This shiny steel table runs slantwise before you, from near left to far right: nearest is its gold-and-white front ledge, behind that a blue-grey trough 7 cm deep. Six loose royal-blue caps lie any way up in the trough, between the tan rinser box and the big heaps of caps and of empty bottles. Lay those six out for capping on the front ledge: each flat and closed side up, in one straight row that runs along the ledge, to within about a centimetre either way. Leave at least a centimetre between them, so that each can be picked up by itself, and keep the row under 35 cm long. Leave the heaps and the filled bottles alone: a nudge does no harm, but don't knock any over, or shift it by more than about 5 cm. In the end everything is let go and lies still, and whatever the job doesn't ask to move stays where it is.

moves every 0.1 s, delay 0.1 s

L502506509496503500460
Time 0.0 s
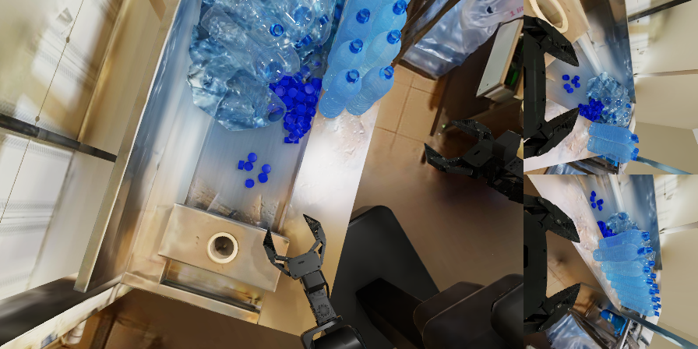C585 R615729302450559564578499562095e697716211 L516732247467529590594501535095e573705111

L504513519491506499460
L504521536486512499460e436528533
L503529548481516499472e418533555
L492535548480517501487
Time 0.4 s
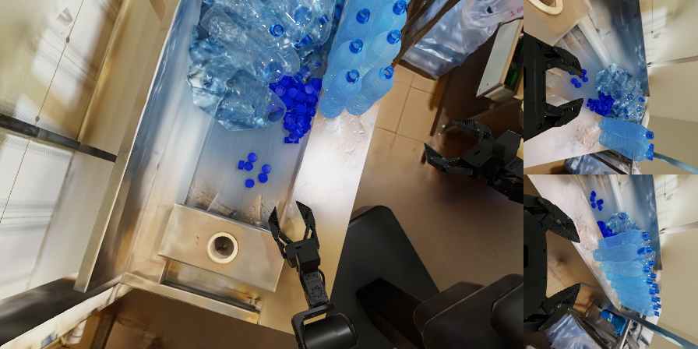C585 R615729302450559564578499562095e697716211 L519743255479547586597503523054e558711120

L488537547481517500494
L479546536480516500500
L475547529480516500500
L474545519482513500500
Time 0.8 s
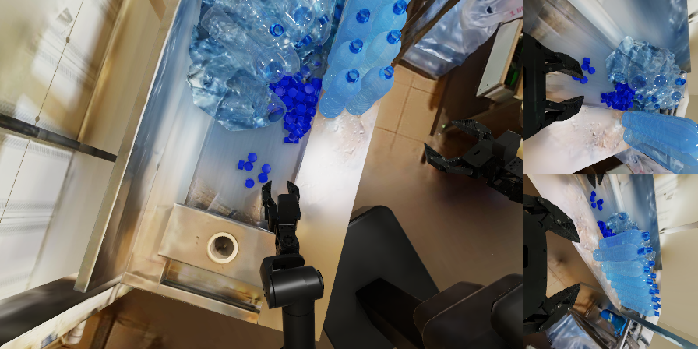C585 R615729302450559564578499562095e697716211 L515763270500571570600503496045e530715146

L476539514485511500500
L483528510492506501500
L488519509
L497511504
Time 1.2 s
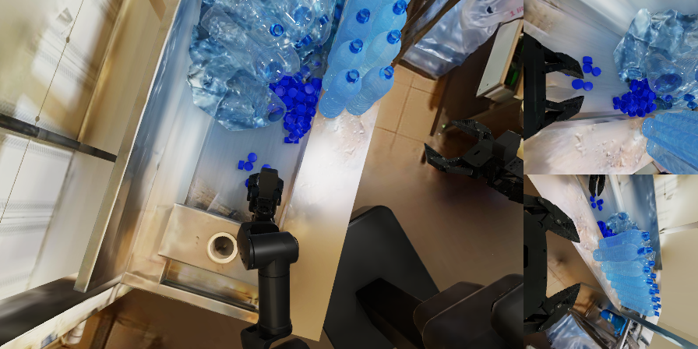C585 R615729302450559564578499562095e697716211 L507778275508582557599502484045e517710161

L500504501
L500499502
hold
hold
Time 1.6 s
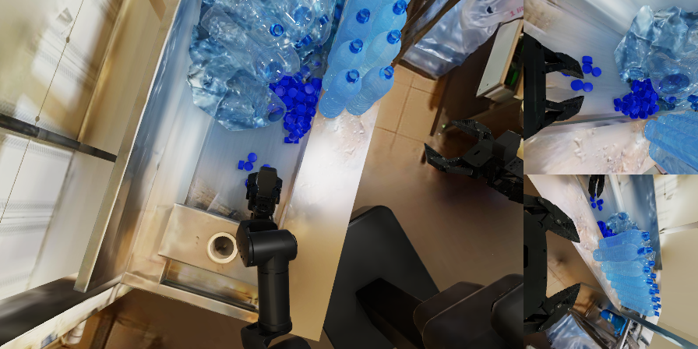C585 R615729302450559564578499562095e697716211 L506779276508582557599502484045e517710162

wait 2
L501507505
L501512509
L502513509
L501510507
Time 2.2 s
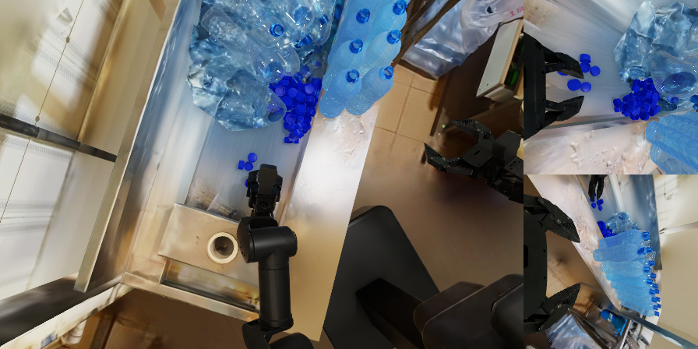C585 R615729302450559564578499562095e697716211 L507782278508582557599502483045e518710164

L501509506
L500507505
L500506504
L500506504
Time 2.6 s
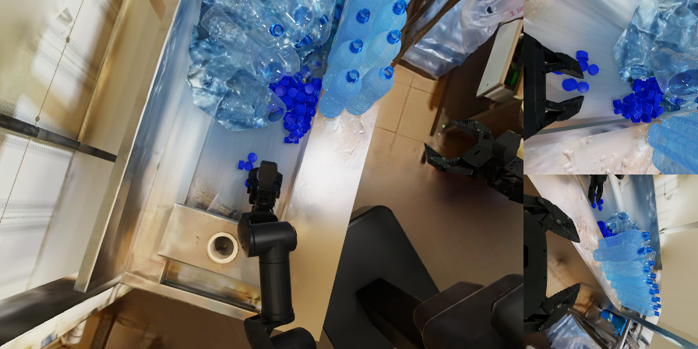C585 R615729302450559564578499562095e697716211 L507786281508582557599502483045e519711167

L501506504
L501505504
L500503503
hold
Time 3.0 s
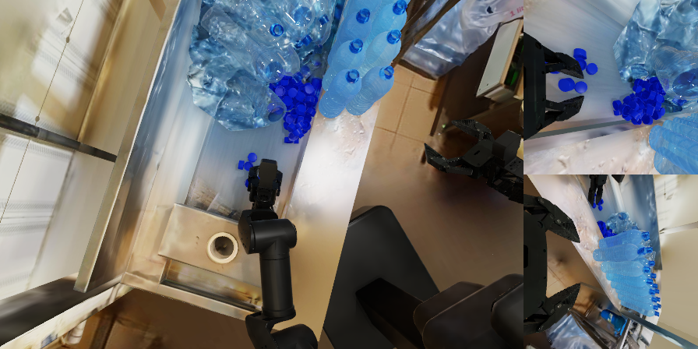C585 R615729302450559564578499562095e697716211 L507788282508582557599502483045e520712169

hold
hold
hold
L500500500500500500475
L500500500500500500475
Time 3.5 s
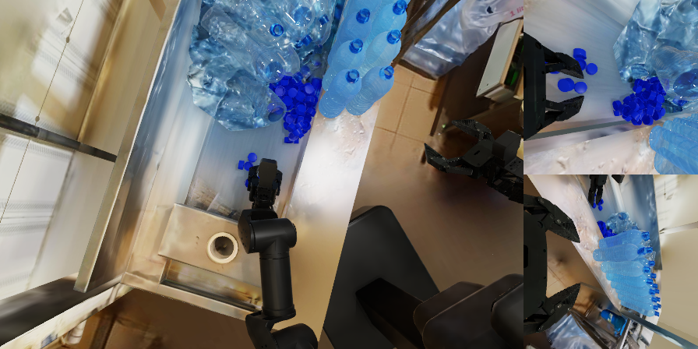C585 R615729302450559564578499562095e697716211 L507788282508582557599502484042e520712169

L500500500500500500481
L500500499500500500490
L500500499500500500490
L500500500500500500490
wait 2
L504491498
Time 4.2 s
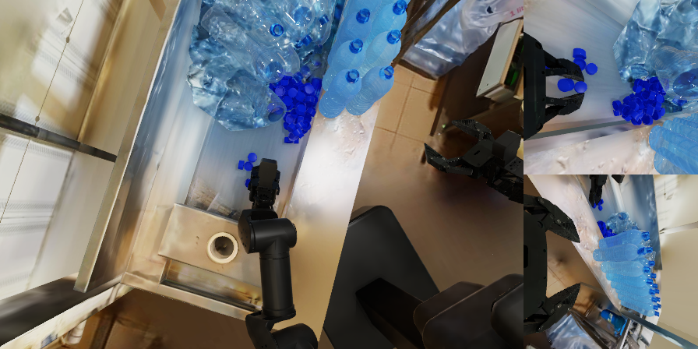C585 R615729302450559564578499562095e697716211 L507788282508582557599502483031e519711169

L508482496
L515467497501506500490
L520459496501512500490
L530454502500517500490
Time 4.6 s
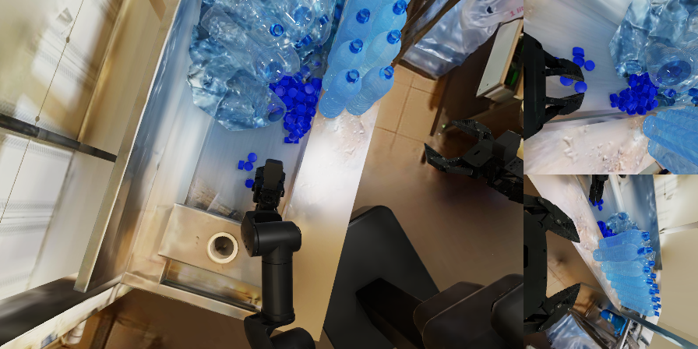C585 R615729302450559564578499562095e697716211 L512779281512582556597501478031e517710167

L539453507500520500490
L548461514501521500490
L552473516501520501490
L557486517500520501490
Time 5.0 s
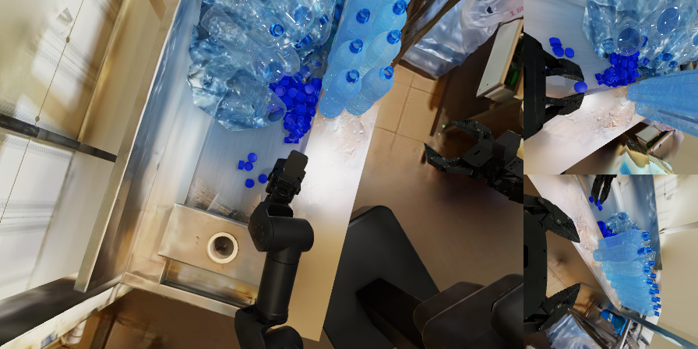C585 R615729302450559564578499562095e697716211 L529763283527582550588500452031e511703172

L560494519500519500490
L560504519500519500490
L560510517500520500490
L547515513500515500490
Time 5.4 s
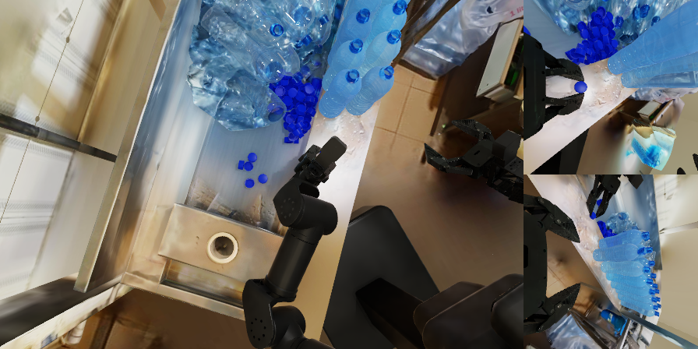C585 R615729302450559564578499562095e697716211 L554762290541582541570500429031e513702185

L534517510500509500490
L516517505499503500490
L505514501
L499510501
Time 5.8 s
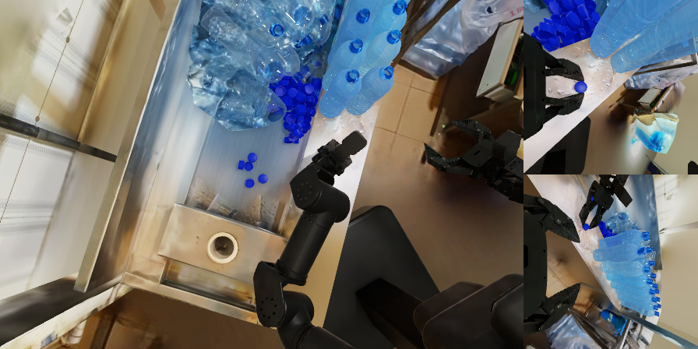C585 R615729302450559564578499562095e697716211 L566768294545582536562500421031e518703192

L501508499
L501504500
L500502500
hold
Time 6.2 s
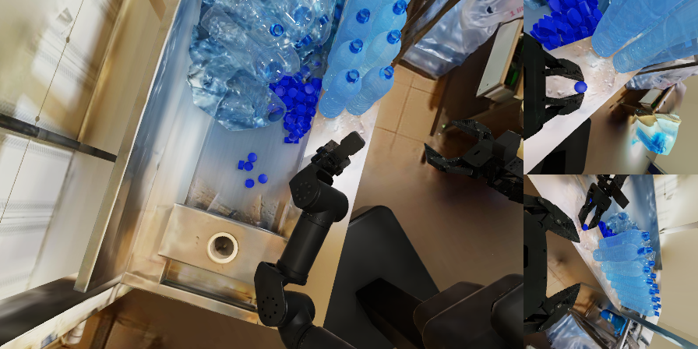C585 R615729302450559564578499562095e697716211 L566771293545582535562500422031e518704192

hold
L500501500500500500515
L500501500500500500515
L500500500500500500512
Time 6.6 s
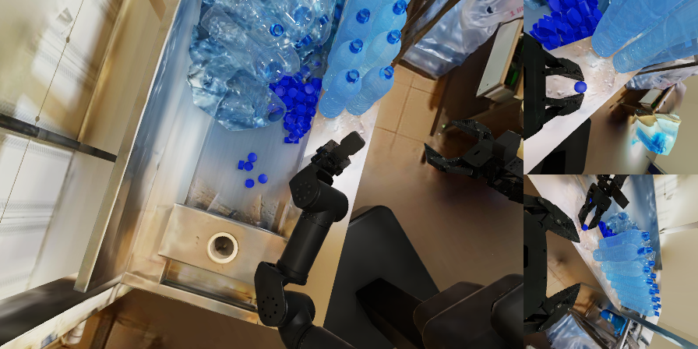C585 R615729302450559564578499562095e697716211 L566771294545582535562500422036e518704192

L500500500500500500505
hold
hold
hold
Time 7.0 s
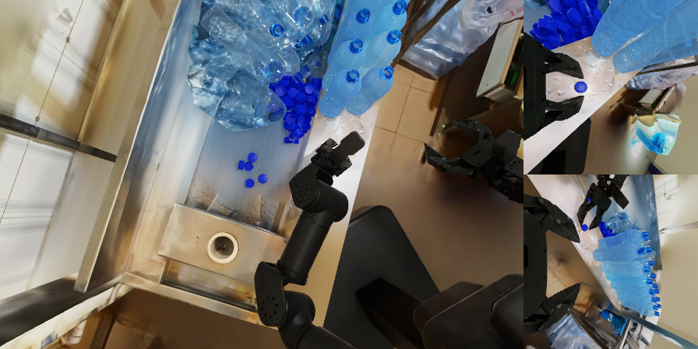C585 R615729302450559564578499562095e697716211 L566771294545582535562500422044e518703192

hold
L498490498
L495479496
L478475492496499506500
L463477488490498513500
L449486487490499514500
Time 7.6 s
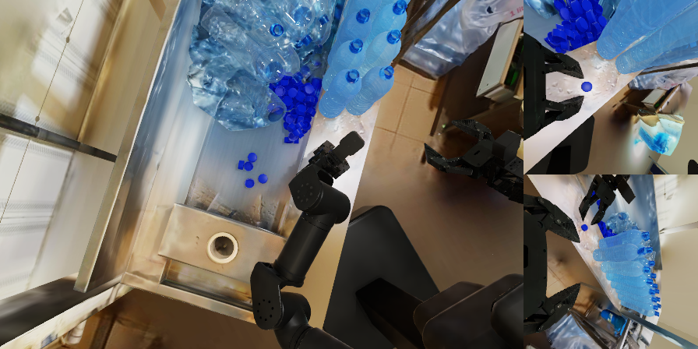C585 R615729302450559564578499562095e697716211 L560765289540586530563498422044e514700192

L441494486492499513500
L433506481491497512500
L436508482491498510500
L436511482492498510500
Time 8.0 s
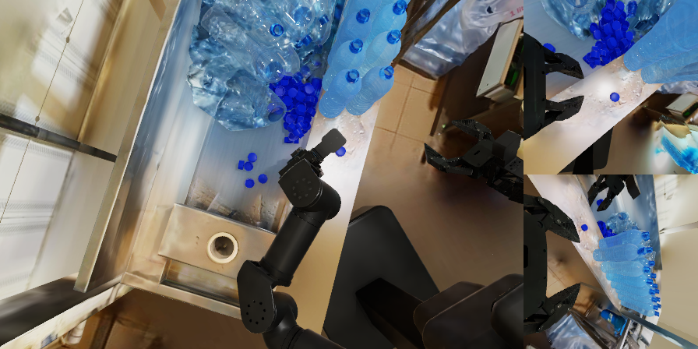C585 R615729302450559564578499562095e697716211 L537764282524595519564499424044e507690194

L436512482492498511500
L437514481491498511500
L437515482491498511500
L444516483490498511500
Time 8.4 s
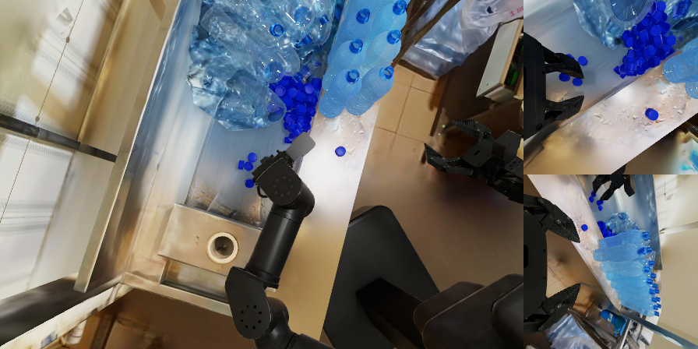C585 R615729302450559564578499562095e697716211 L512770275509599507566499425044e504684194

L451516485490497512500
L469513491493498509500
L483511494495499505500
L493506498498500502500
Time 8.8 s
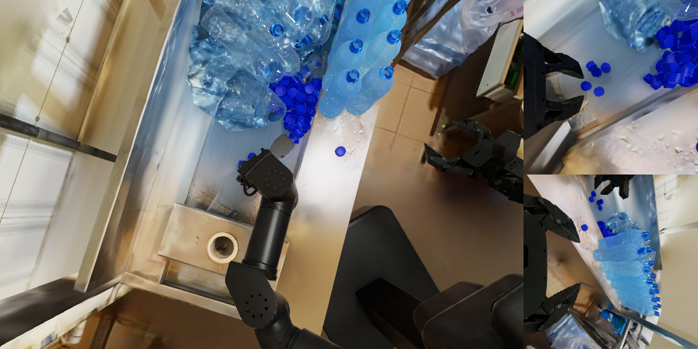C585 R615729302450559564578499562095e697716211 L495777270495600495568500427044e505683198

L497501500
hold
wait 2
L498508500
L498515500
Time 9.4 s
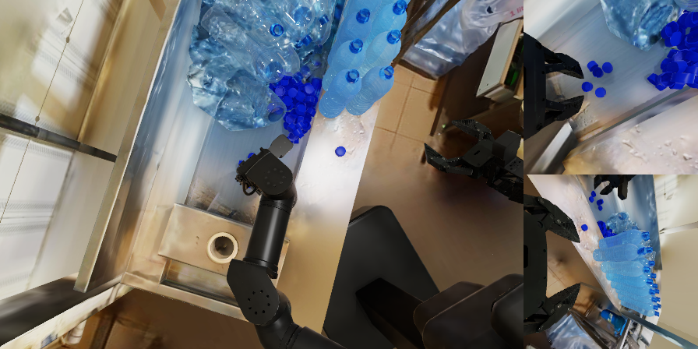C585 R615729302450559564578499562095e697716211 L494778269494600494568500427044e506683199

L500518497
L500515498
L500511499
L501509499
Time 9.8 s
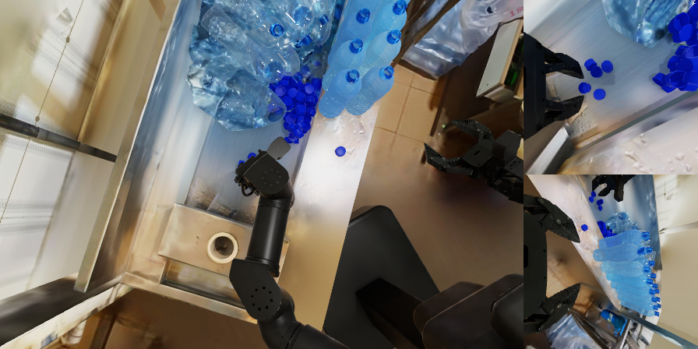C585 R615729302450559564578499562095e697716211 L493784269493600494568501427044e507686199

L501508499
L501508499
L501508499
L501508499
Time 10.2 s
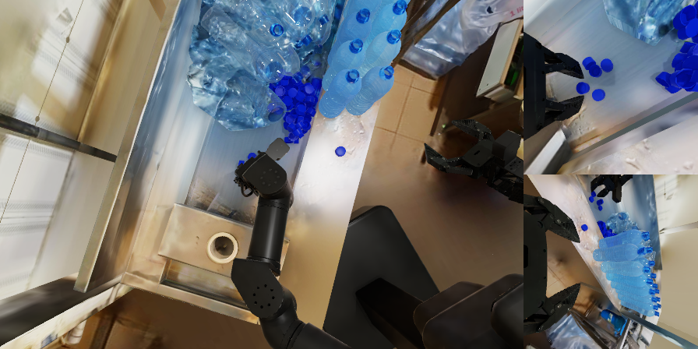C585 R615729302450559564578499562095e697716211 L492787269493600494568501427044e509687200

L501505499
L502502500
L502500501
hold
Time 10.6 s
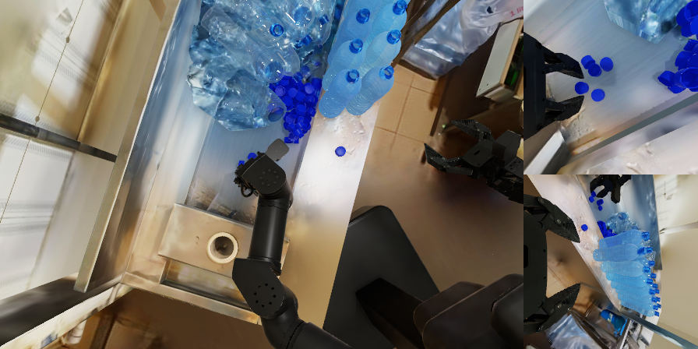C585 R615729302450559564578499562095e697716211 L492789269493600494568500427044e509688200

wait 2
R500500500500500500460 L501500500499500500476
R500500500500500500460 L501500500499500500476
R500500500500500500460 L500500500500500500482
R500500500500500500467 L499500500500500500490
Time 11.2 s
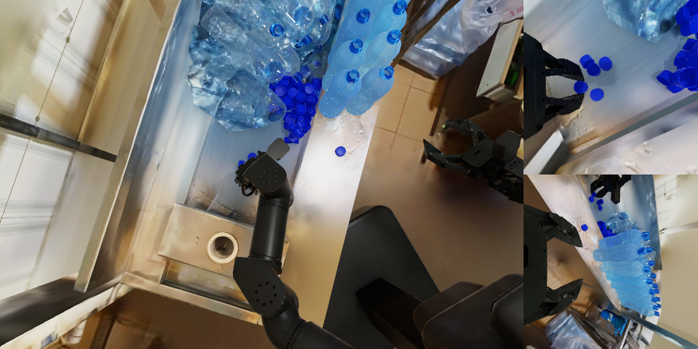C585 R615729302450559564578499562069e697716211 L493789269494600494568500427031e510688200

R500500500500500500484 L500500500500500500490
R500500500500500500493 L500500500500500500490
hold
hold
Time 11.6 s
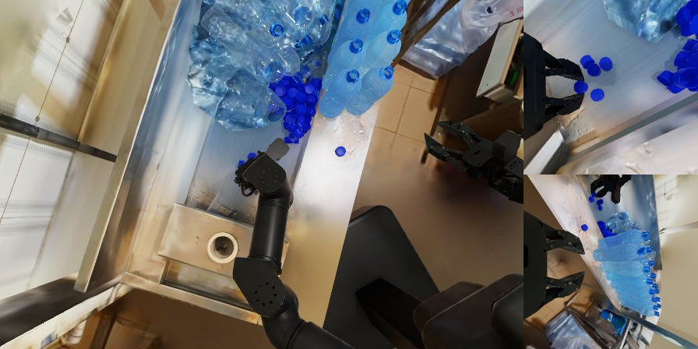C585 R615729302450559564578499562045e696716211 L493789269494600494568500427031e509688200

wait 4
R491501495496499504500 L500490500
R481501490492498508500 L501480500
R467501484486498515500 L501474502507499493490
R456500479482498521500e467512498 L505474502513499485490
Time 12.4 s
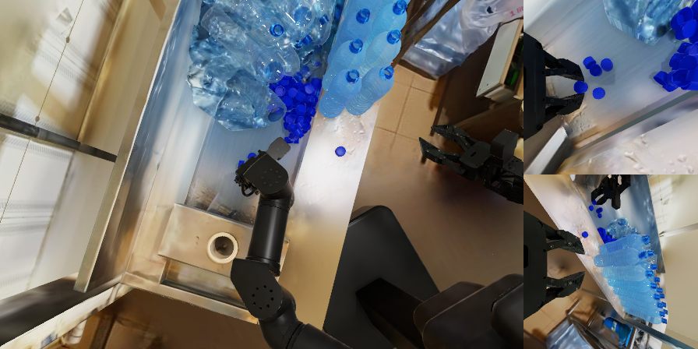C585 R610730298444560557576511564045e692718211 L494784269496600495568499427031e507686198

R472498489489499514500e491503501 L499484499509498490490e484497472
R475504487488499511500 L508482498511499488490
R480502488491499508500e496501500 L512488499508500490490e490499475
R470501484488498513500e498500497 L506481496511498488490
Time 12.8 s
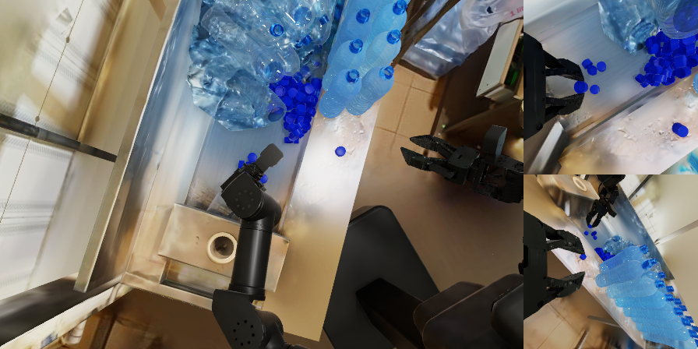C585 R597730291430556544570538561045e683721210 L497776269514598511569498428031e500684185

R480504487491498509500e505498498 L512487499509500490490e493499476
R471505481487497512500 L509480494511498488490
R458504473482496518500 L529470497516499480490
R470503481488498512500e502499495 L512480495510498488490e496498470
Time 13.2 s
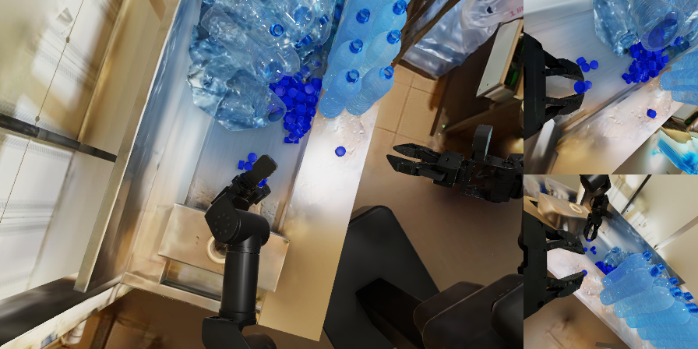C585 R585731284419549532558560555045e683721208 L504767269534590527569496428031e496683173

R470502481487498512500e507498497 L516481494511499488490
R480505484491497508500e509498501 L517485498509500490490e499498480
R472505480488497511500 L515481493510498488490
R460502475483496517500 L532468496516498480490
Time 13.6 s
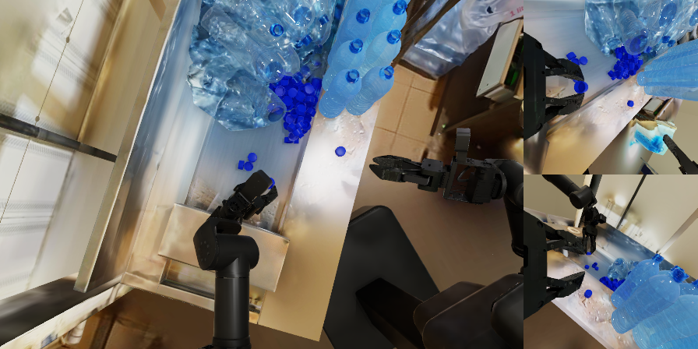C585 R573731277411538523545577545045e682721207 L511758268548577541570495428031e495682161

R471502482487497512500e500500501 L517482493509499488490e501498478
R471501485487498513500e503500506 L520483492509499488490
R481503488491498508500e505500507 L517483498509499490490e502499487
R474504484487497511500 L519483494510499487490
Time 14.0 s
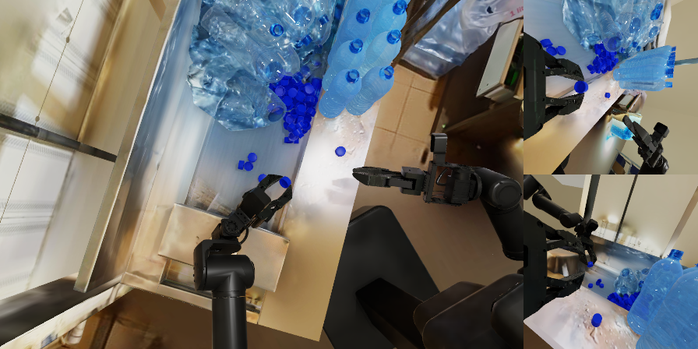C585 R560730270404523513526592530045e680722207 L521747267562557554569493428031e496681152

R463499485483496518500 L530467496516499480490
R462501486482496518500e484505514 L528470493515498480490
R467498492484497516500e489504520 L525476494513498483490
R479502494489497511500 L518483496510499488490
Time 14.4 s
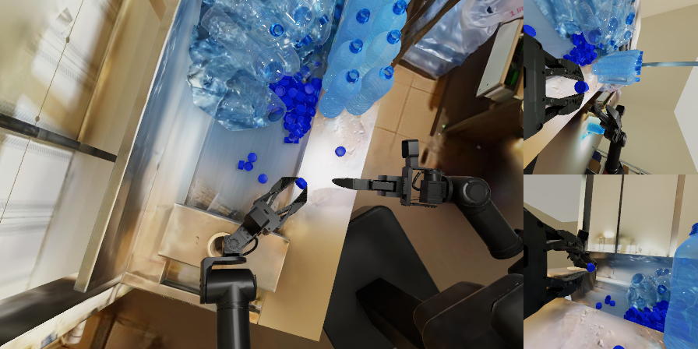C585 R547729265400501506502600508045e675723210 L532734266572527564568491428031e498683146

R486502498492498507500 L512490497506499491490
R493500501496499503500e500501511 L504495499503499495490
R497499500e505500509
hold
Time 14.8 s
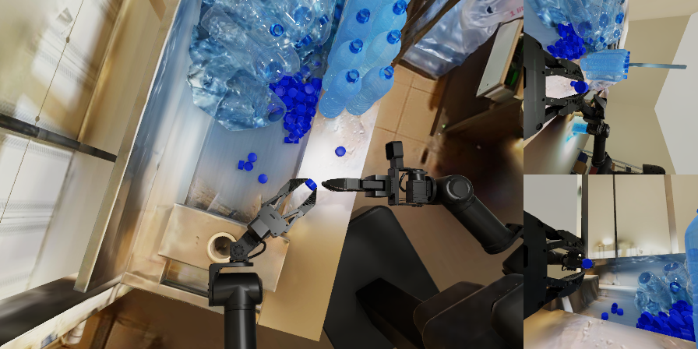C585 R542730264400493504493600498045e672724214 L536730265573514567568489427031e500686145

hold
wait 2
R492499501
R486499501500500501500
R485498500
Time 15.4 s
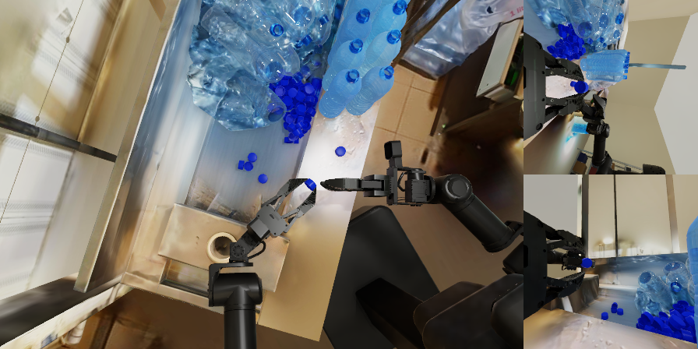C585 R541730264400493503493600499045e673724216 L536730265573513567568489428031e500686145

R488499500e504500516
R490499500499500501500e509499519
R493503497
R493502499
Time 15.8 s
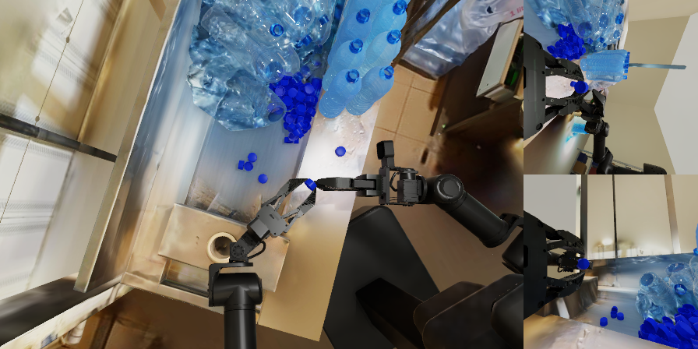C585 R536729265400492504491600498045e672724221 L536730265573513567568489428031e500686145

R493500501
R492499500e505498516
R494499500e509497519
R498502497
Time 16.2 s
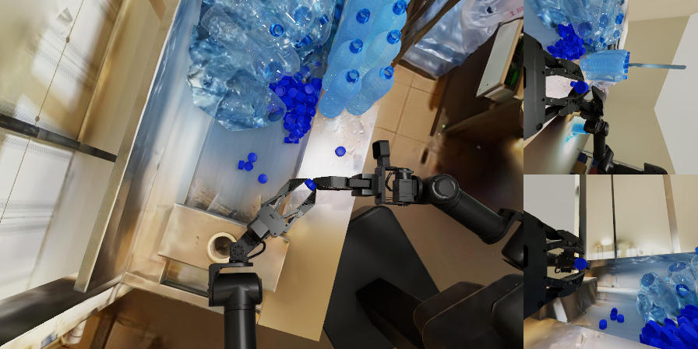C585 R533729265400491504491600497045e672724224 L536730265573513567568489428031e500686145

hold
hold
hold
R500500500500500500475
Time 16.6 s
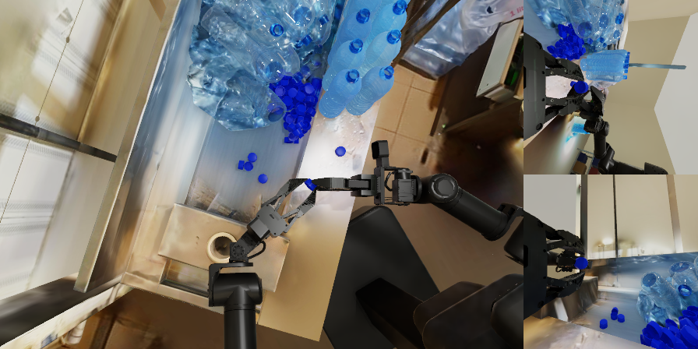C585 R533729264400492503492600498045e673723226 L536730265573513567568489428031e500686145

R500500500500500500475
R500500500500500500480
R500500500500500500489e504499506
R500500500500500500489e504499506
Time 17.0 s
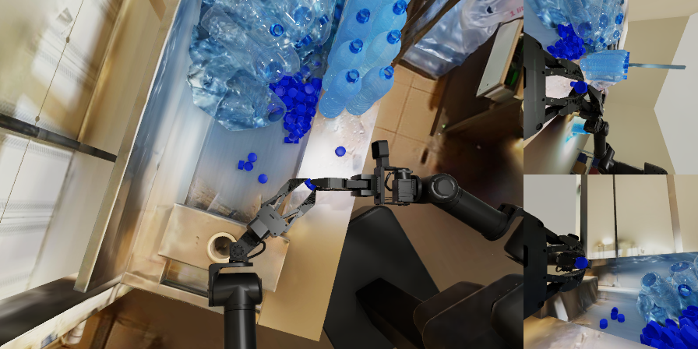C585 R533730265400492504492600498032e673723226 L536730265573513567568489428031e500686145

R500500500500500500489
hold
hold
L500500500500500500515
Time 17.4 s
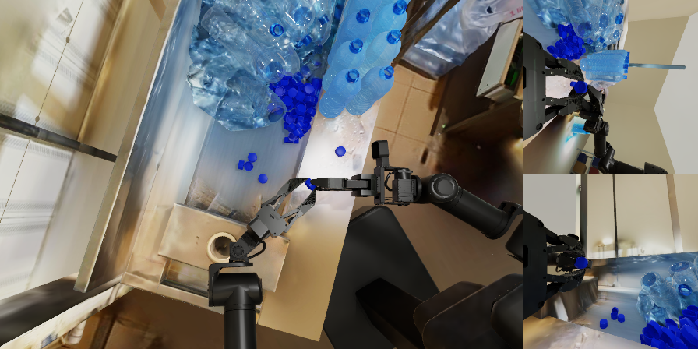C585 R533730265400492503492600498032e674723228 L536730265573513567568489428031e500686145

L500500500500500500515
L500500500500500500512
L500500500500500500505
hold
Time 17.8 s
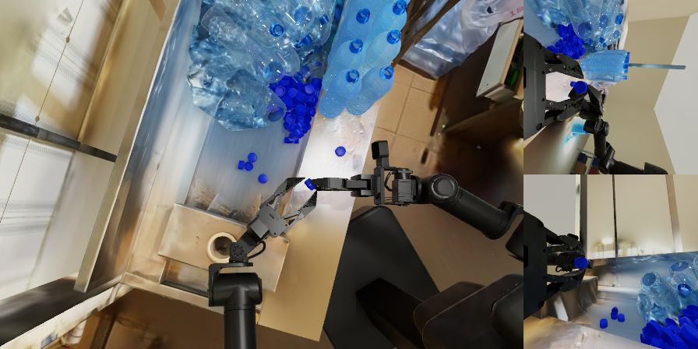C585 R533730265400492504492600497032e674723228 L536730265573513567568489428044e500686145

hold
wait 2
R504500503 L494499495
R507501506 L488498489
R509504507508499493490 L484500489495497504500
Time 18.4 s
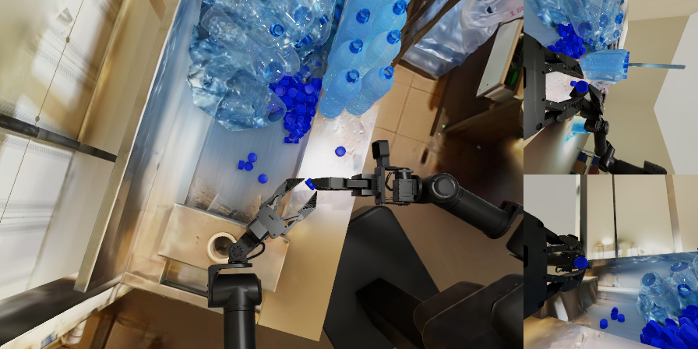C585 R534729265400491504491600497032e675723229 L535730264574513567568489427044e499684144

R508506505516498486490e518493520 L485502491491493507500
R511507504521497483490e520491523 L485503492489492508500
R513513500523496482490 L485508492487492509500
R516517502523496481490 L482512495487491509500
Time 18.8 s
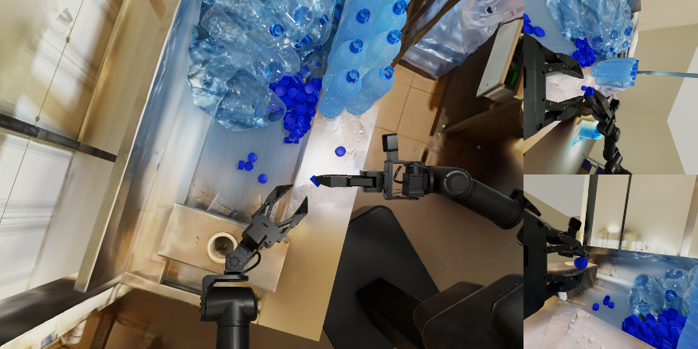C585 R538734267401512501512597520032e681720235 L528732260564529571576487437044e496674139

R517519503523496481490 L481514497487491509500
R519520506523496481490 L480519499487491509500
R520523507523496481490 L480519502488491509500
R521524511523497481490 L480523504488491509500
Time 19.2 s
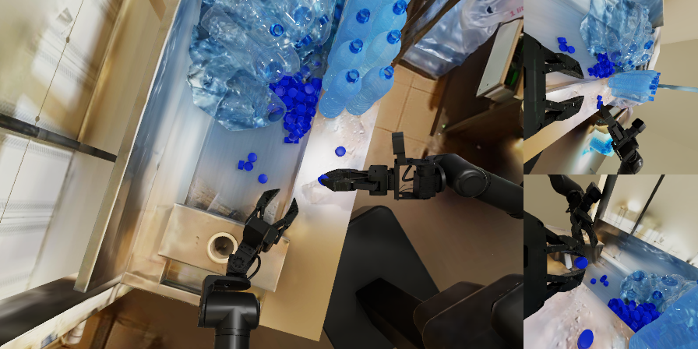C585 R545743269408539505536578552032e686717242 L520741259549552570586486451044e494666138

R521525513523497481490 L481524506488491509500
R519525514523496481490 L483527508488491509500
R518525516523496481490 L483527509489491509500
R515526515523496481490 L485528511489491509500
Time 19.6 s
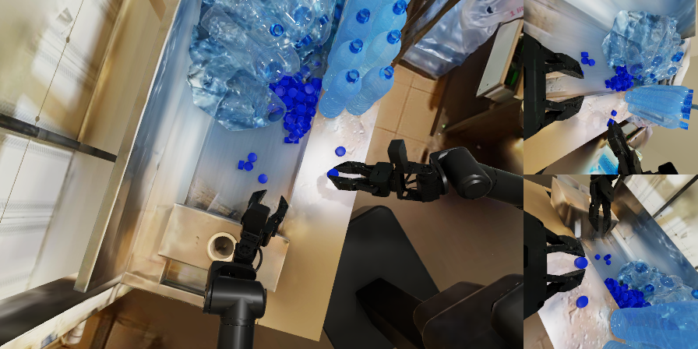C585 R554755275422560518551543575032e687714249 L511753260531571564594490466044e495671142

R512528513522496481490e483503507 L485531511488491509500
R506524507518497484490e480506502 L489530513488491509500
R501520502514498488490 L489530513488491509500e511536538
R498516499507498494490 L494527515493495505500e512530530
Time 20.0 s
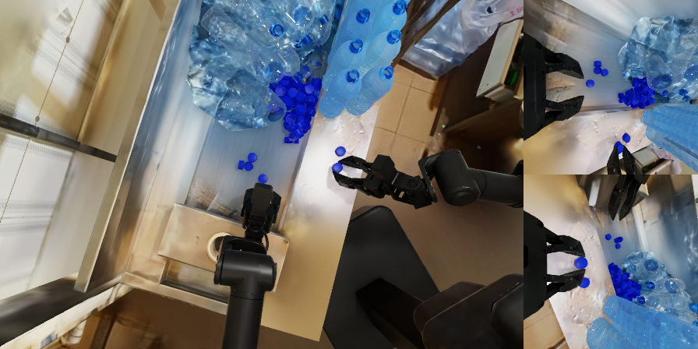C585 R559766280438570535554505584032e682714252 L505768263511585552598499481044e496683153

R498514499 L497525516
R500510501 L497521510
R500508500 L500515506
R500505500 L499506505
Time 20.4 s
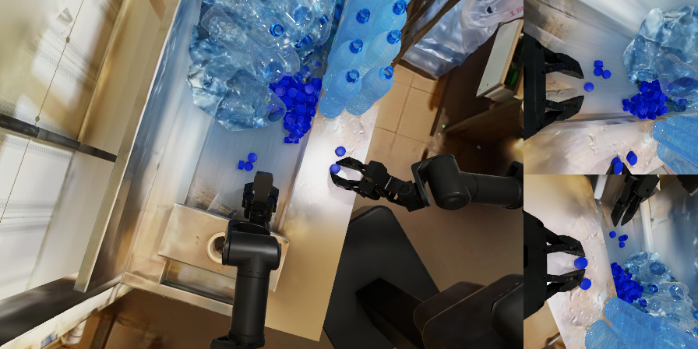C585 R559770280440571537553500585032e679714252 L504777267508587549599501483044e500691161

R500503499 L500501502
hold
hold
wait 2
R500501500500500500514 L500507506
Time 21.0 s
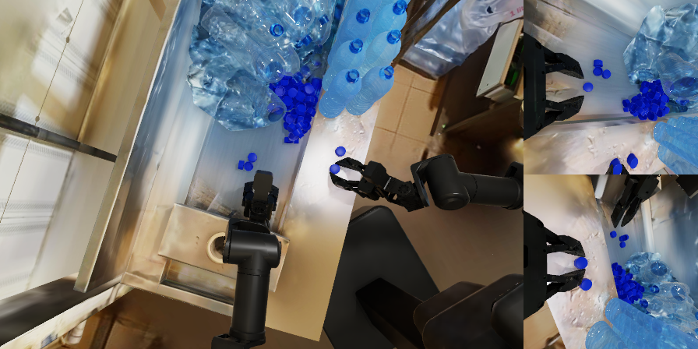C585 R559771280440571537553500585032e679715252 L504779268508587549599501483044e501692162

R501500500500500500514 L500514509
R501500500500500500511 L502516508500500501500
R500500500500500500505 L501513506
L501510505
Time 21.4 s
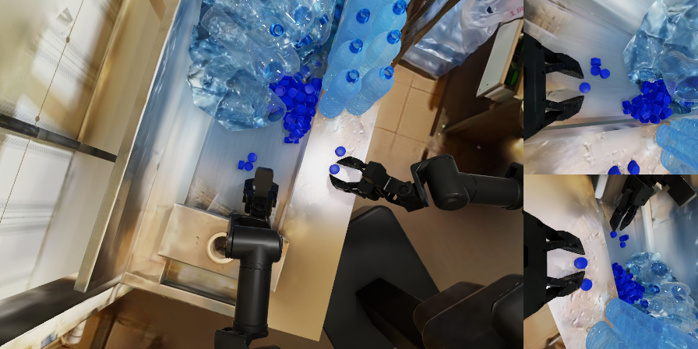C585 R559771279440571537553501585044e679715251 L504783271507587549599502484044e502694165

L500508504
L501507504
L501506503
L501506503
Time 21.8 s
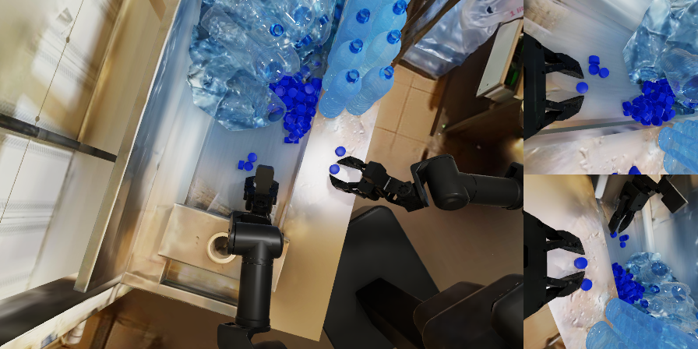C585 R559771279440571537553501585044e679715251 L504786273506587549599502484044e503696167

L500506503
L500505503500500501500
L500503501
hold
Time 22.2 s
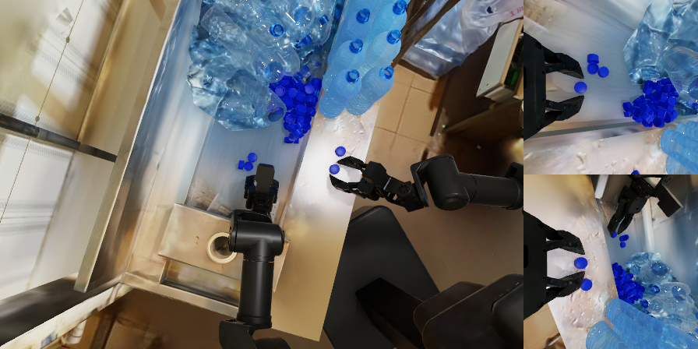C585 R559771279440571537553501585044e679715251 L504788274506587549599503484044e504697168

hold
hold
L500501500500500500476
L500501500500500500476
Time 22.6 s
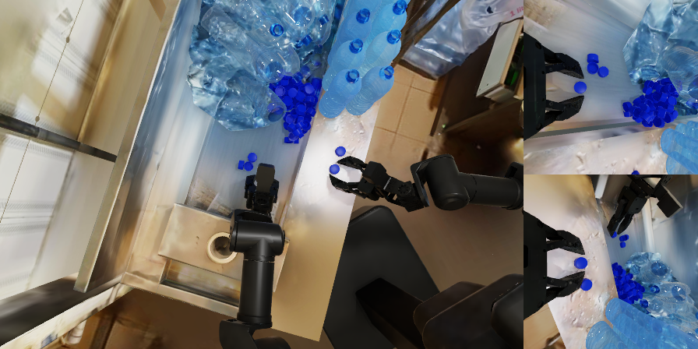C585 R559771279440571537553501585044e679715251 L504788274506587549599503484042e504697168

L500500499500500500482
L500500499500500500490
L500500499500500500490
L500500499500500500490
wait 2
R504491498 L499491498
R507482496 L499481497
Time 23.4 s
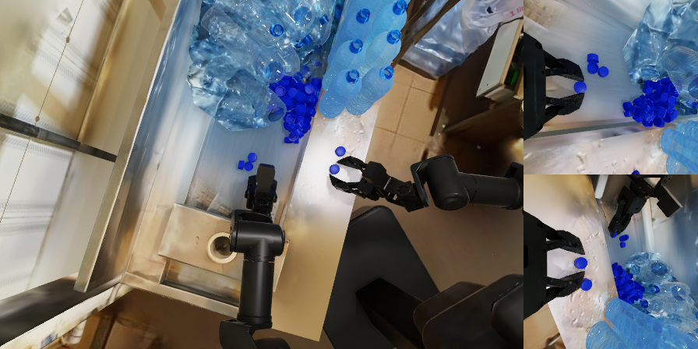C585 R559771279440571537553500585044e680714252 L504788274506587549599503484031e504696168

R510479497 L504466496500499500490
R513481498502500502500 L511456495
R519482501502500502500 L526453496501499499490
R525484502501500501500 L537456494
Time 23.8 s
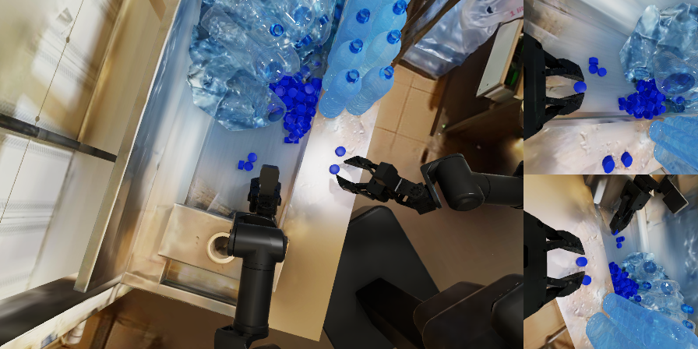C585 R563762278439569538553500585044e685713252 L508774271505587548599502486031e502694165

R526484506 L549464495501499499490
R526485506501500501500 L554471496
R525484507 L561483496500500498490
R526485506501500501500 L560490498
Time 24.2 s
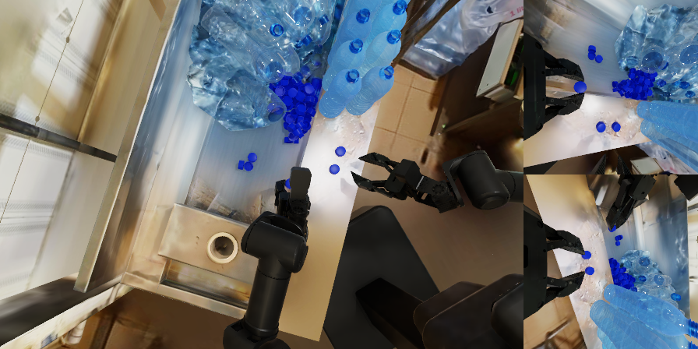C585 R573755280437568538552500585044e695707253 L527761268504587548599502488031e506699166

R525484508 L562501498
R526485507 L561509498e518515508
R525484508501500500500e525480498 L550519497e509507503
R525483508e526478497 L534524497
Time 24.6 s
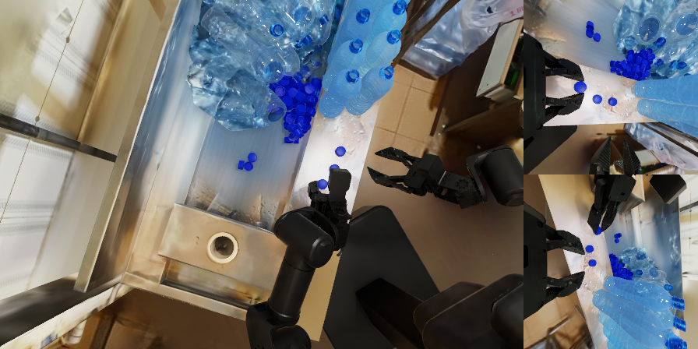C585 R582748283436566539552500585045e705699254 L551762267505587549599501489031e516708170

R523486505501500500500 L516520499
R520487506 L508516498
R515492503 L500510500
R510495503 L501508499e494495498
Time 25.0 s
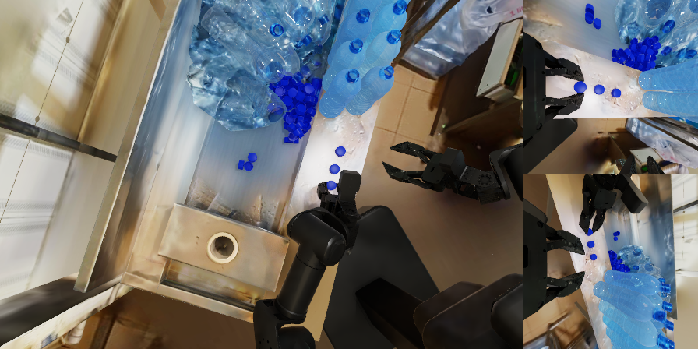C585 R590742286436566540552499585045e714691254 L557769267506587549599501488031e518710169

R505498500 L500504499e494495499
R502500499
hold
hold
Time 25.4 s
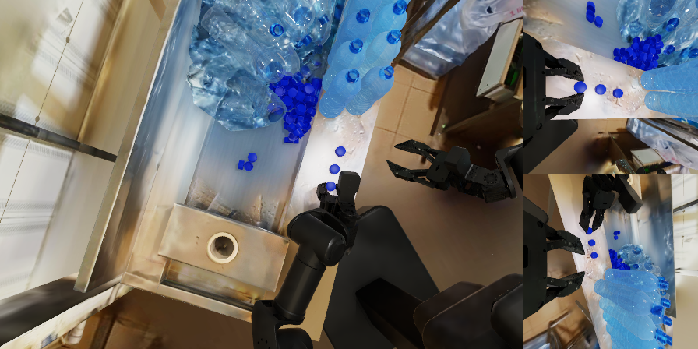C585 R592741287436566540552499585045e716688255 L557771267505587548599501488031e517709169

hold
L501499501500500499515
L501500501500499500515
L499500501500499500512
L501500500500500499505
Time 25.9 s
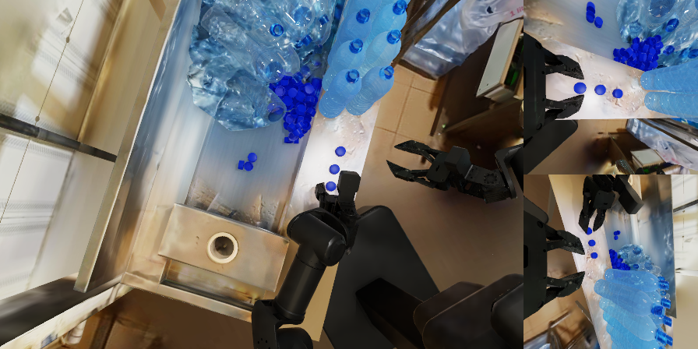C585 R592741286436566540552499585045e716688254 L556771267505587548599501488040e517709169

hold
hold
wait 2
L500489498
L499478495
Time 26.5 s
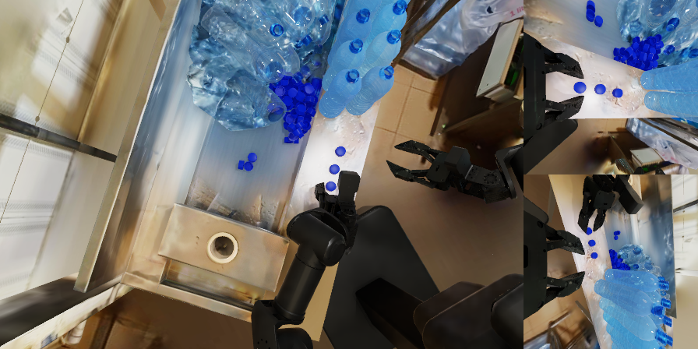C585 R592741286436566540552499585045e716688254 L557770266506587548599500488044e516709169

L485476501500503501500
L468478508499505501500
L451488517499504501500e470469512
L443498522499503502500e471466511
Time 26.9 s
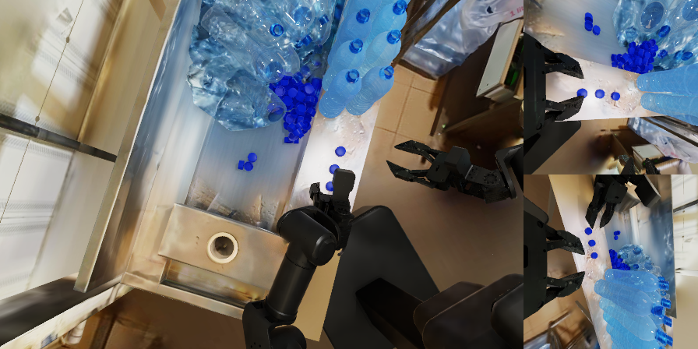C585 R592741286436566540552499585045e716688254 L550763267509588546599499483044e511704171

L440506521498503503500
L444508520498503501500
L444511519499502501500
L443513519499502502500
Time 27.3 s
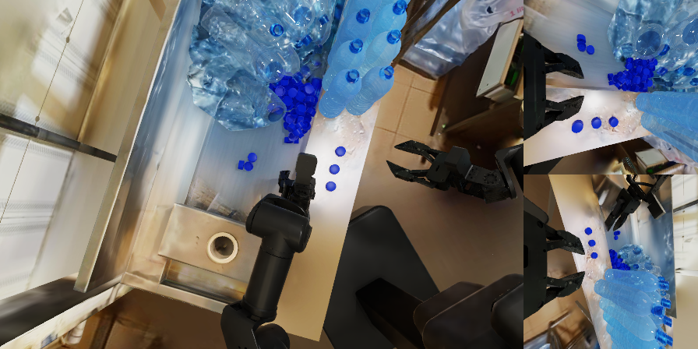C585 R592741286436566540552499585045e716688254 L527766276510589544598499478044e503693176

L445516517498503502500
L445517517498503501500
L451517514497503501500
L457517512497503501500
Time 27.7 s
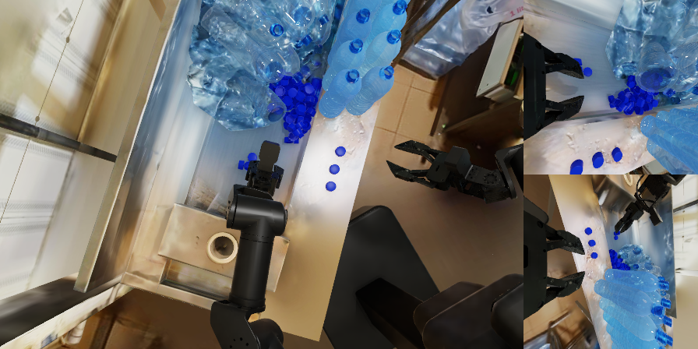C585 R592741286436566540552499585045e716688254 L505772283512590542596500474044e500686181

L472514510
L481512507
L494506504
L498501501
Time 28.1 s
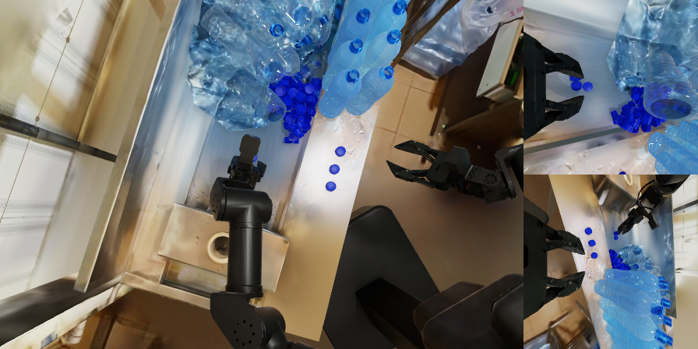C585 R592741286436566540552499585045e716688254 L495778287512591540596500472044e501685188

hold
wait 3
L502508503
L503515506500501501500
L503517505
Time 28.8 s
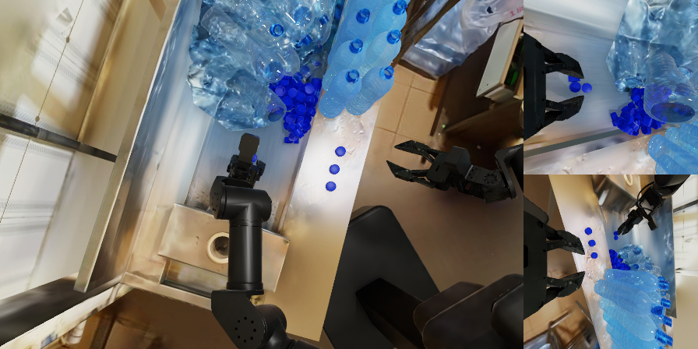C585 R592741286436566540552499585045e716688254 L494779288511591540596501472044e502685189

L503515503
L501512503
L502510502
L501508502
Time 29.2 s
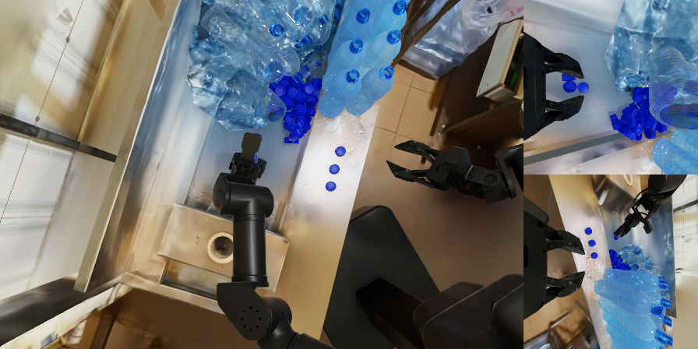C585 R592741286436566540552499585045e716688254 L495784290511591540596501471044e505688193

L501508502
L502508502
L502508501
L501505500
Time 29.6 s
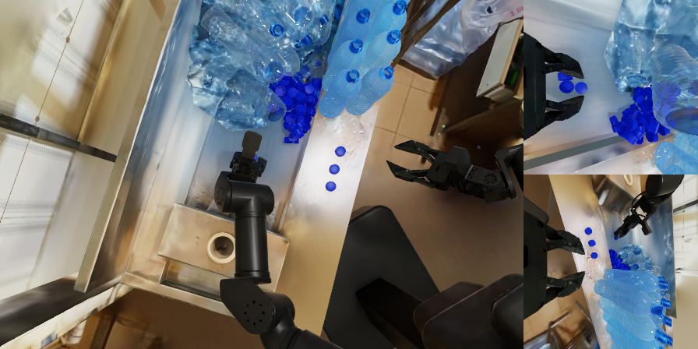C585 R592741286436566540552499585045e716688254 L495787291511591540596501471044e506688195

L500503499
hold
hold
hold
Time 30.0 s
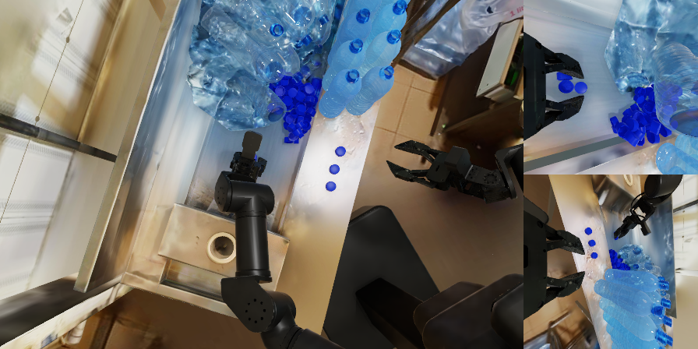C585 R592741286436566540552499585045e716688254 L495788291511591540596501471044e507689195

L501501499500500500475
L501501499500500500476
L500500500500500500482
L499500500500500500490
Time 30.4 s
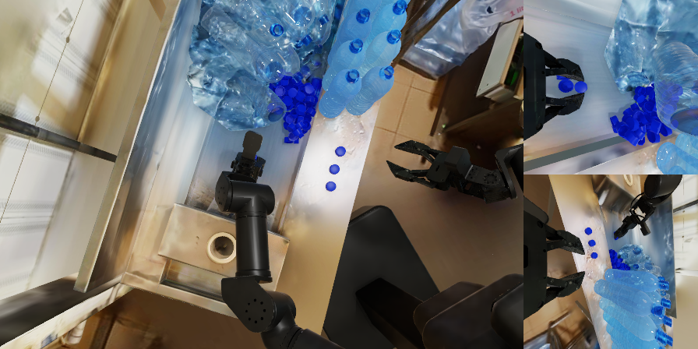C585 R592741286436566540552499585045e716688254 L496788291511591540596501471031e507689195

L499500500500500500490
L500500500500500500490
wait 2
L499490499
L499480497
L508468492
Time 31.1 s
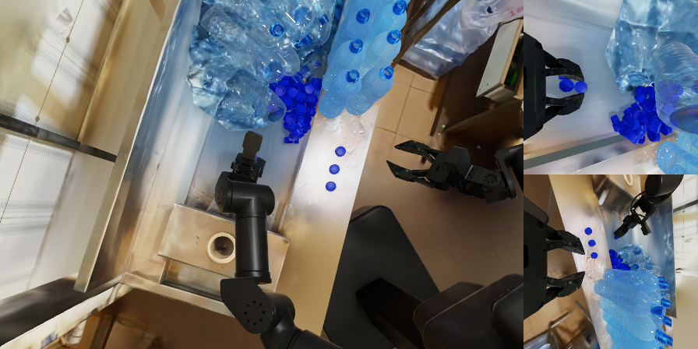C585 R592741286436566540552499585045e716688254 L496786290512591539596500471031e506688193

L519462487
L532463480
L541467474
L547472470
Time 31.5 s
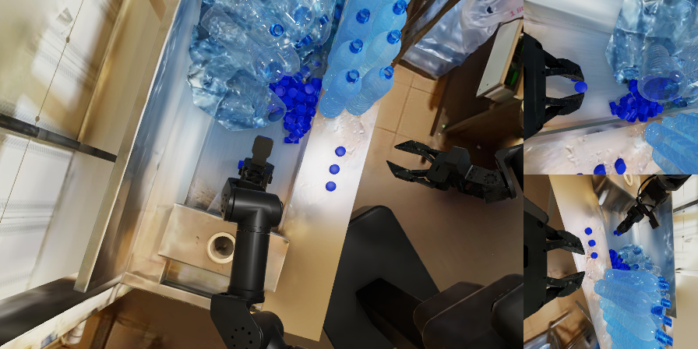C585 R592741286436566540552499585045e716688254 L504772283511591540596501472031e500685184

L548475470
L549479469e504515476
L550482469e507518479
L553488469
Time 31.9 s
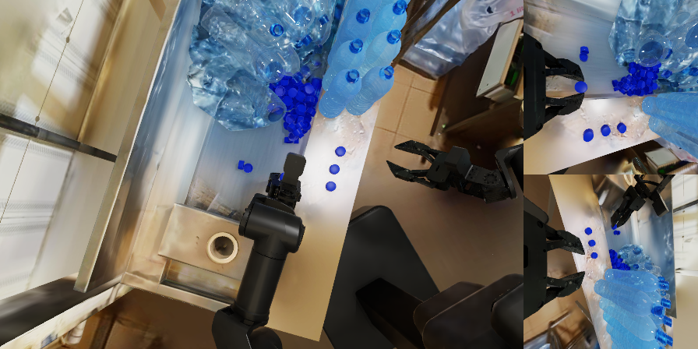C585 R592741286436566540552499585045e716688254 L523763271510591540596502472031e499689174

L553492469501501498490
L553500468
L552507468e507511483
L541518476e503505486
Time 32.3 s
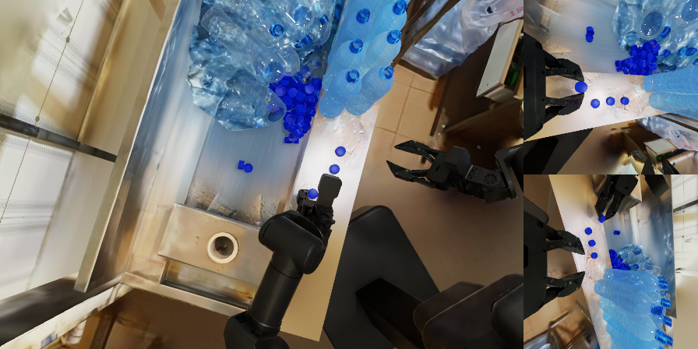C585 R592741286436566540552499585045e716688254 L541760260511591541596501471031e503696168

L525527482
L512523490
L507516494
L503509499
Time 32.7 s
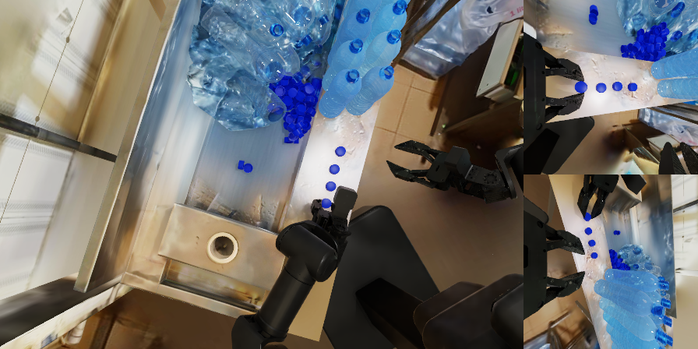C585 R592741286436566540552499585045e716688254 L552769253512591541596501471031e505698164

L502507499
L502504500
L501502500e497496499
Le497496499
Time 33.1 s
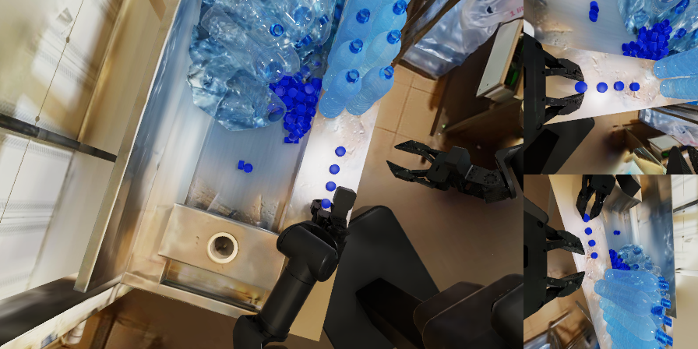C585 R592741286436566540552499585045e716688254 L553771253512591541596500471031e506699164

hold
hold
hold
L500499500501500500515
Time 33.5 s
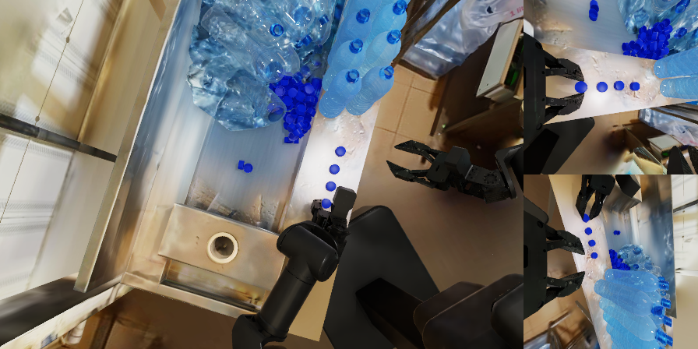C585 R592741286436566540552499585045e716688254 L553771253512591541596500471031e505698164

L500499500501500500515
L501500499500500500512
L501500500500500500505
hold
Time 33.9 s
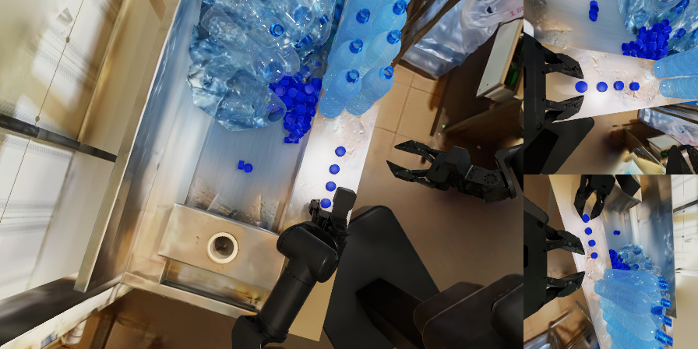C585 R592741286436566540552499585045e716688254 L553771253512590541596500471044e505698163

hold
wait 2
L499489497
L499479495
L490476501501490500500
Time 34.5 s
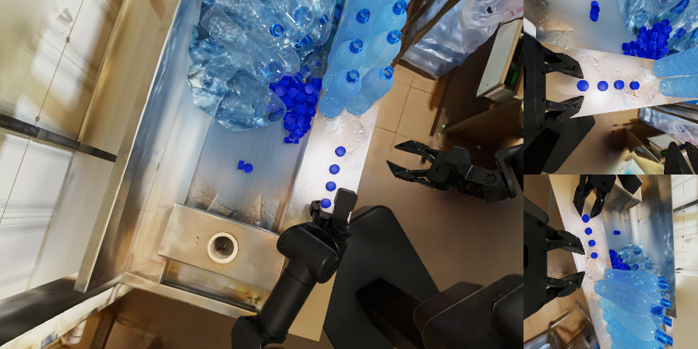C585 R592741286436566540552499585045e716688254 L553769251513591540596500471045e505698163

L482479505501479500500
L468489511500473500500
L456497517500470499500
L446503525500469499500
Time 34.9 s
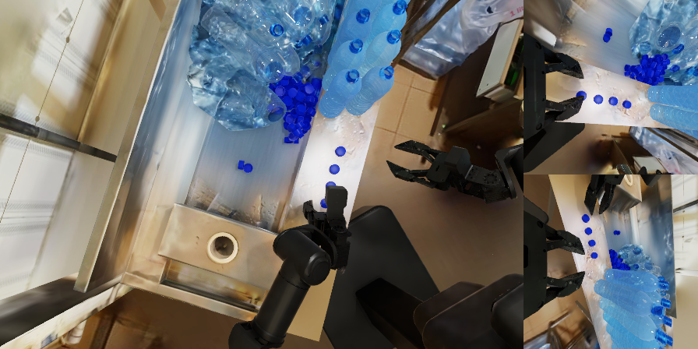C585 R592741286436566540552499585045e716688254 L543762255499590543600500501045e505698161

L441508528499470500500
L439511531500470500500
L439511534501471499500
L442515532500470500500
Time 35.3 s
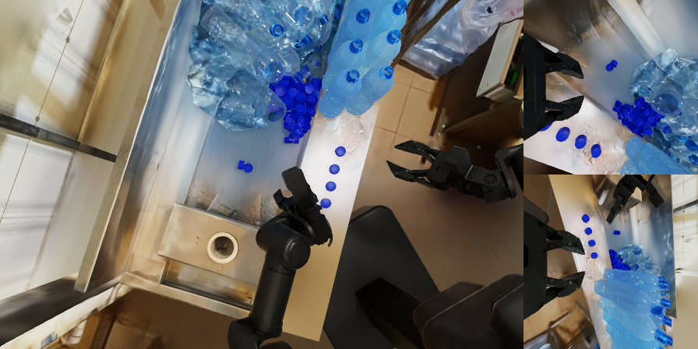C585 R592741286436566540552499585045e716688254 L519766266481591538590500544045e507700166

L444517531500469500500
L460521525500473499500
L468522519500475500500
L482519512500482499500
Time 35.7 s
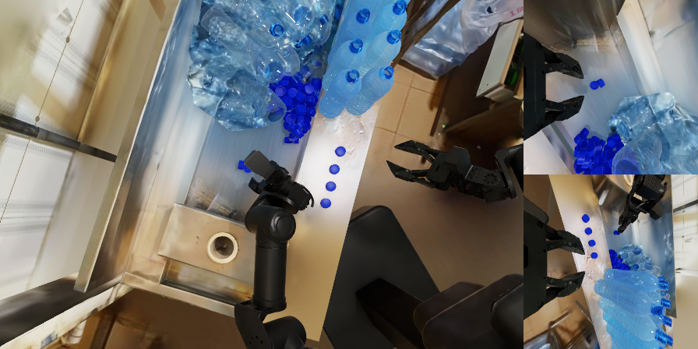C585 R592741286436566540552499585045e716688254 L499774277467590527564501576045e513705177

L491514506500489499500
L495506503500495500500
L499501502
L499498502
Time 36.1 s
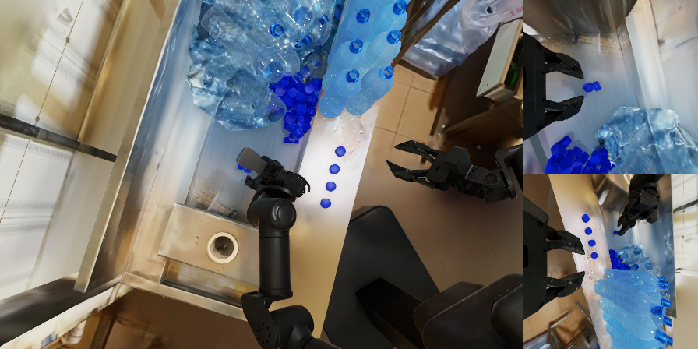C585 R592741286436566540552499585045e716688254 L495779279464591522553500585045e517707182

L499499501
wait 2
L496507503
L494514504
L494515503
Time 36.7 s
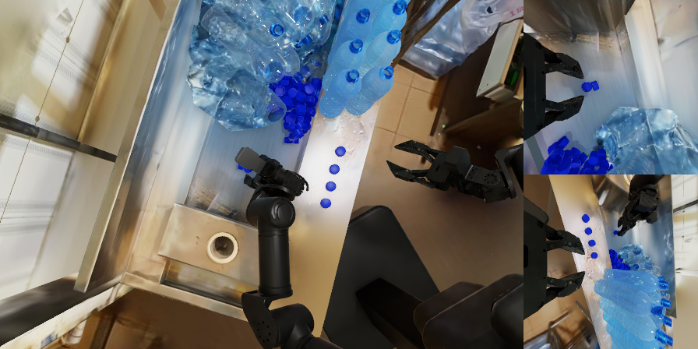C585 R592741286436566540552499585045e716688254 L494780280464591523553500585045e517707183

L495512502
L496510502
L497508502
L498507502
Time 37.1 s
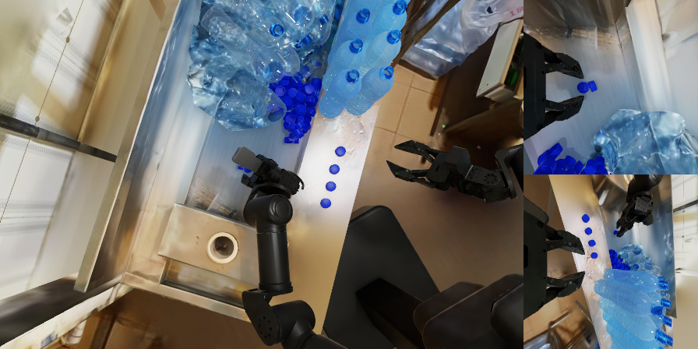C585 R592741286436566540552499585045e716688254 L492785281464591522553500585045e518707185

L498506502
L498507501
L498507502
L499504501
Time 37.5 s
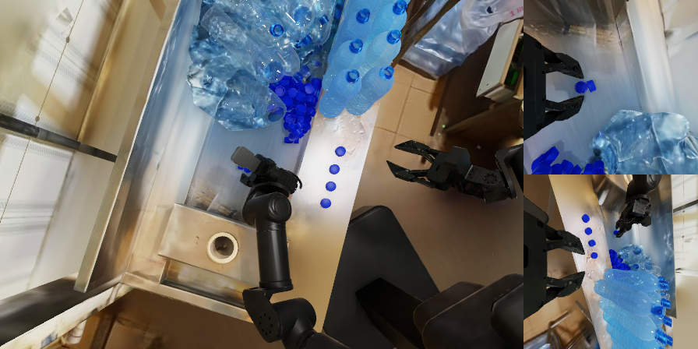C585 R592741286436566540552499585045e716688254 L491788282464591522553500585045e518706186

hold
hold
hold
L500500500500499500475
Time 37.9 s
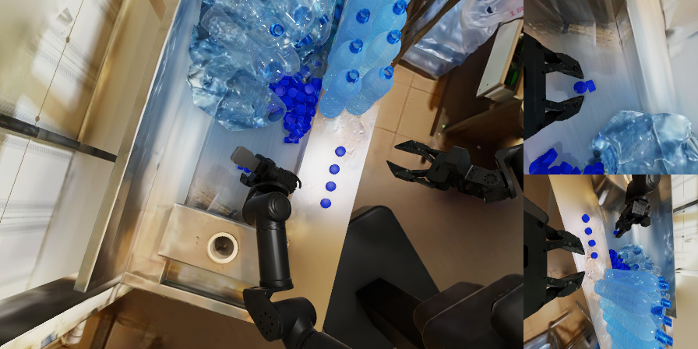C585 R592741286436566540552499585045e716688254 L491788282464591522553500585045e519706187

L500500500500499500475
L500500500500500500481
L500500500500500500490
L500500500500500500490
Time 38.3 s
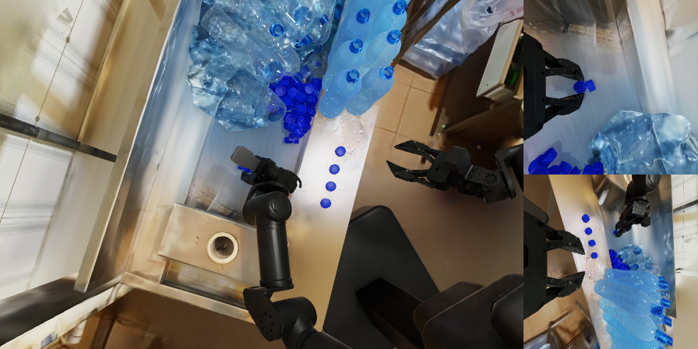C585 R592741286436566540552499585045e716688254 L491788282464591522553500585031e519706186

L500500499500500500490
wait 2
R495500498496500504500 L501490499
R490499496492500508500 L502480498
R485500493486500513500 L505477499504495492490
R480500489481500518500 L508479498507490484490
R479503487479501519500 L510476495509486481490
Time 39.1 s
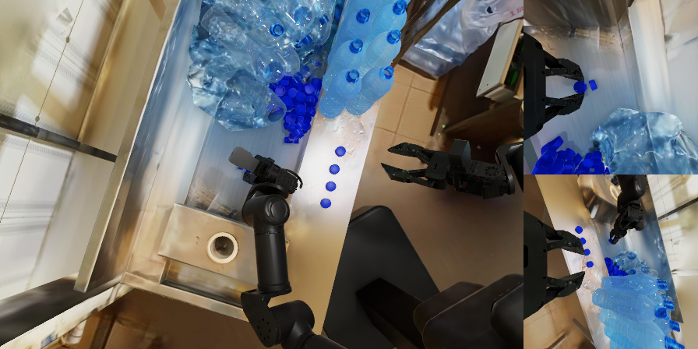C585 R586739283425560529549521585045e717689252 L493781281471593523548493587031e517707183

R477504485479501519500 L516473493510485479490
R475502484479501519500 L523472490510485477490
R475501484479501519500 L525471488509484477490
R474501483479501519500 L529470487509485478490
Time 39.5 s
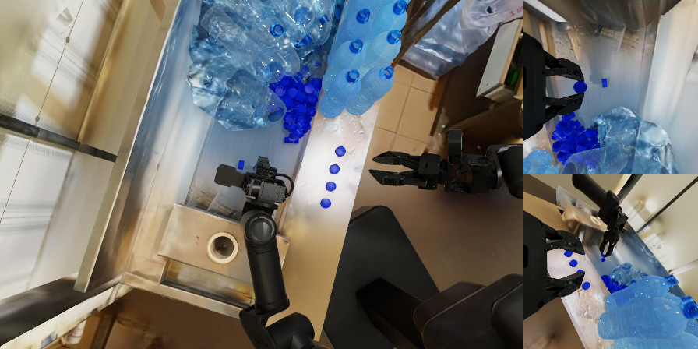C585 R575738277410542513537558573045e715696245 L502769279495594533522469592031e518710174

R473501482479501519500e478532473 L533470487510485477490
R472500482479500520500e474532473 L535470485510485477490e514511464
R472499483479501520500 L536470484509485477490e515508462
R472498485479501520500 L536469483509485478490
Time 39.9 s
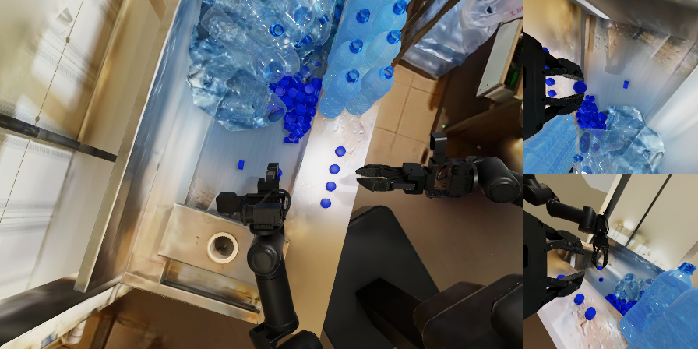C585 R565737269401516504516585551045e706708236 L515756274518586547488454588031e525715161

R471496485479500520500 L537469483509485477490
R472497488479500520500 L536469483509485477490e531509464
R472495490479500520500 L534469483509485477490e531505463
R476496493481500517500 L530473483508487480490
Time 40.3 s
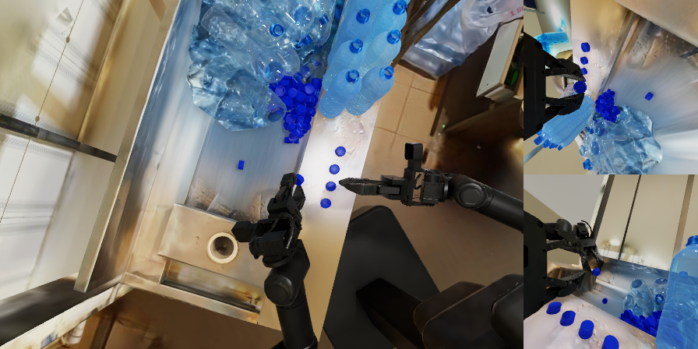C585 R554735263401487503488597523045e693717229 L530742268532570564454453575031e536719148

R479495496484500515500 L526477486507488482490
R485496499489500511500 L517484491505491487490e520499479
R489497499492500507500 L511489494504494491490e506495481
R494498501496500504500 L505496495501498496490
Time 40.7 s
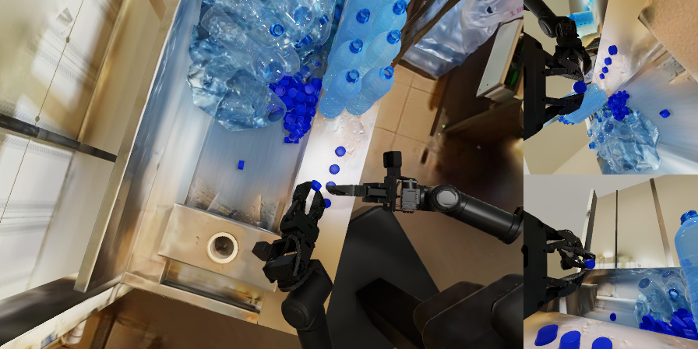C585 R547734262405470507470595503045e682721226 L539733264536555575433459562031e548720139

R497500500 L502500497
hold
hold
R499499499
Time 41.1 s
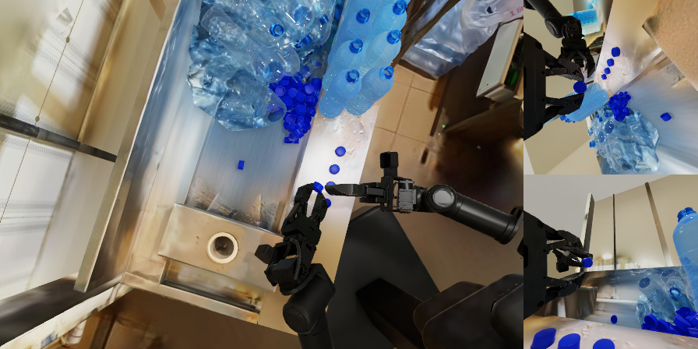C585 R547734262406467508467595501045e680722226 L540732263536554576431460561031e548720137

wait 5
R492497500
R487495501499500501500
R486494502498499502500
R489496502
R491497502
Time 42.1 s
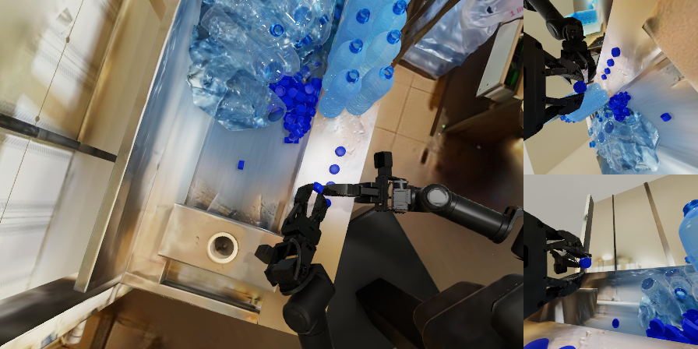C585 R542732262406466507466594499045e676723227 L540732263536554576431460561031e548720137

R493498501e497499511
R493498501499500501500e498498513
R494499500
R494499502
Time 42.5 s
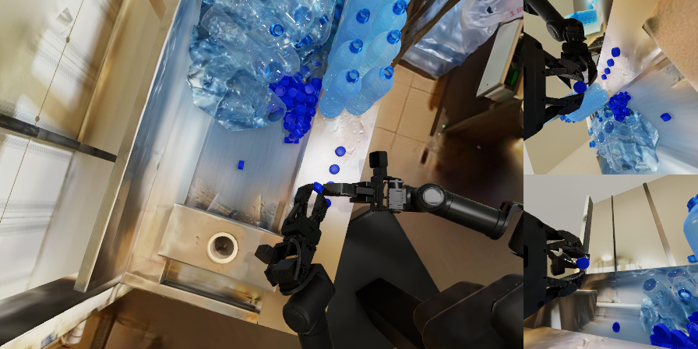C585 R539731262407465507465594498045e675723230 L540732263536554576431460561031e548720137

R496499502499500500500
R498499501
Re500499505
Re501499505
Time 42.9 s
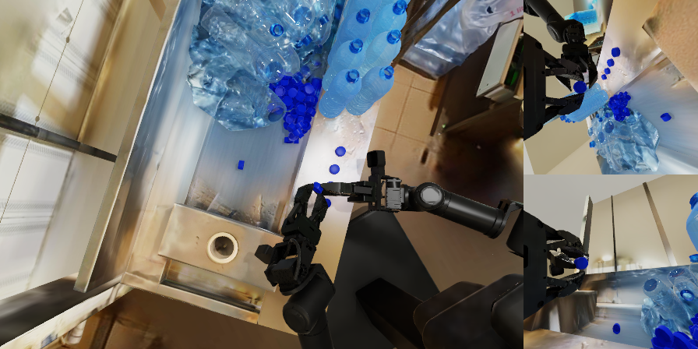C585 R537730262407465508465594497045e674723231 L540732263536554576431460561031e548720137

hold
hold
hold
hold
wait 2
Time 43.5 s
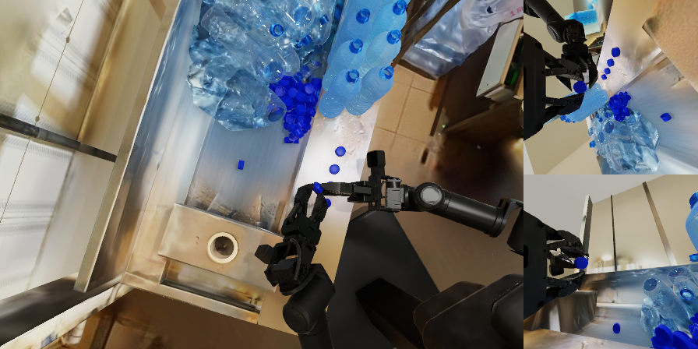C585 R537730262407465508465594497045e674722232 L540732263536554576431460561031e548720137

hold
R500500500500500500475
R500500500500500500475
R500500500500500500481
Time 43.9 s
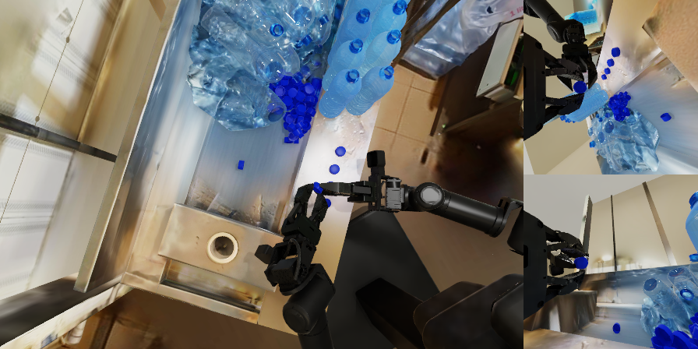C585 R537730262406465508465594497035e674722232 L540732263536554576431460561031e548720137

R499500501500500500489
R499500501500500500489
R500500500500500500489
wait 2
L500500500500500500515
L500500500500500500515
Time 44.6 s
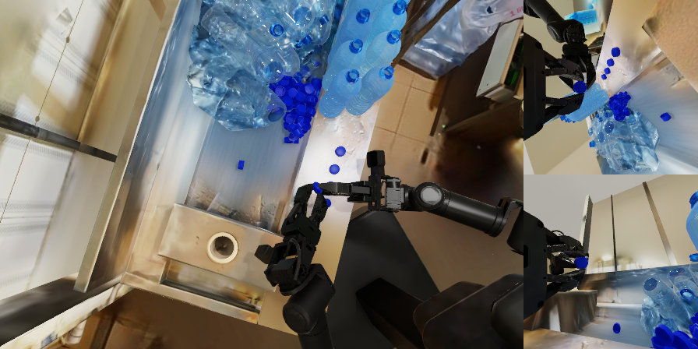C585 R537730262406465507465594497031e674722232 L540732263536554576431460561032e548720137

L500500500500500500512
L500500500500500500505
hold
hold
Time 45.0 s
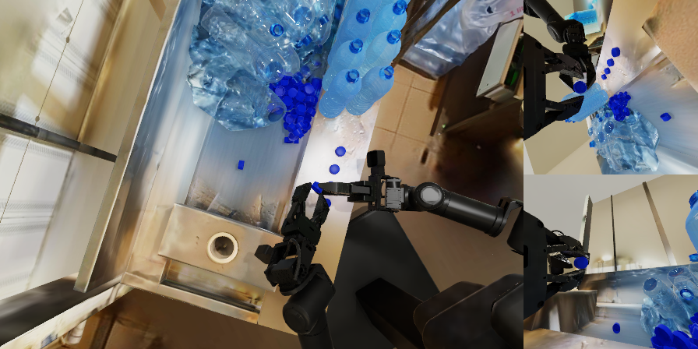C585 R537730262406465508465594497031e674722232 L540732263536554576431460561044e548719137

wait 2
R503501504 L497496494
R505502508 L494491488
R513502501508496500490 L491492487497501506500
R518500491515493500490 L490495488494503512500
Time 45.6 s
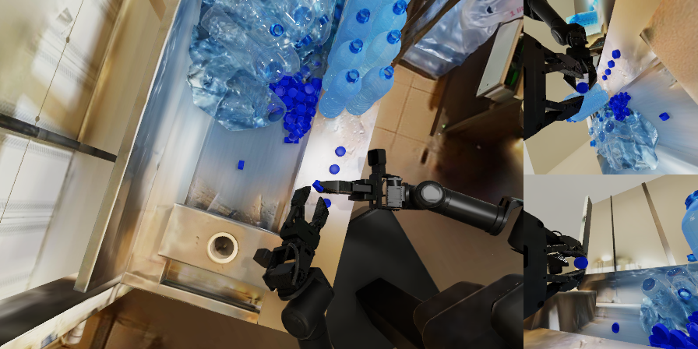C585 R539731263407465506465593498031e675722233 L539731260536555575432460562044e546718135

R519500486521491500490 L488498492493505515500e460485497
R517499481524489500490 L486502495492506516500e453481500
R516500480525488500490 L484508498491506517500
R516500478526487500490 L484512502491506517500
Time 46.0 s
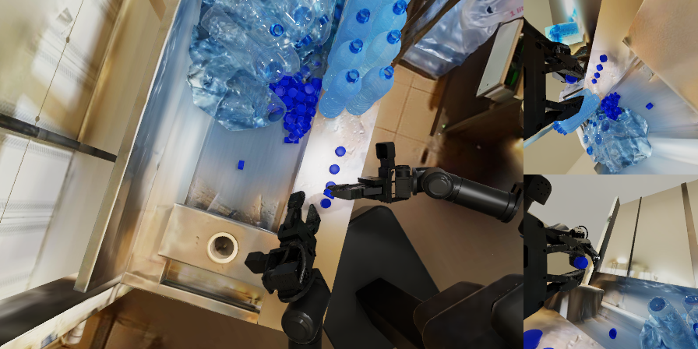C585 R546731256408466482463590522031e680719241 L533732256528571565446455571045e532713135

R514502478526488500490 L482517506491506516500
R512503479526488500490 L481519509491506516500e459478519
R510507479525488500490 L480521512491505517500e461477523
R508508482525488501490 L478522513491506518500
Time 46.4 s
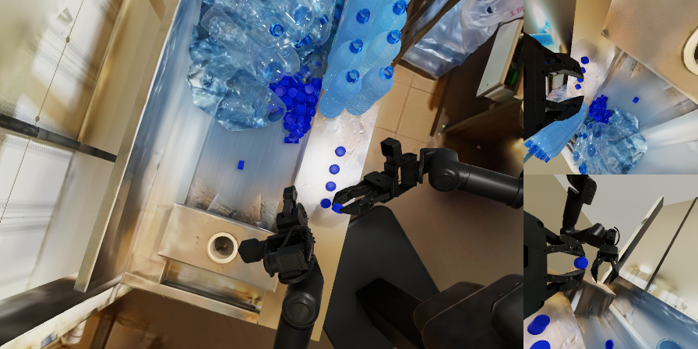C585 R552732246413478455456577546031e683714250 L526740258514584553462455581045e518706142

R505512483526488501490 L481524516491506516500
R502513485526488501490 L479524518492506516500
R498516488525488500490 L480524520492506516500e486493535
R496518491525488500490 L480523520491506516500e488493537
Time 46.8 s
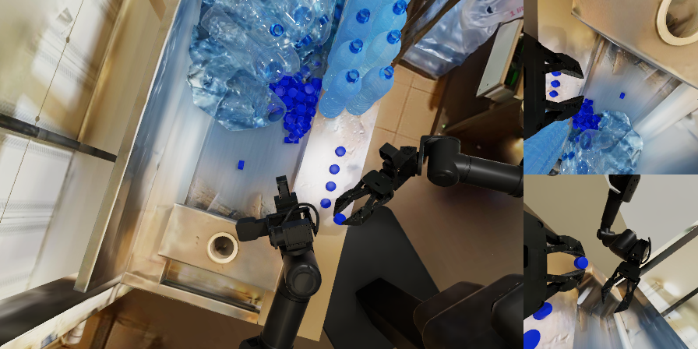C585 R554737239422495438447559562031e682711256 L518749263499591542478459588045e511703152

R493520493526488501490 L479522521491506517500
R491523495526488501490e478497511 L480521522491506516500
R489526497525488501490e475498510 L481522521491505516500
R488527498524488501490 L479520521491505516500
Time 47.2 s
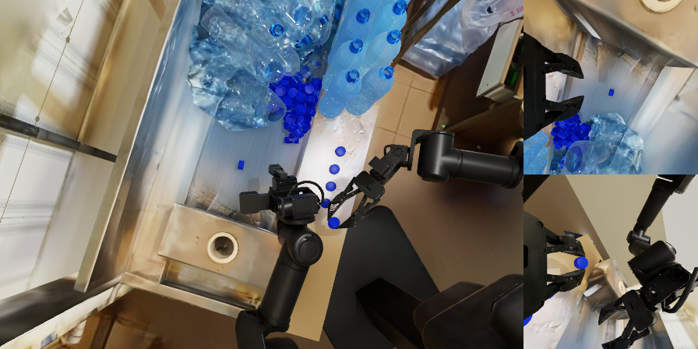C585 R552749236435525428434530569031e674709263 L508760271477593529496469595045e509702168

R489530500525487501490 L482521519491506516500e503495536
R490531502525488501490 L480519519491506517500e504494535
R493529502519491500490 L479519517491506517500
R495526501514493500490 L480519515491505516500
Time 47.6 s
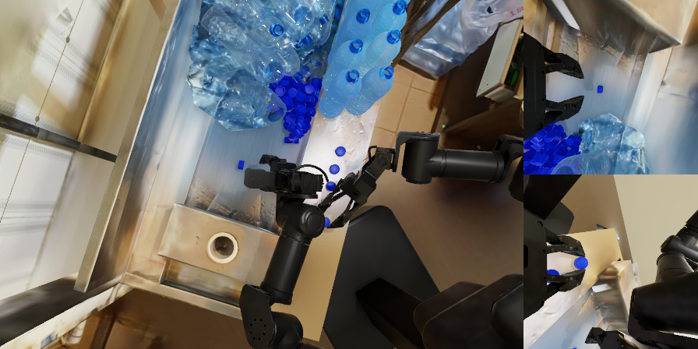C585 R548762236447549431423505563031e665707266 L500769278457588519510483598045e512702182

R498521501507496500490 L482519511492505514500
R499515500 L484517510493505513500
R500512501 L487512506495503510500
R500508499 L492508504496502506500
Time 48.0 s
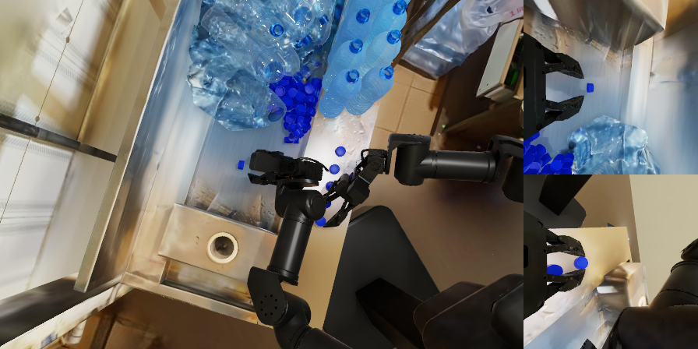C585 R547770236450555433420500560031e661707267 L493777282442580513518497598045e516702191

R500504499 L496503503498501503500
R501503500 L498500502
L500499502
L499499502
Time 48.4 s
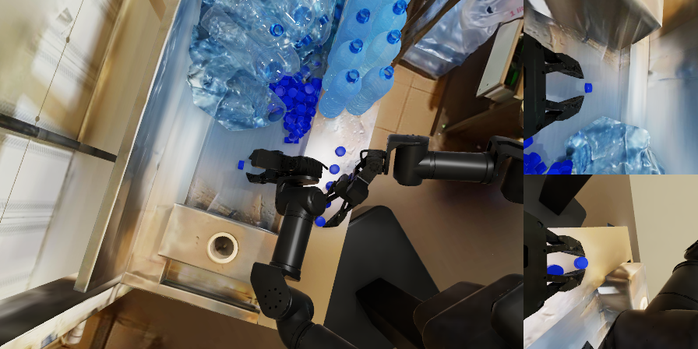C585 R547771236450555433420500560031e660707266 L492779282439578512519501598045e518702194

L499498502
L500498502
hold
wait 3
R500500500500500500514 L495507501
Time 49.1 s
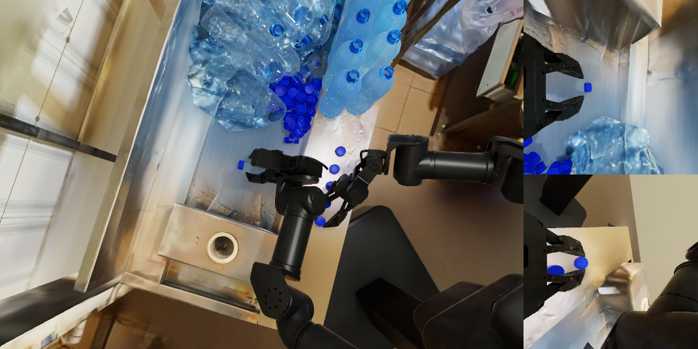C585 R547771236450555433420500560031e660707266 L492778283439578512519500598045e518702194

R500500500500500500514 L490513502
R500500500500500500512 L489514500
R500500500500500500505 L491511500
L493509500
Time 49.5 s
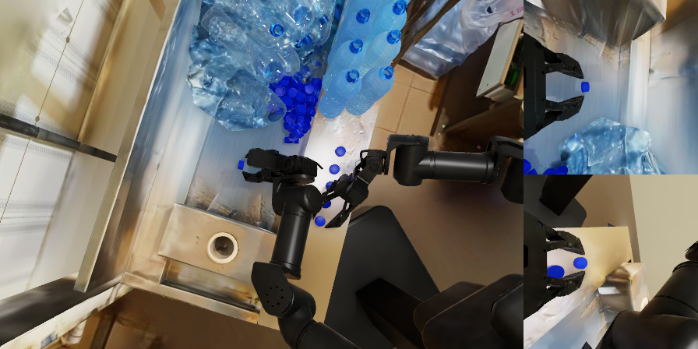C585 R547771236450555433420500560043e660707266 L488782284439578512520500598045e519703195

L494508499
L496507500
L496506500
L496506500
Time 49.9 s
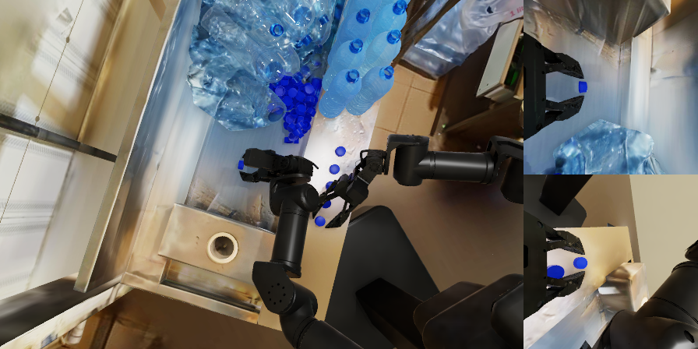C585 R547771236450555433420500560044e660707266 L486785284438578512520500598045e520703196

L495506500
L497505499
L499502499
hold
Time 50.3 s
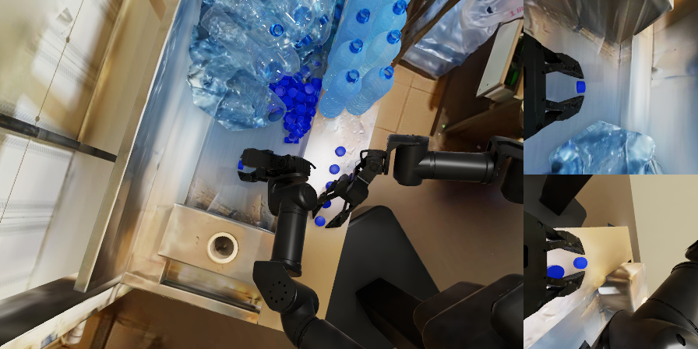C585 R547771236450555433420500560044e660707266 L485787284438578512520500598045e521703197

hold
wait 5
L500501500500500500475
L500501500500500500475
L500500500500500500482
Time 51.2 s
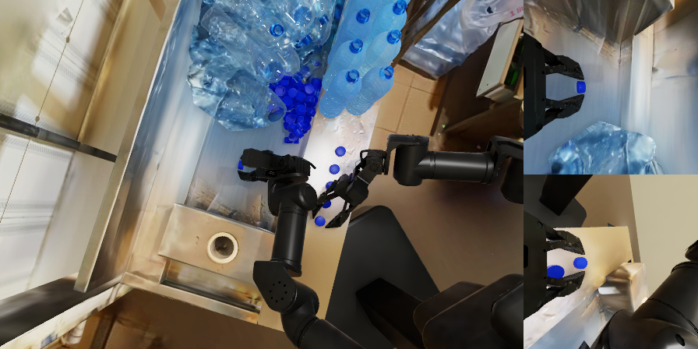C585 R547771236450555433420500560044e660707266 L485787284439578512519500598035e521703197

L500500500500500500489
L500500500500500500489
L500500500500500500489
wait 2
R502491503 L502490499
R505482507 L504481499
R506475512495506499500 L505473500503508503490
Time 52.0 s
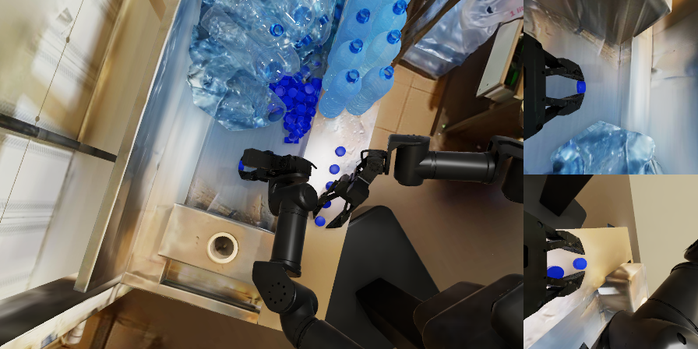C585 R548769236451555433420500559044e662707266 L486785284439578511519501598032e519702195

R506475514490511497500 L506470500506517506490
R507478513487513496500 L511471493506522507490
R504478512486514496500 L516470490505525508490
R502480512485515495500 L518469488506525508490
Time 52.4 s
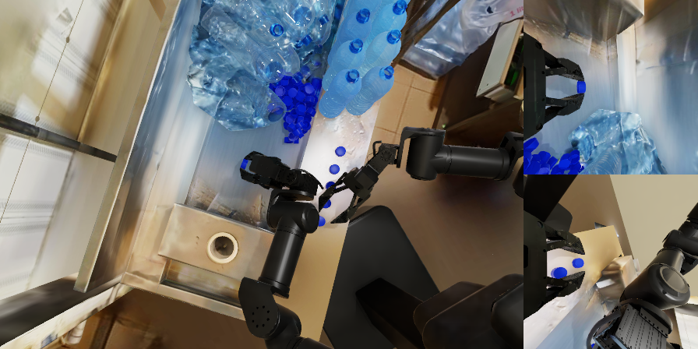C585 R550759241442547433430514570044e668706267 L489772283438571533543496590032e509699183

R500481511485515495500 L520471486506525508490
R498482512485514496500 L523473483506525508490
R497482512485514496500 L524474481506525508490
R495482514485515496500 L526477480505524509490e489479457
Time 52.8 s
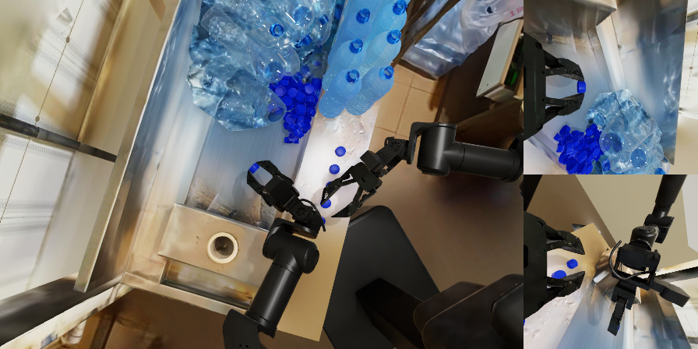C585 R549752246431537437448535578044e674707265 L497759279447558562574495567032e500690165

R494480514485515496500 L527478480505524509490e492479459
R493480515485515495500 L529479479506524507490
R492478515485514496500 L528480479506524508490
R491477514485514497500 L531482479505524508490
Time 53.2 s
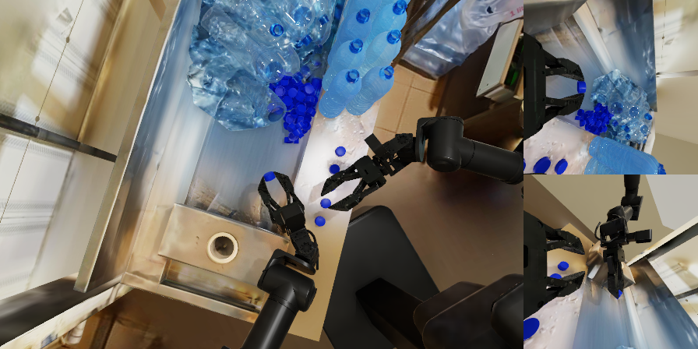C585 R546744252421529447469556577044e676709262 L509749272468546583593502536032e496680149

R491478514485515496500e498512484 L531482479505524508490
R491479512485515496500e495514481 L531481481506524508490
R490478511485515497500 L530483481506523508490
R491484507486513497500 L526484484505521508490
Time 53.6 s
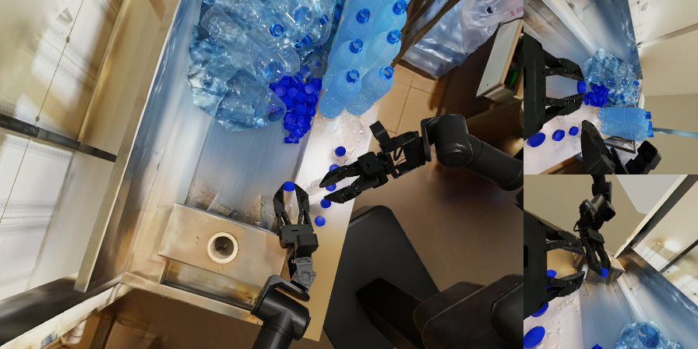C585 R542736258412525460490573567044e675713257 L523740265496535594599512500032e495670140

R492488505488511498500 L523486486505519507490
R494493501491507499500 L516488491504513505490
R494495499494504500500 L508494494502508503490
R496498499497502500500 L504496498501504501490
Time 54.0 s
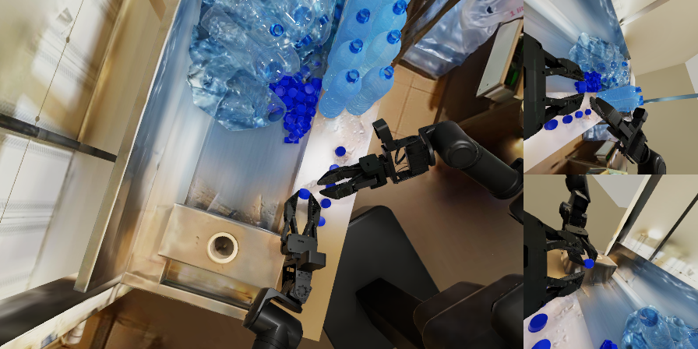C585 R539732260408523469501583556044e673716251 L532735260516530594595521477032e495665136

R499499500
hold
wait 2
R493501498
R488502496501500499500
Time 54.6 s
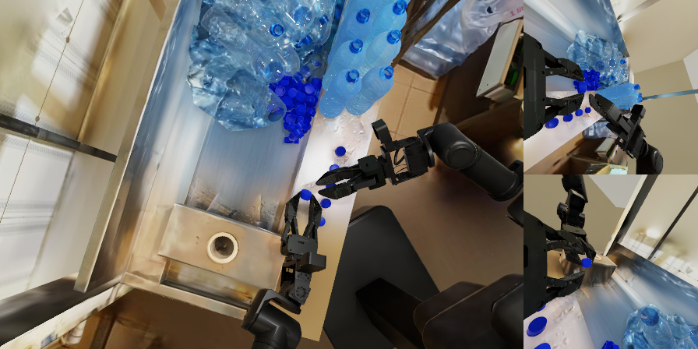C585 R538732260407522470502584555044e672717250 L532735259517529594595522476032e495664135

R486502494
R489501495
R491502496
R492501497
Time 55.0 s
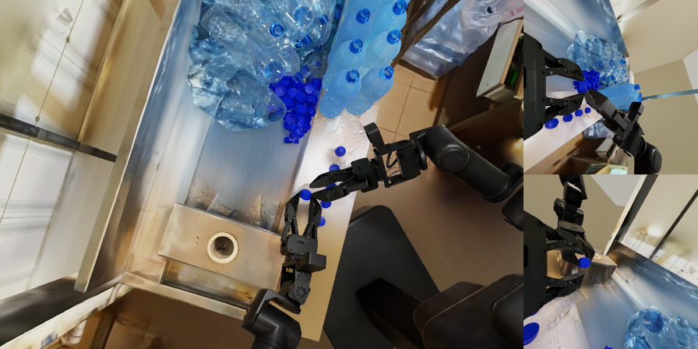C585 R534733258408523470503583555044e669717249 L532735260517529594594522476032e495664135

R493500498e499497506
R493501498e500497507
R495503498
R496502499501500500500
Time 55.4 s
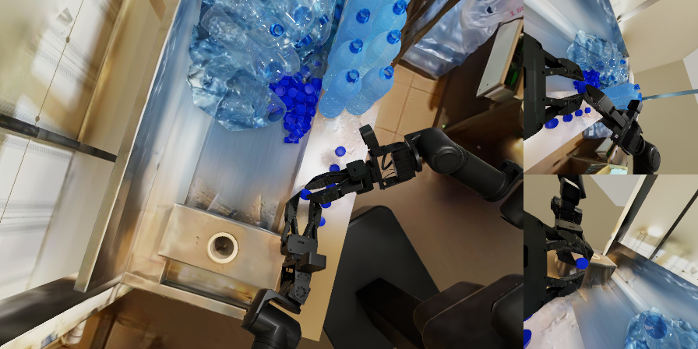C585 R531734257408523470503583555044e667717251 L532735260517529594594522476032e495664135

R497500500
hold
hold
hold
R499500500501500500476
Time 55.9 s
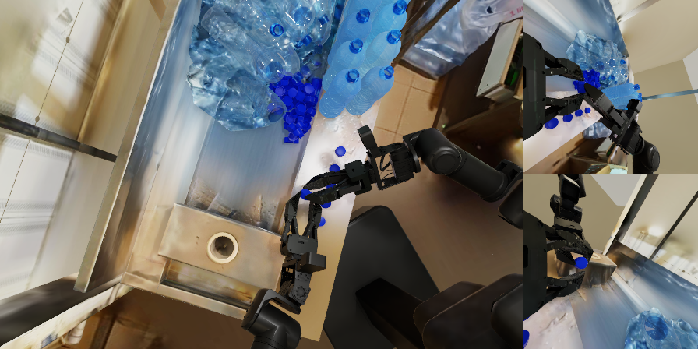C585 R530734257407523470503583556044e667717251 L532734260517529594594522476032e495664135

R500500500501500500476
R500499499500500500481
R500500500500500500490
R500500500500500500490
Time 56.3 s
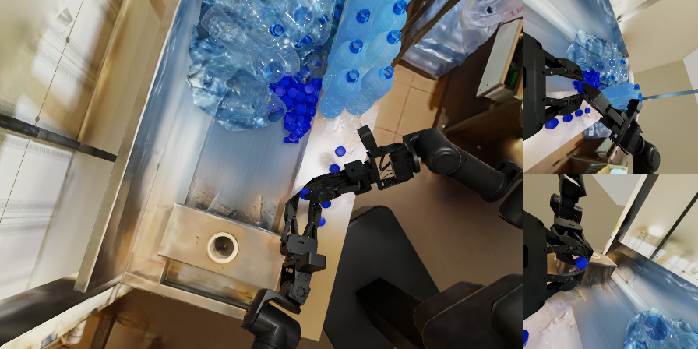C585 R530734257407524470503583556031e667717251 L532735260517529594594522476032e495664135

R500500499500500500490
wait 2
L501500500500500500514
L501500500500500500514
L500500499500500500511
hold
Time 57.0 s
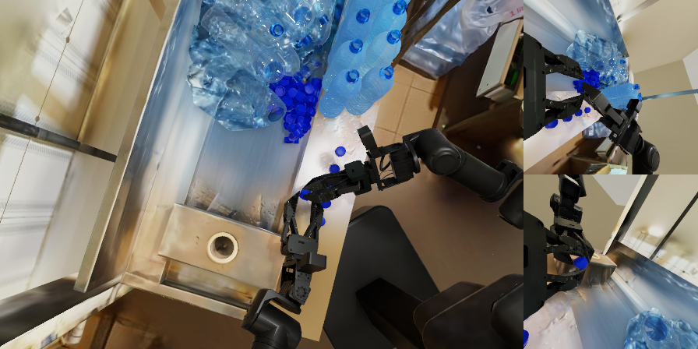C585 R530734257407523470503583556031e667717251 L533734260518529594594522476042e495664135

hold
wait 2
R502497504 L498499492
R503494508 L497496485
R507495511508495500490 L498496484
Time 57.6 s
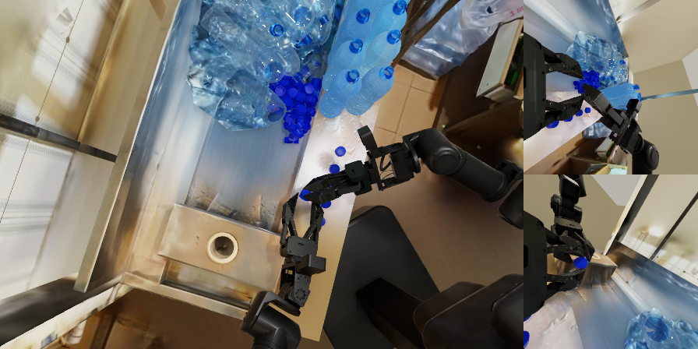C585 R530734257408523470503583556031e667716252 L532734258517529594594522476044e495662134

R511497510515489500490 L498497487
R514507498520485501490 L498497487
R515516485523484501490 L497497486
R517527469522483500490 L497497486
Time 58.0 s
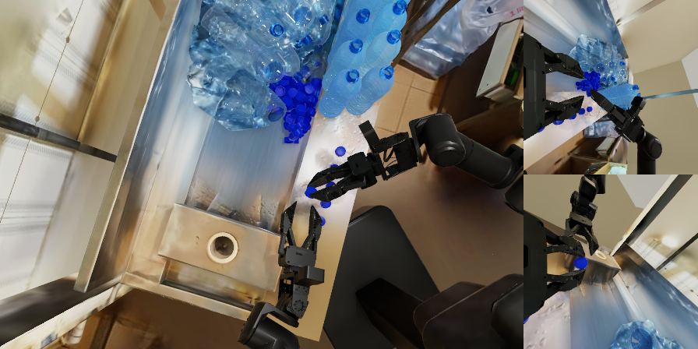C585 R535735257413530461491568572031e669712259 L530732252517529594594522476044e496658131

R516531461522483500490 L497498486
R515535455522483500490 L497497486
R513534453521483501490 L496497486
R510533456521483500490 L497495486
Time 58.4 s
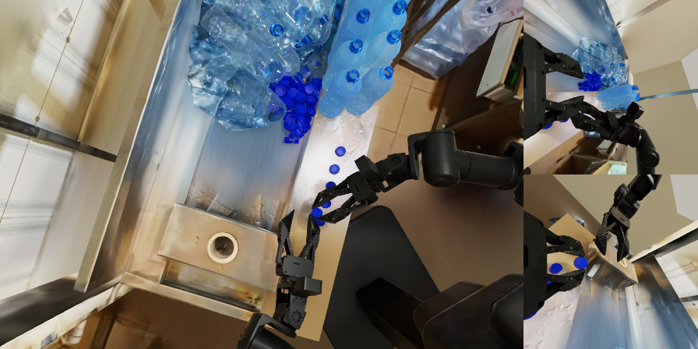C585 R540748241423543453471541586031e671710262 L529730247517529594594522476045e497653128

R508531459521482500490 L497494486
R503527467521482501490 L499493487
R501526473521483501490 L500492488
R500520484518485501490 L501491489
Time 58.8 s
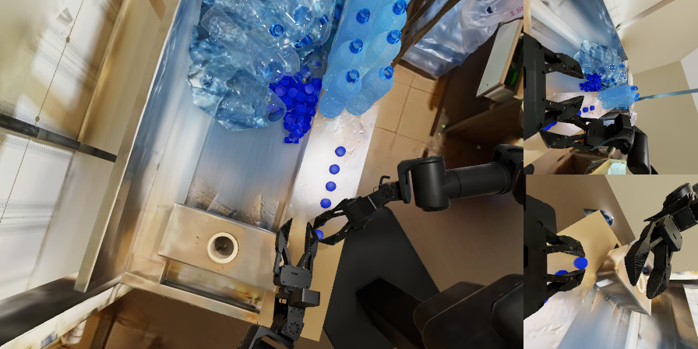C585 R543762226435558452449514585031e668708264 L527727241517529594594522476045e498648126

R500516492514488501490 L502490489
R499515500508494500490 L502491490
R500514500 L502492492
R500510502 L502495494
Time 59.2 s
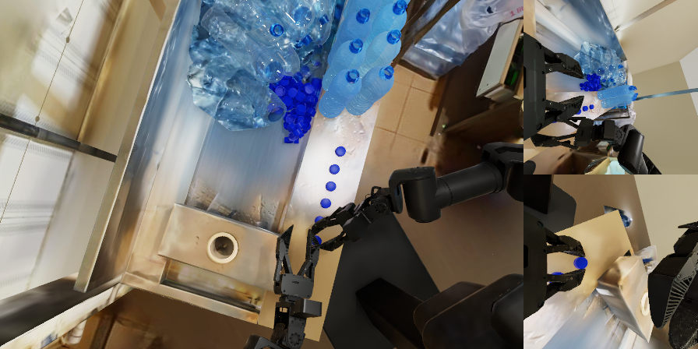C585 R543768222441565453438500578031e663707267 L527723237517529594594522476045e500643124

R500508502 L503496496
R500504501 L502498498
R500502500
hold
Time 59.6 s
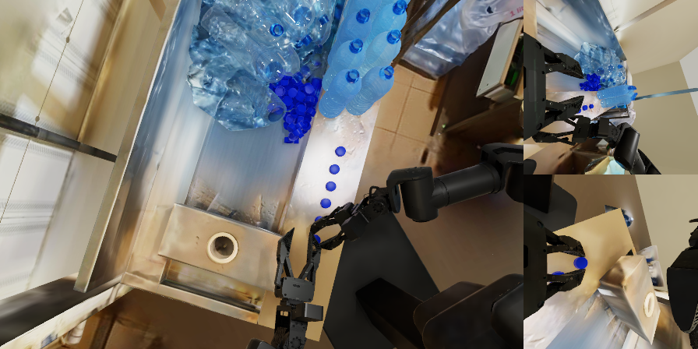C585 R543770223441566453438500578031e662707266 L528722236517529594594522476045e501641123

hold
R501501501
R501501501
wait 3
R501501501500500500515
R500501501500500500515
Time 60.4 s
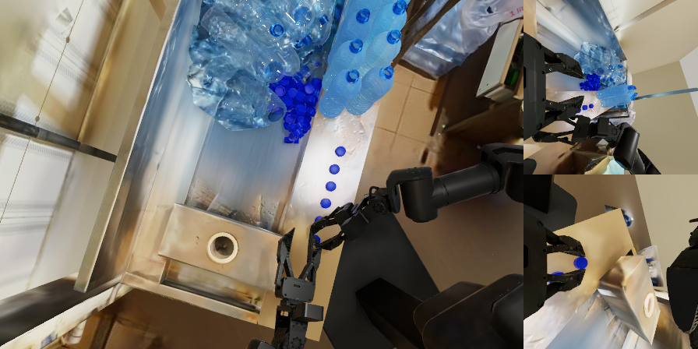C585 R543770223441566453438500578032e662707266 L528722236517529594594522476045e501640123

R500500501500500500512
R500500500500500500505
hold
hold
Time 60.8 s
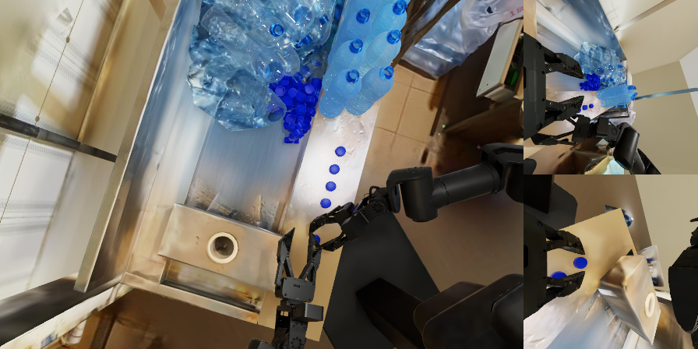C585 R543771223441566453438500578044e663707267 L528722236517529594594522476045e501640123

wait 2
R503490503
R507480506
R509468510
R512463512
R511461513
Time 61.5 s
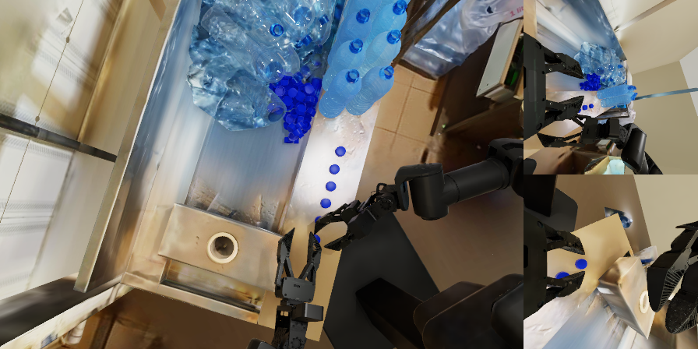C585 R547762225442566453438501578044e666704269 L528722236517529594594522476045e501640123

R511463514
R508472510
R505481508
R503491504
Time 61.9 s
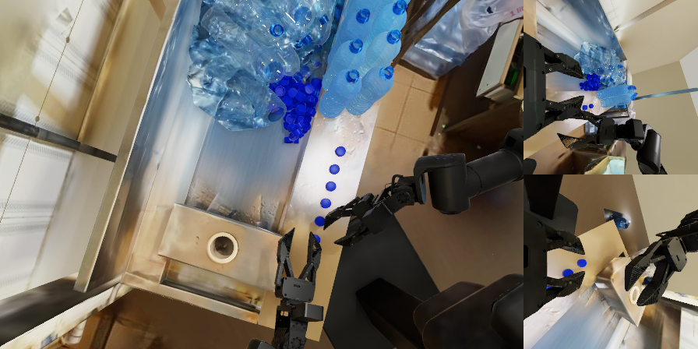C585 R551750228441566453438500578044e670700273 L528722236517529594594522476045e501640123

R500496502
R500499500
hold
hold
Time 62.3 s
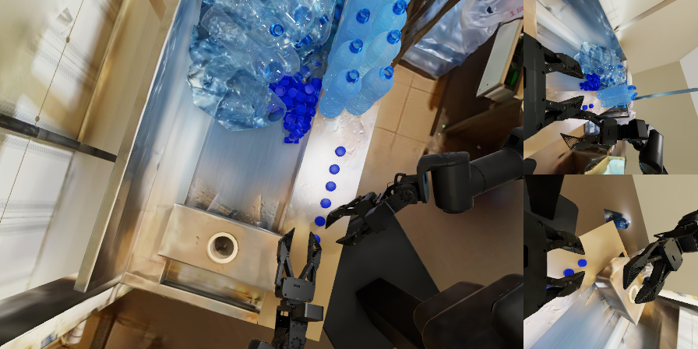C585 R551748229441566453438500578044e670699274 L528722236517529594594522476045e501640123

hold
hold
hold
hold
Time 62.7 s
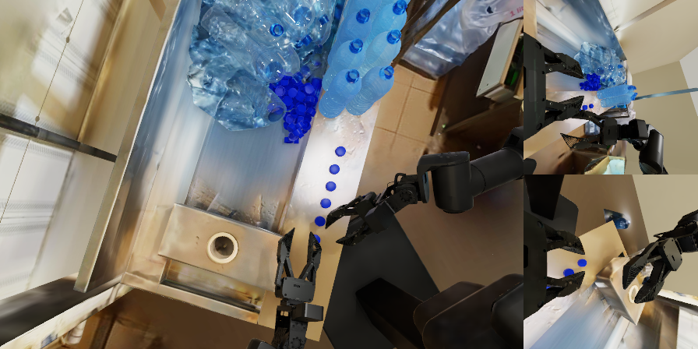C585 R551748229441566453438500578044e670699274 L528722236517529594594522476045e501640123

hold
hold
hold
hold
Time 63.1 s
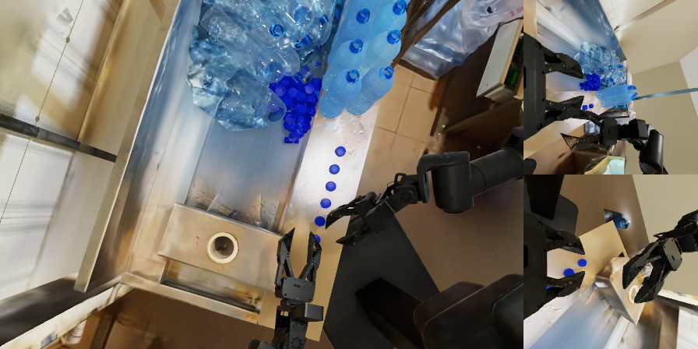C585 R551748229441566453438500578044e670699274 L528722236517529594594522476045e501640123

hold
hold
hold
hold
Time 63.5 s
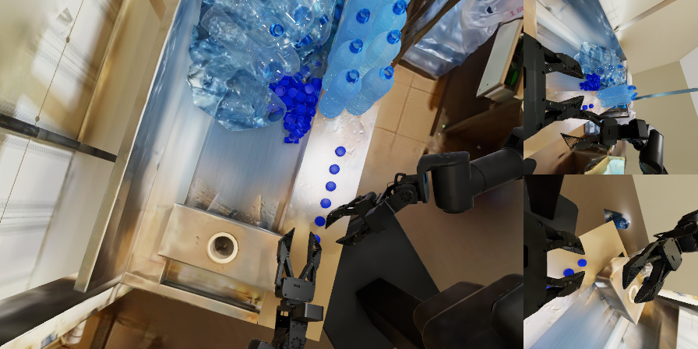C585 R551748229441566453438500578044e670699274 L528722236517529594594522476045e501640123

done
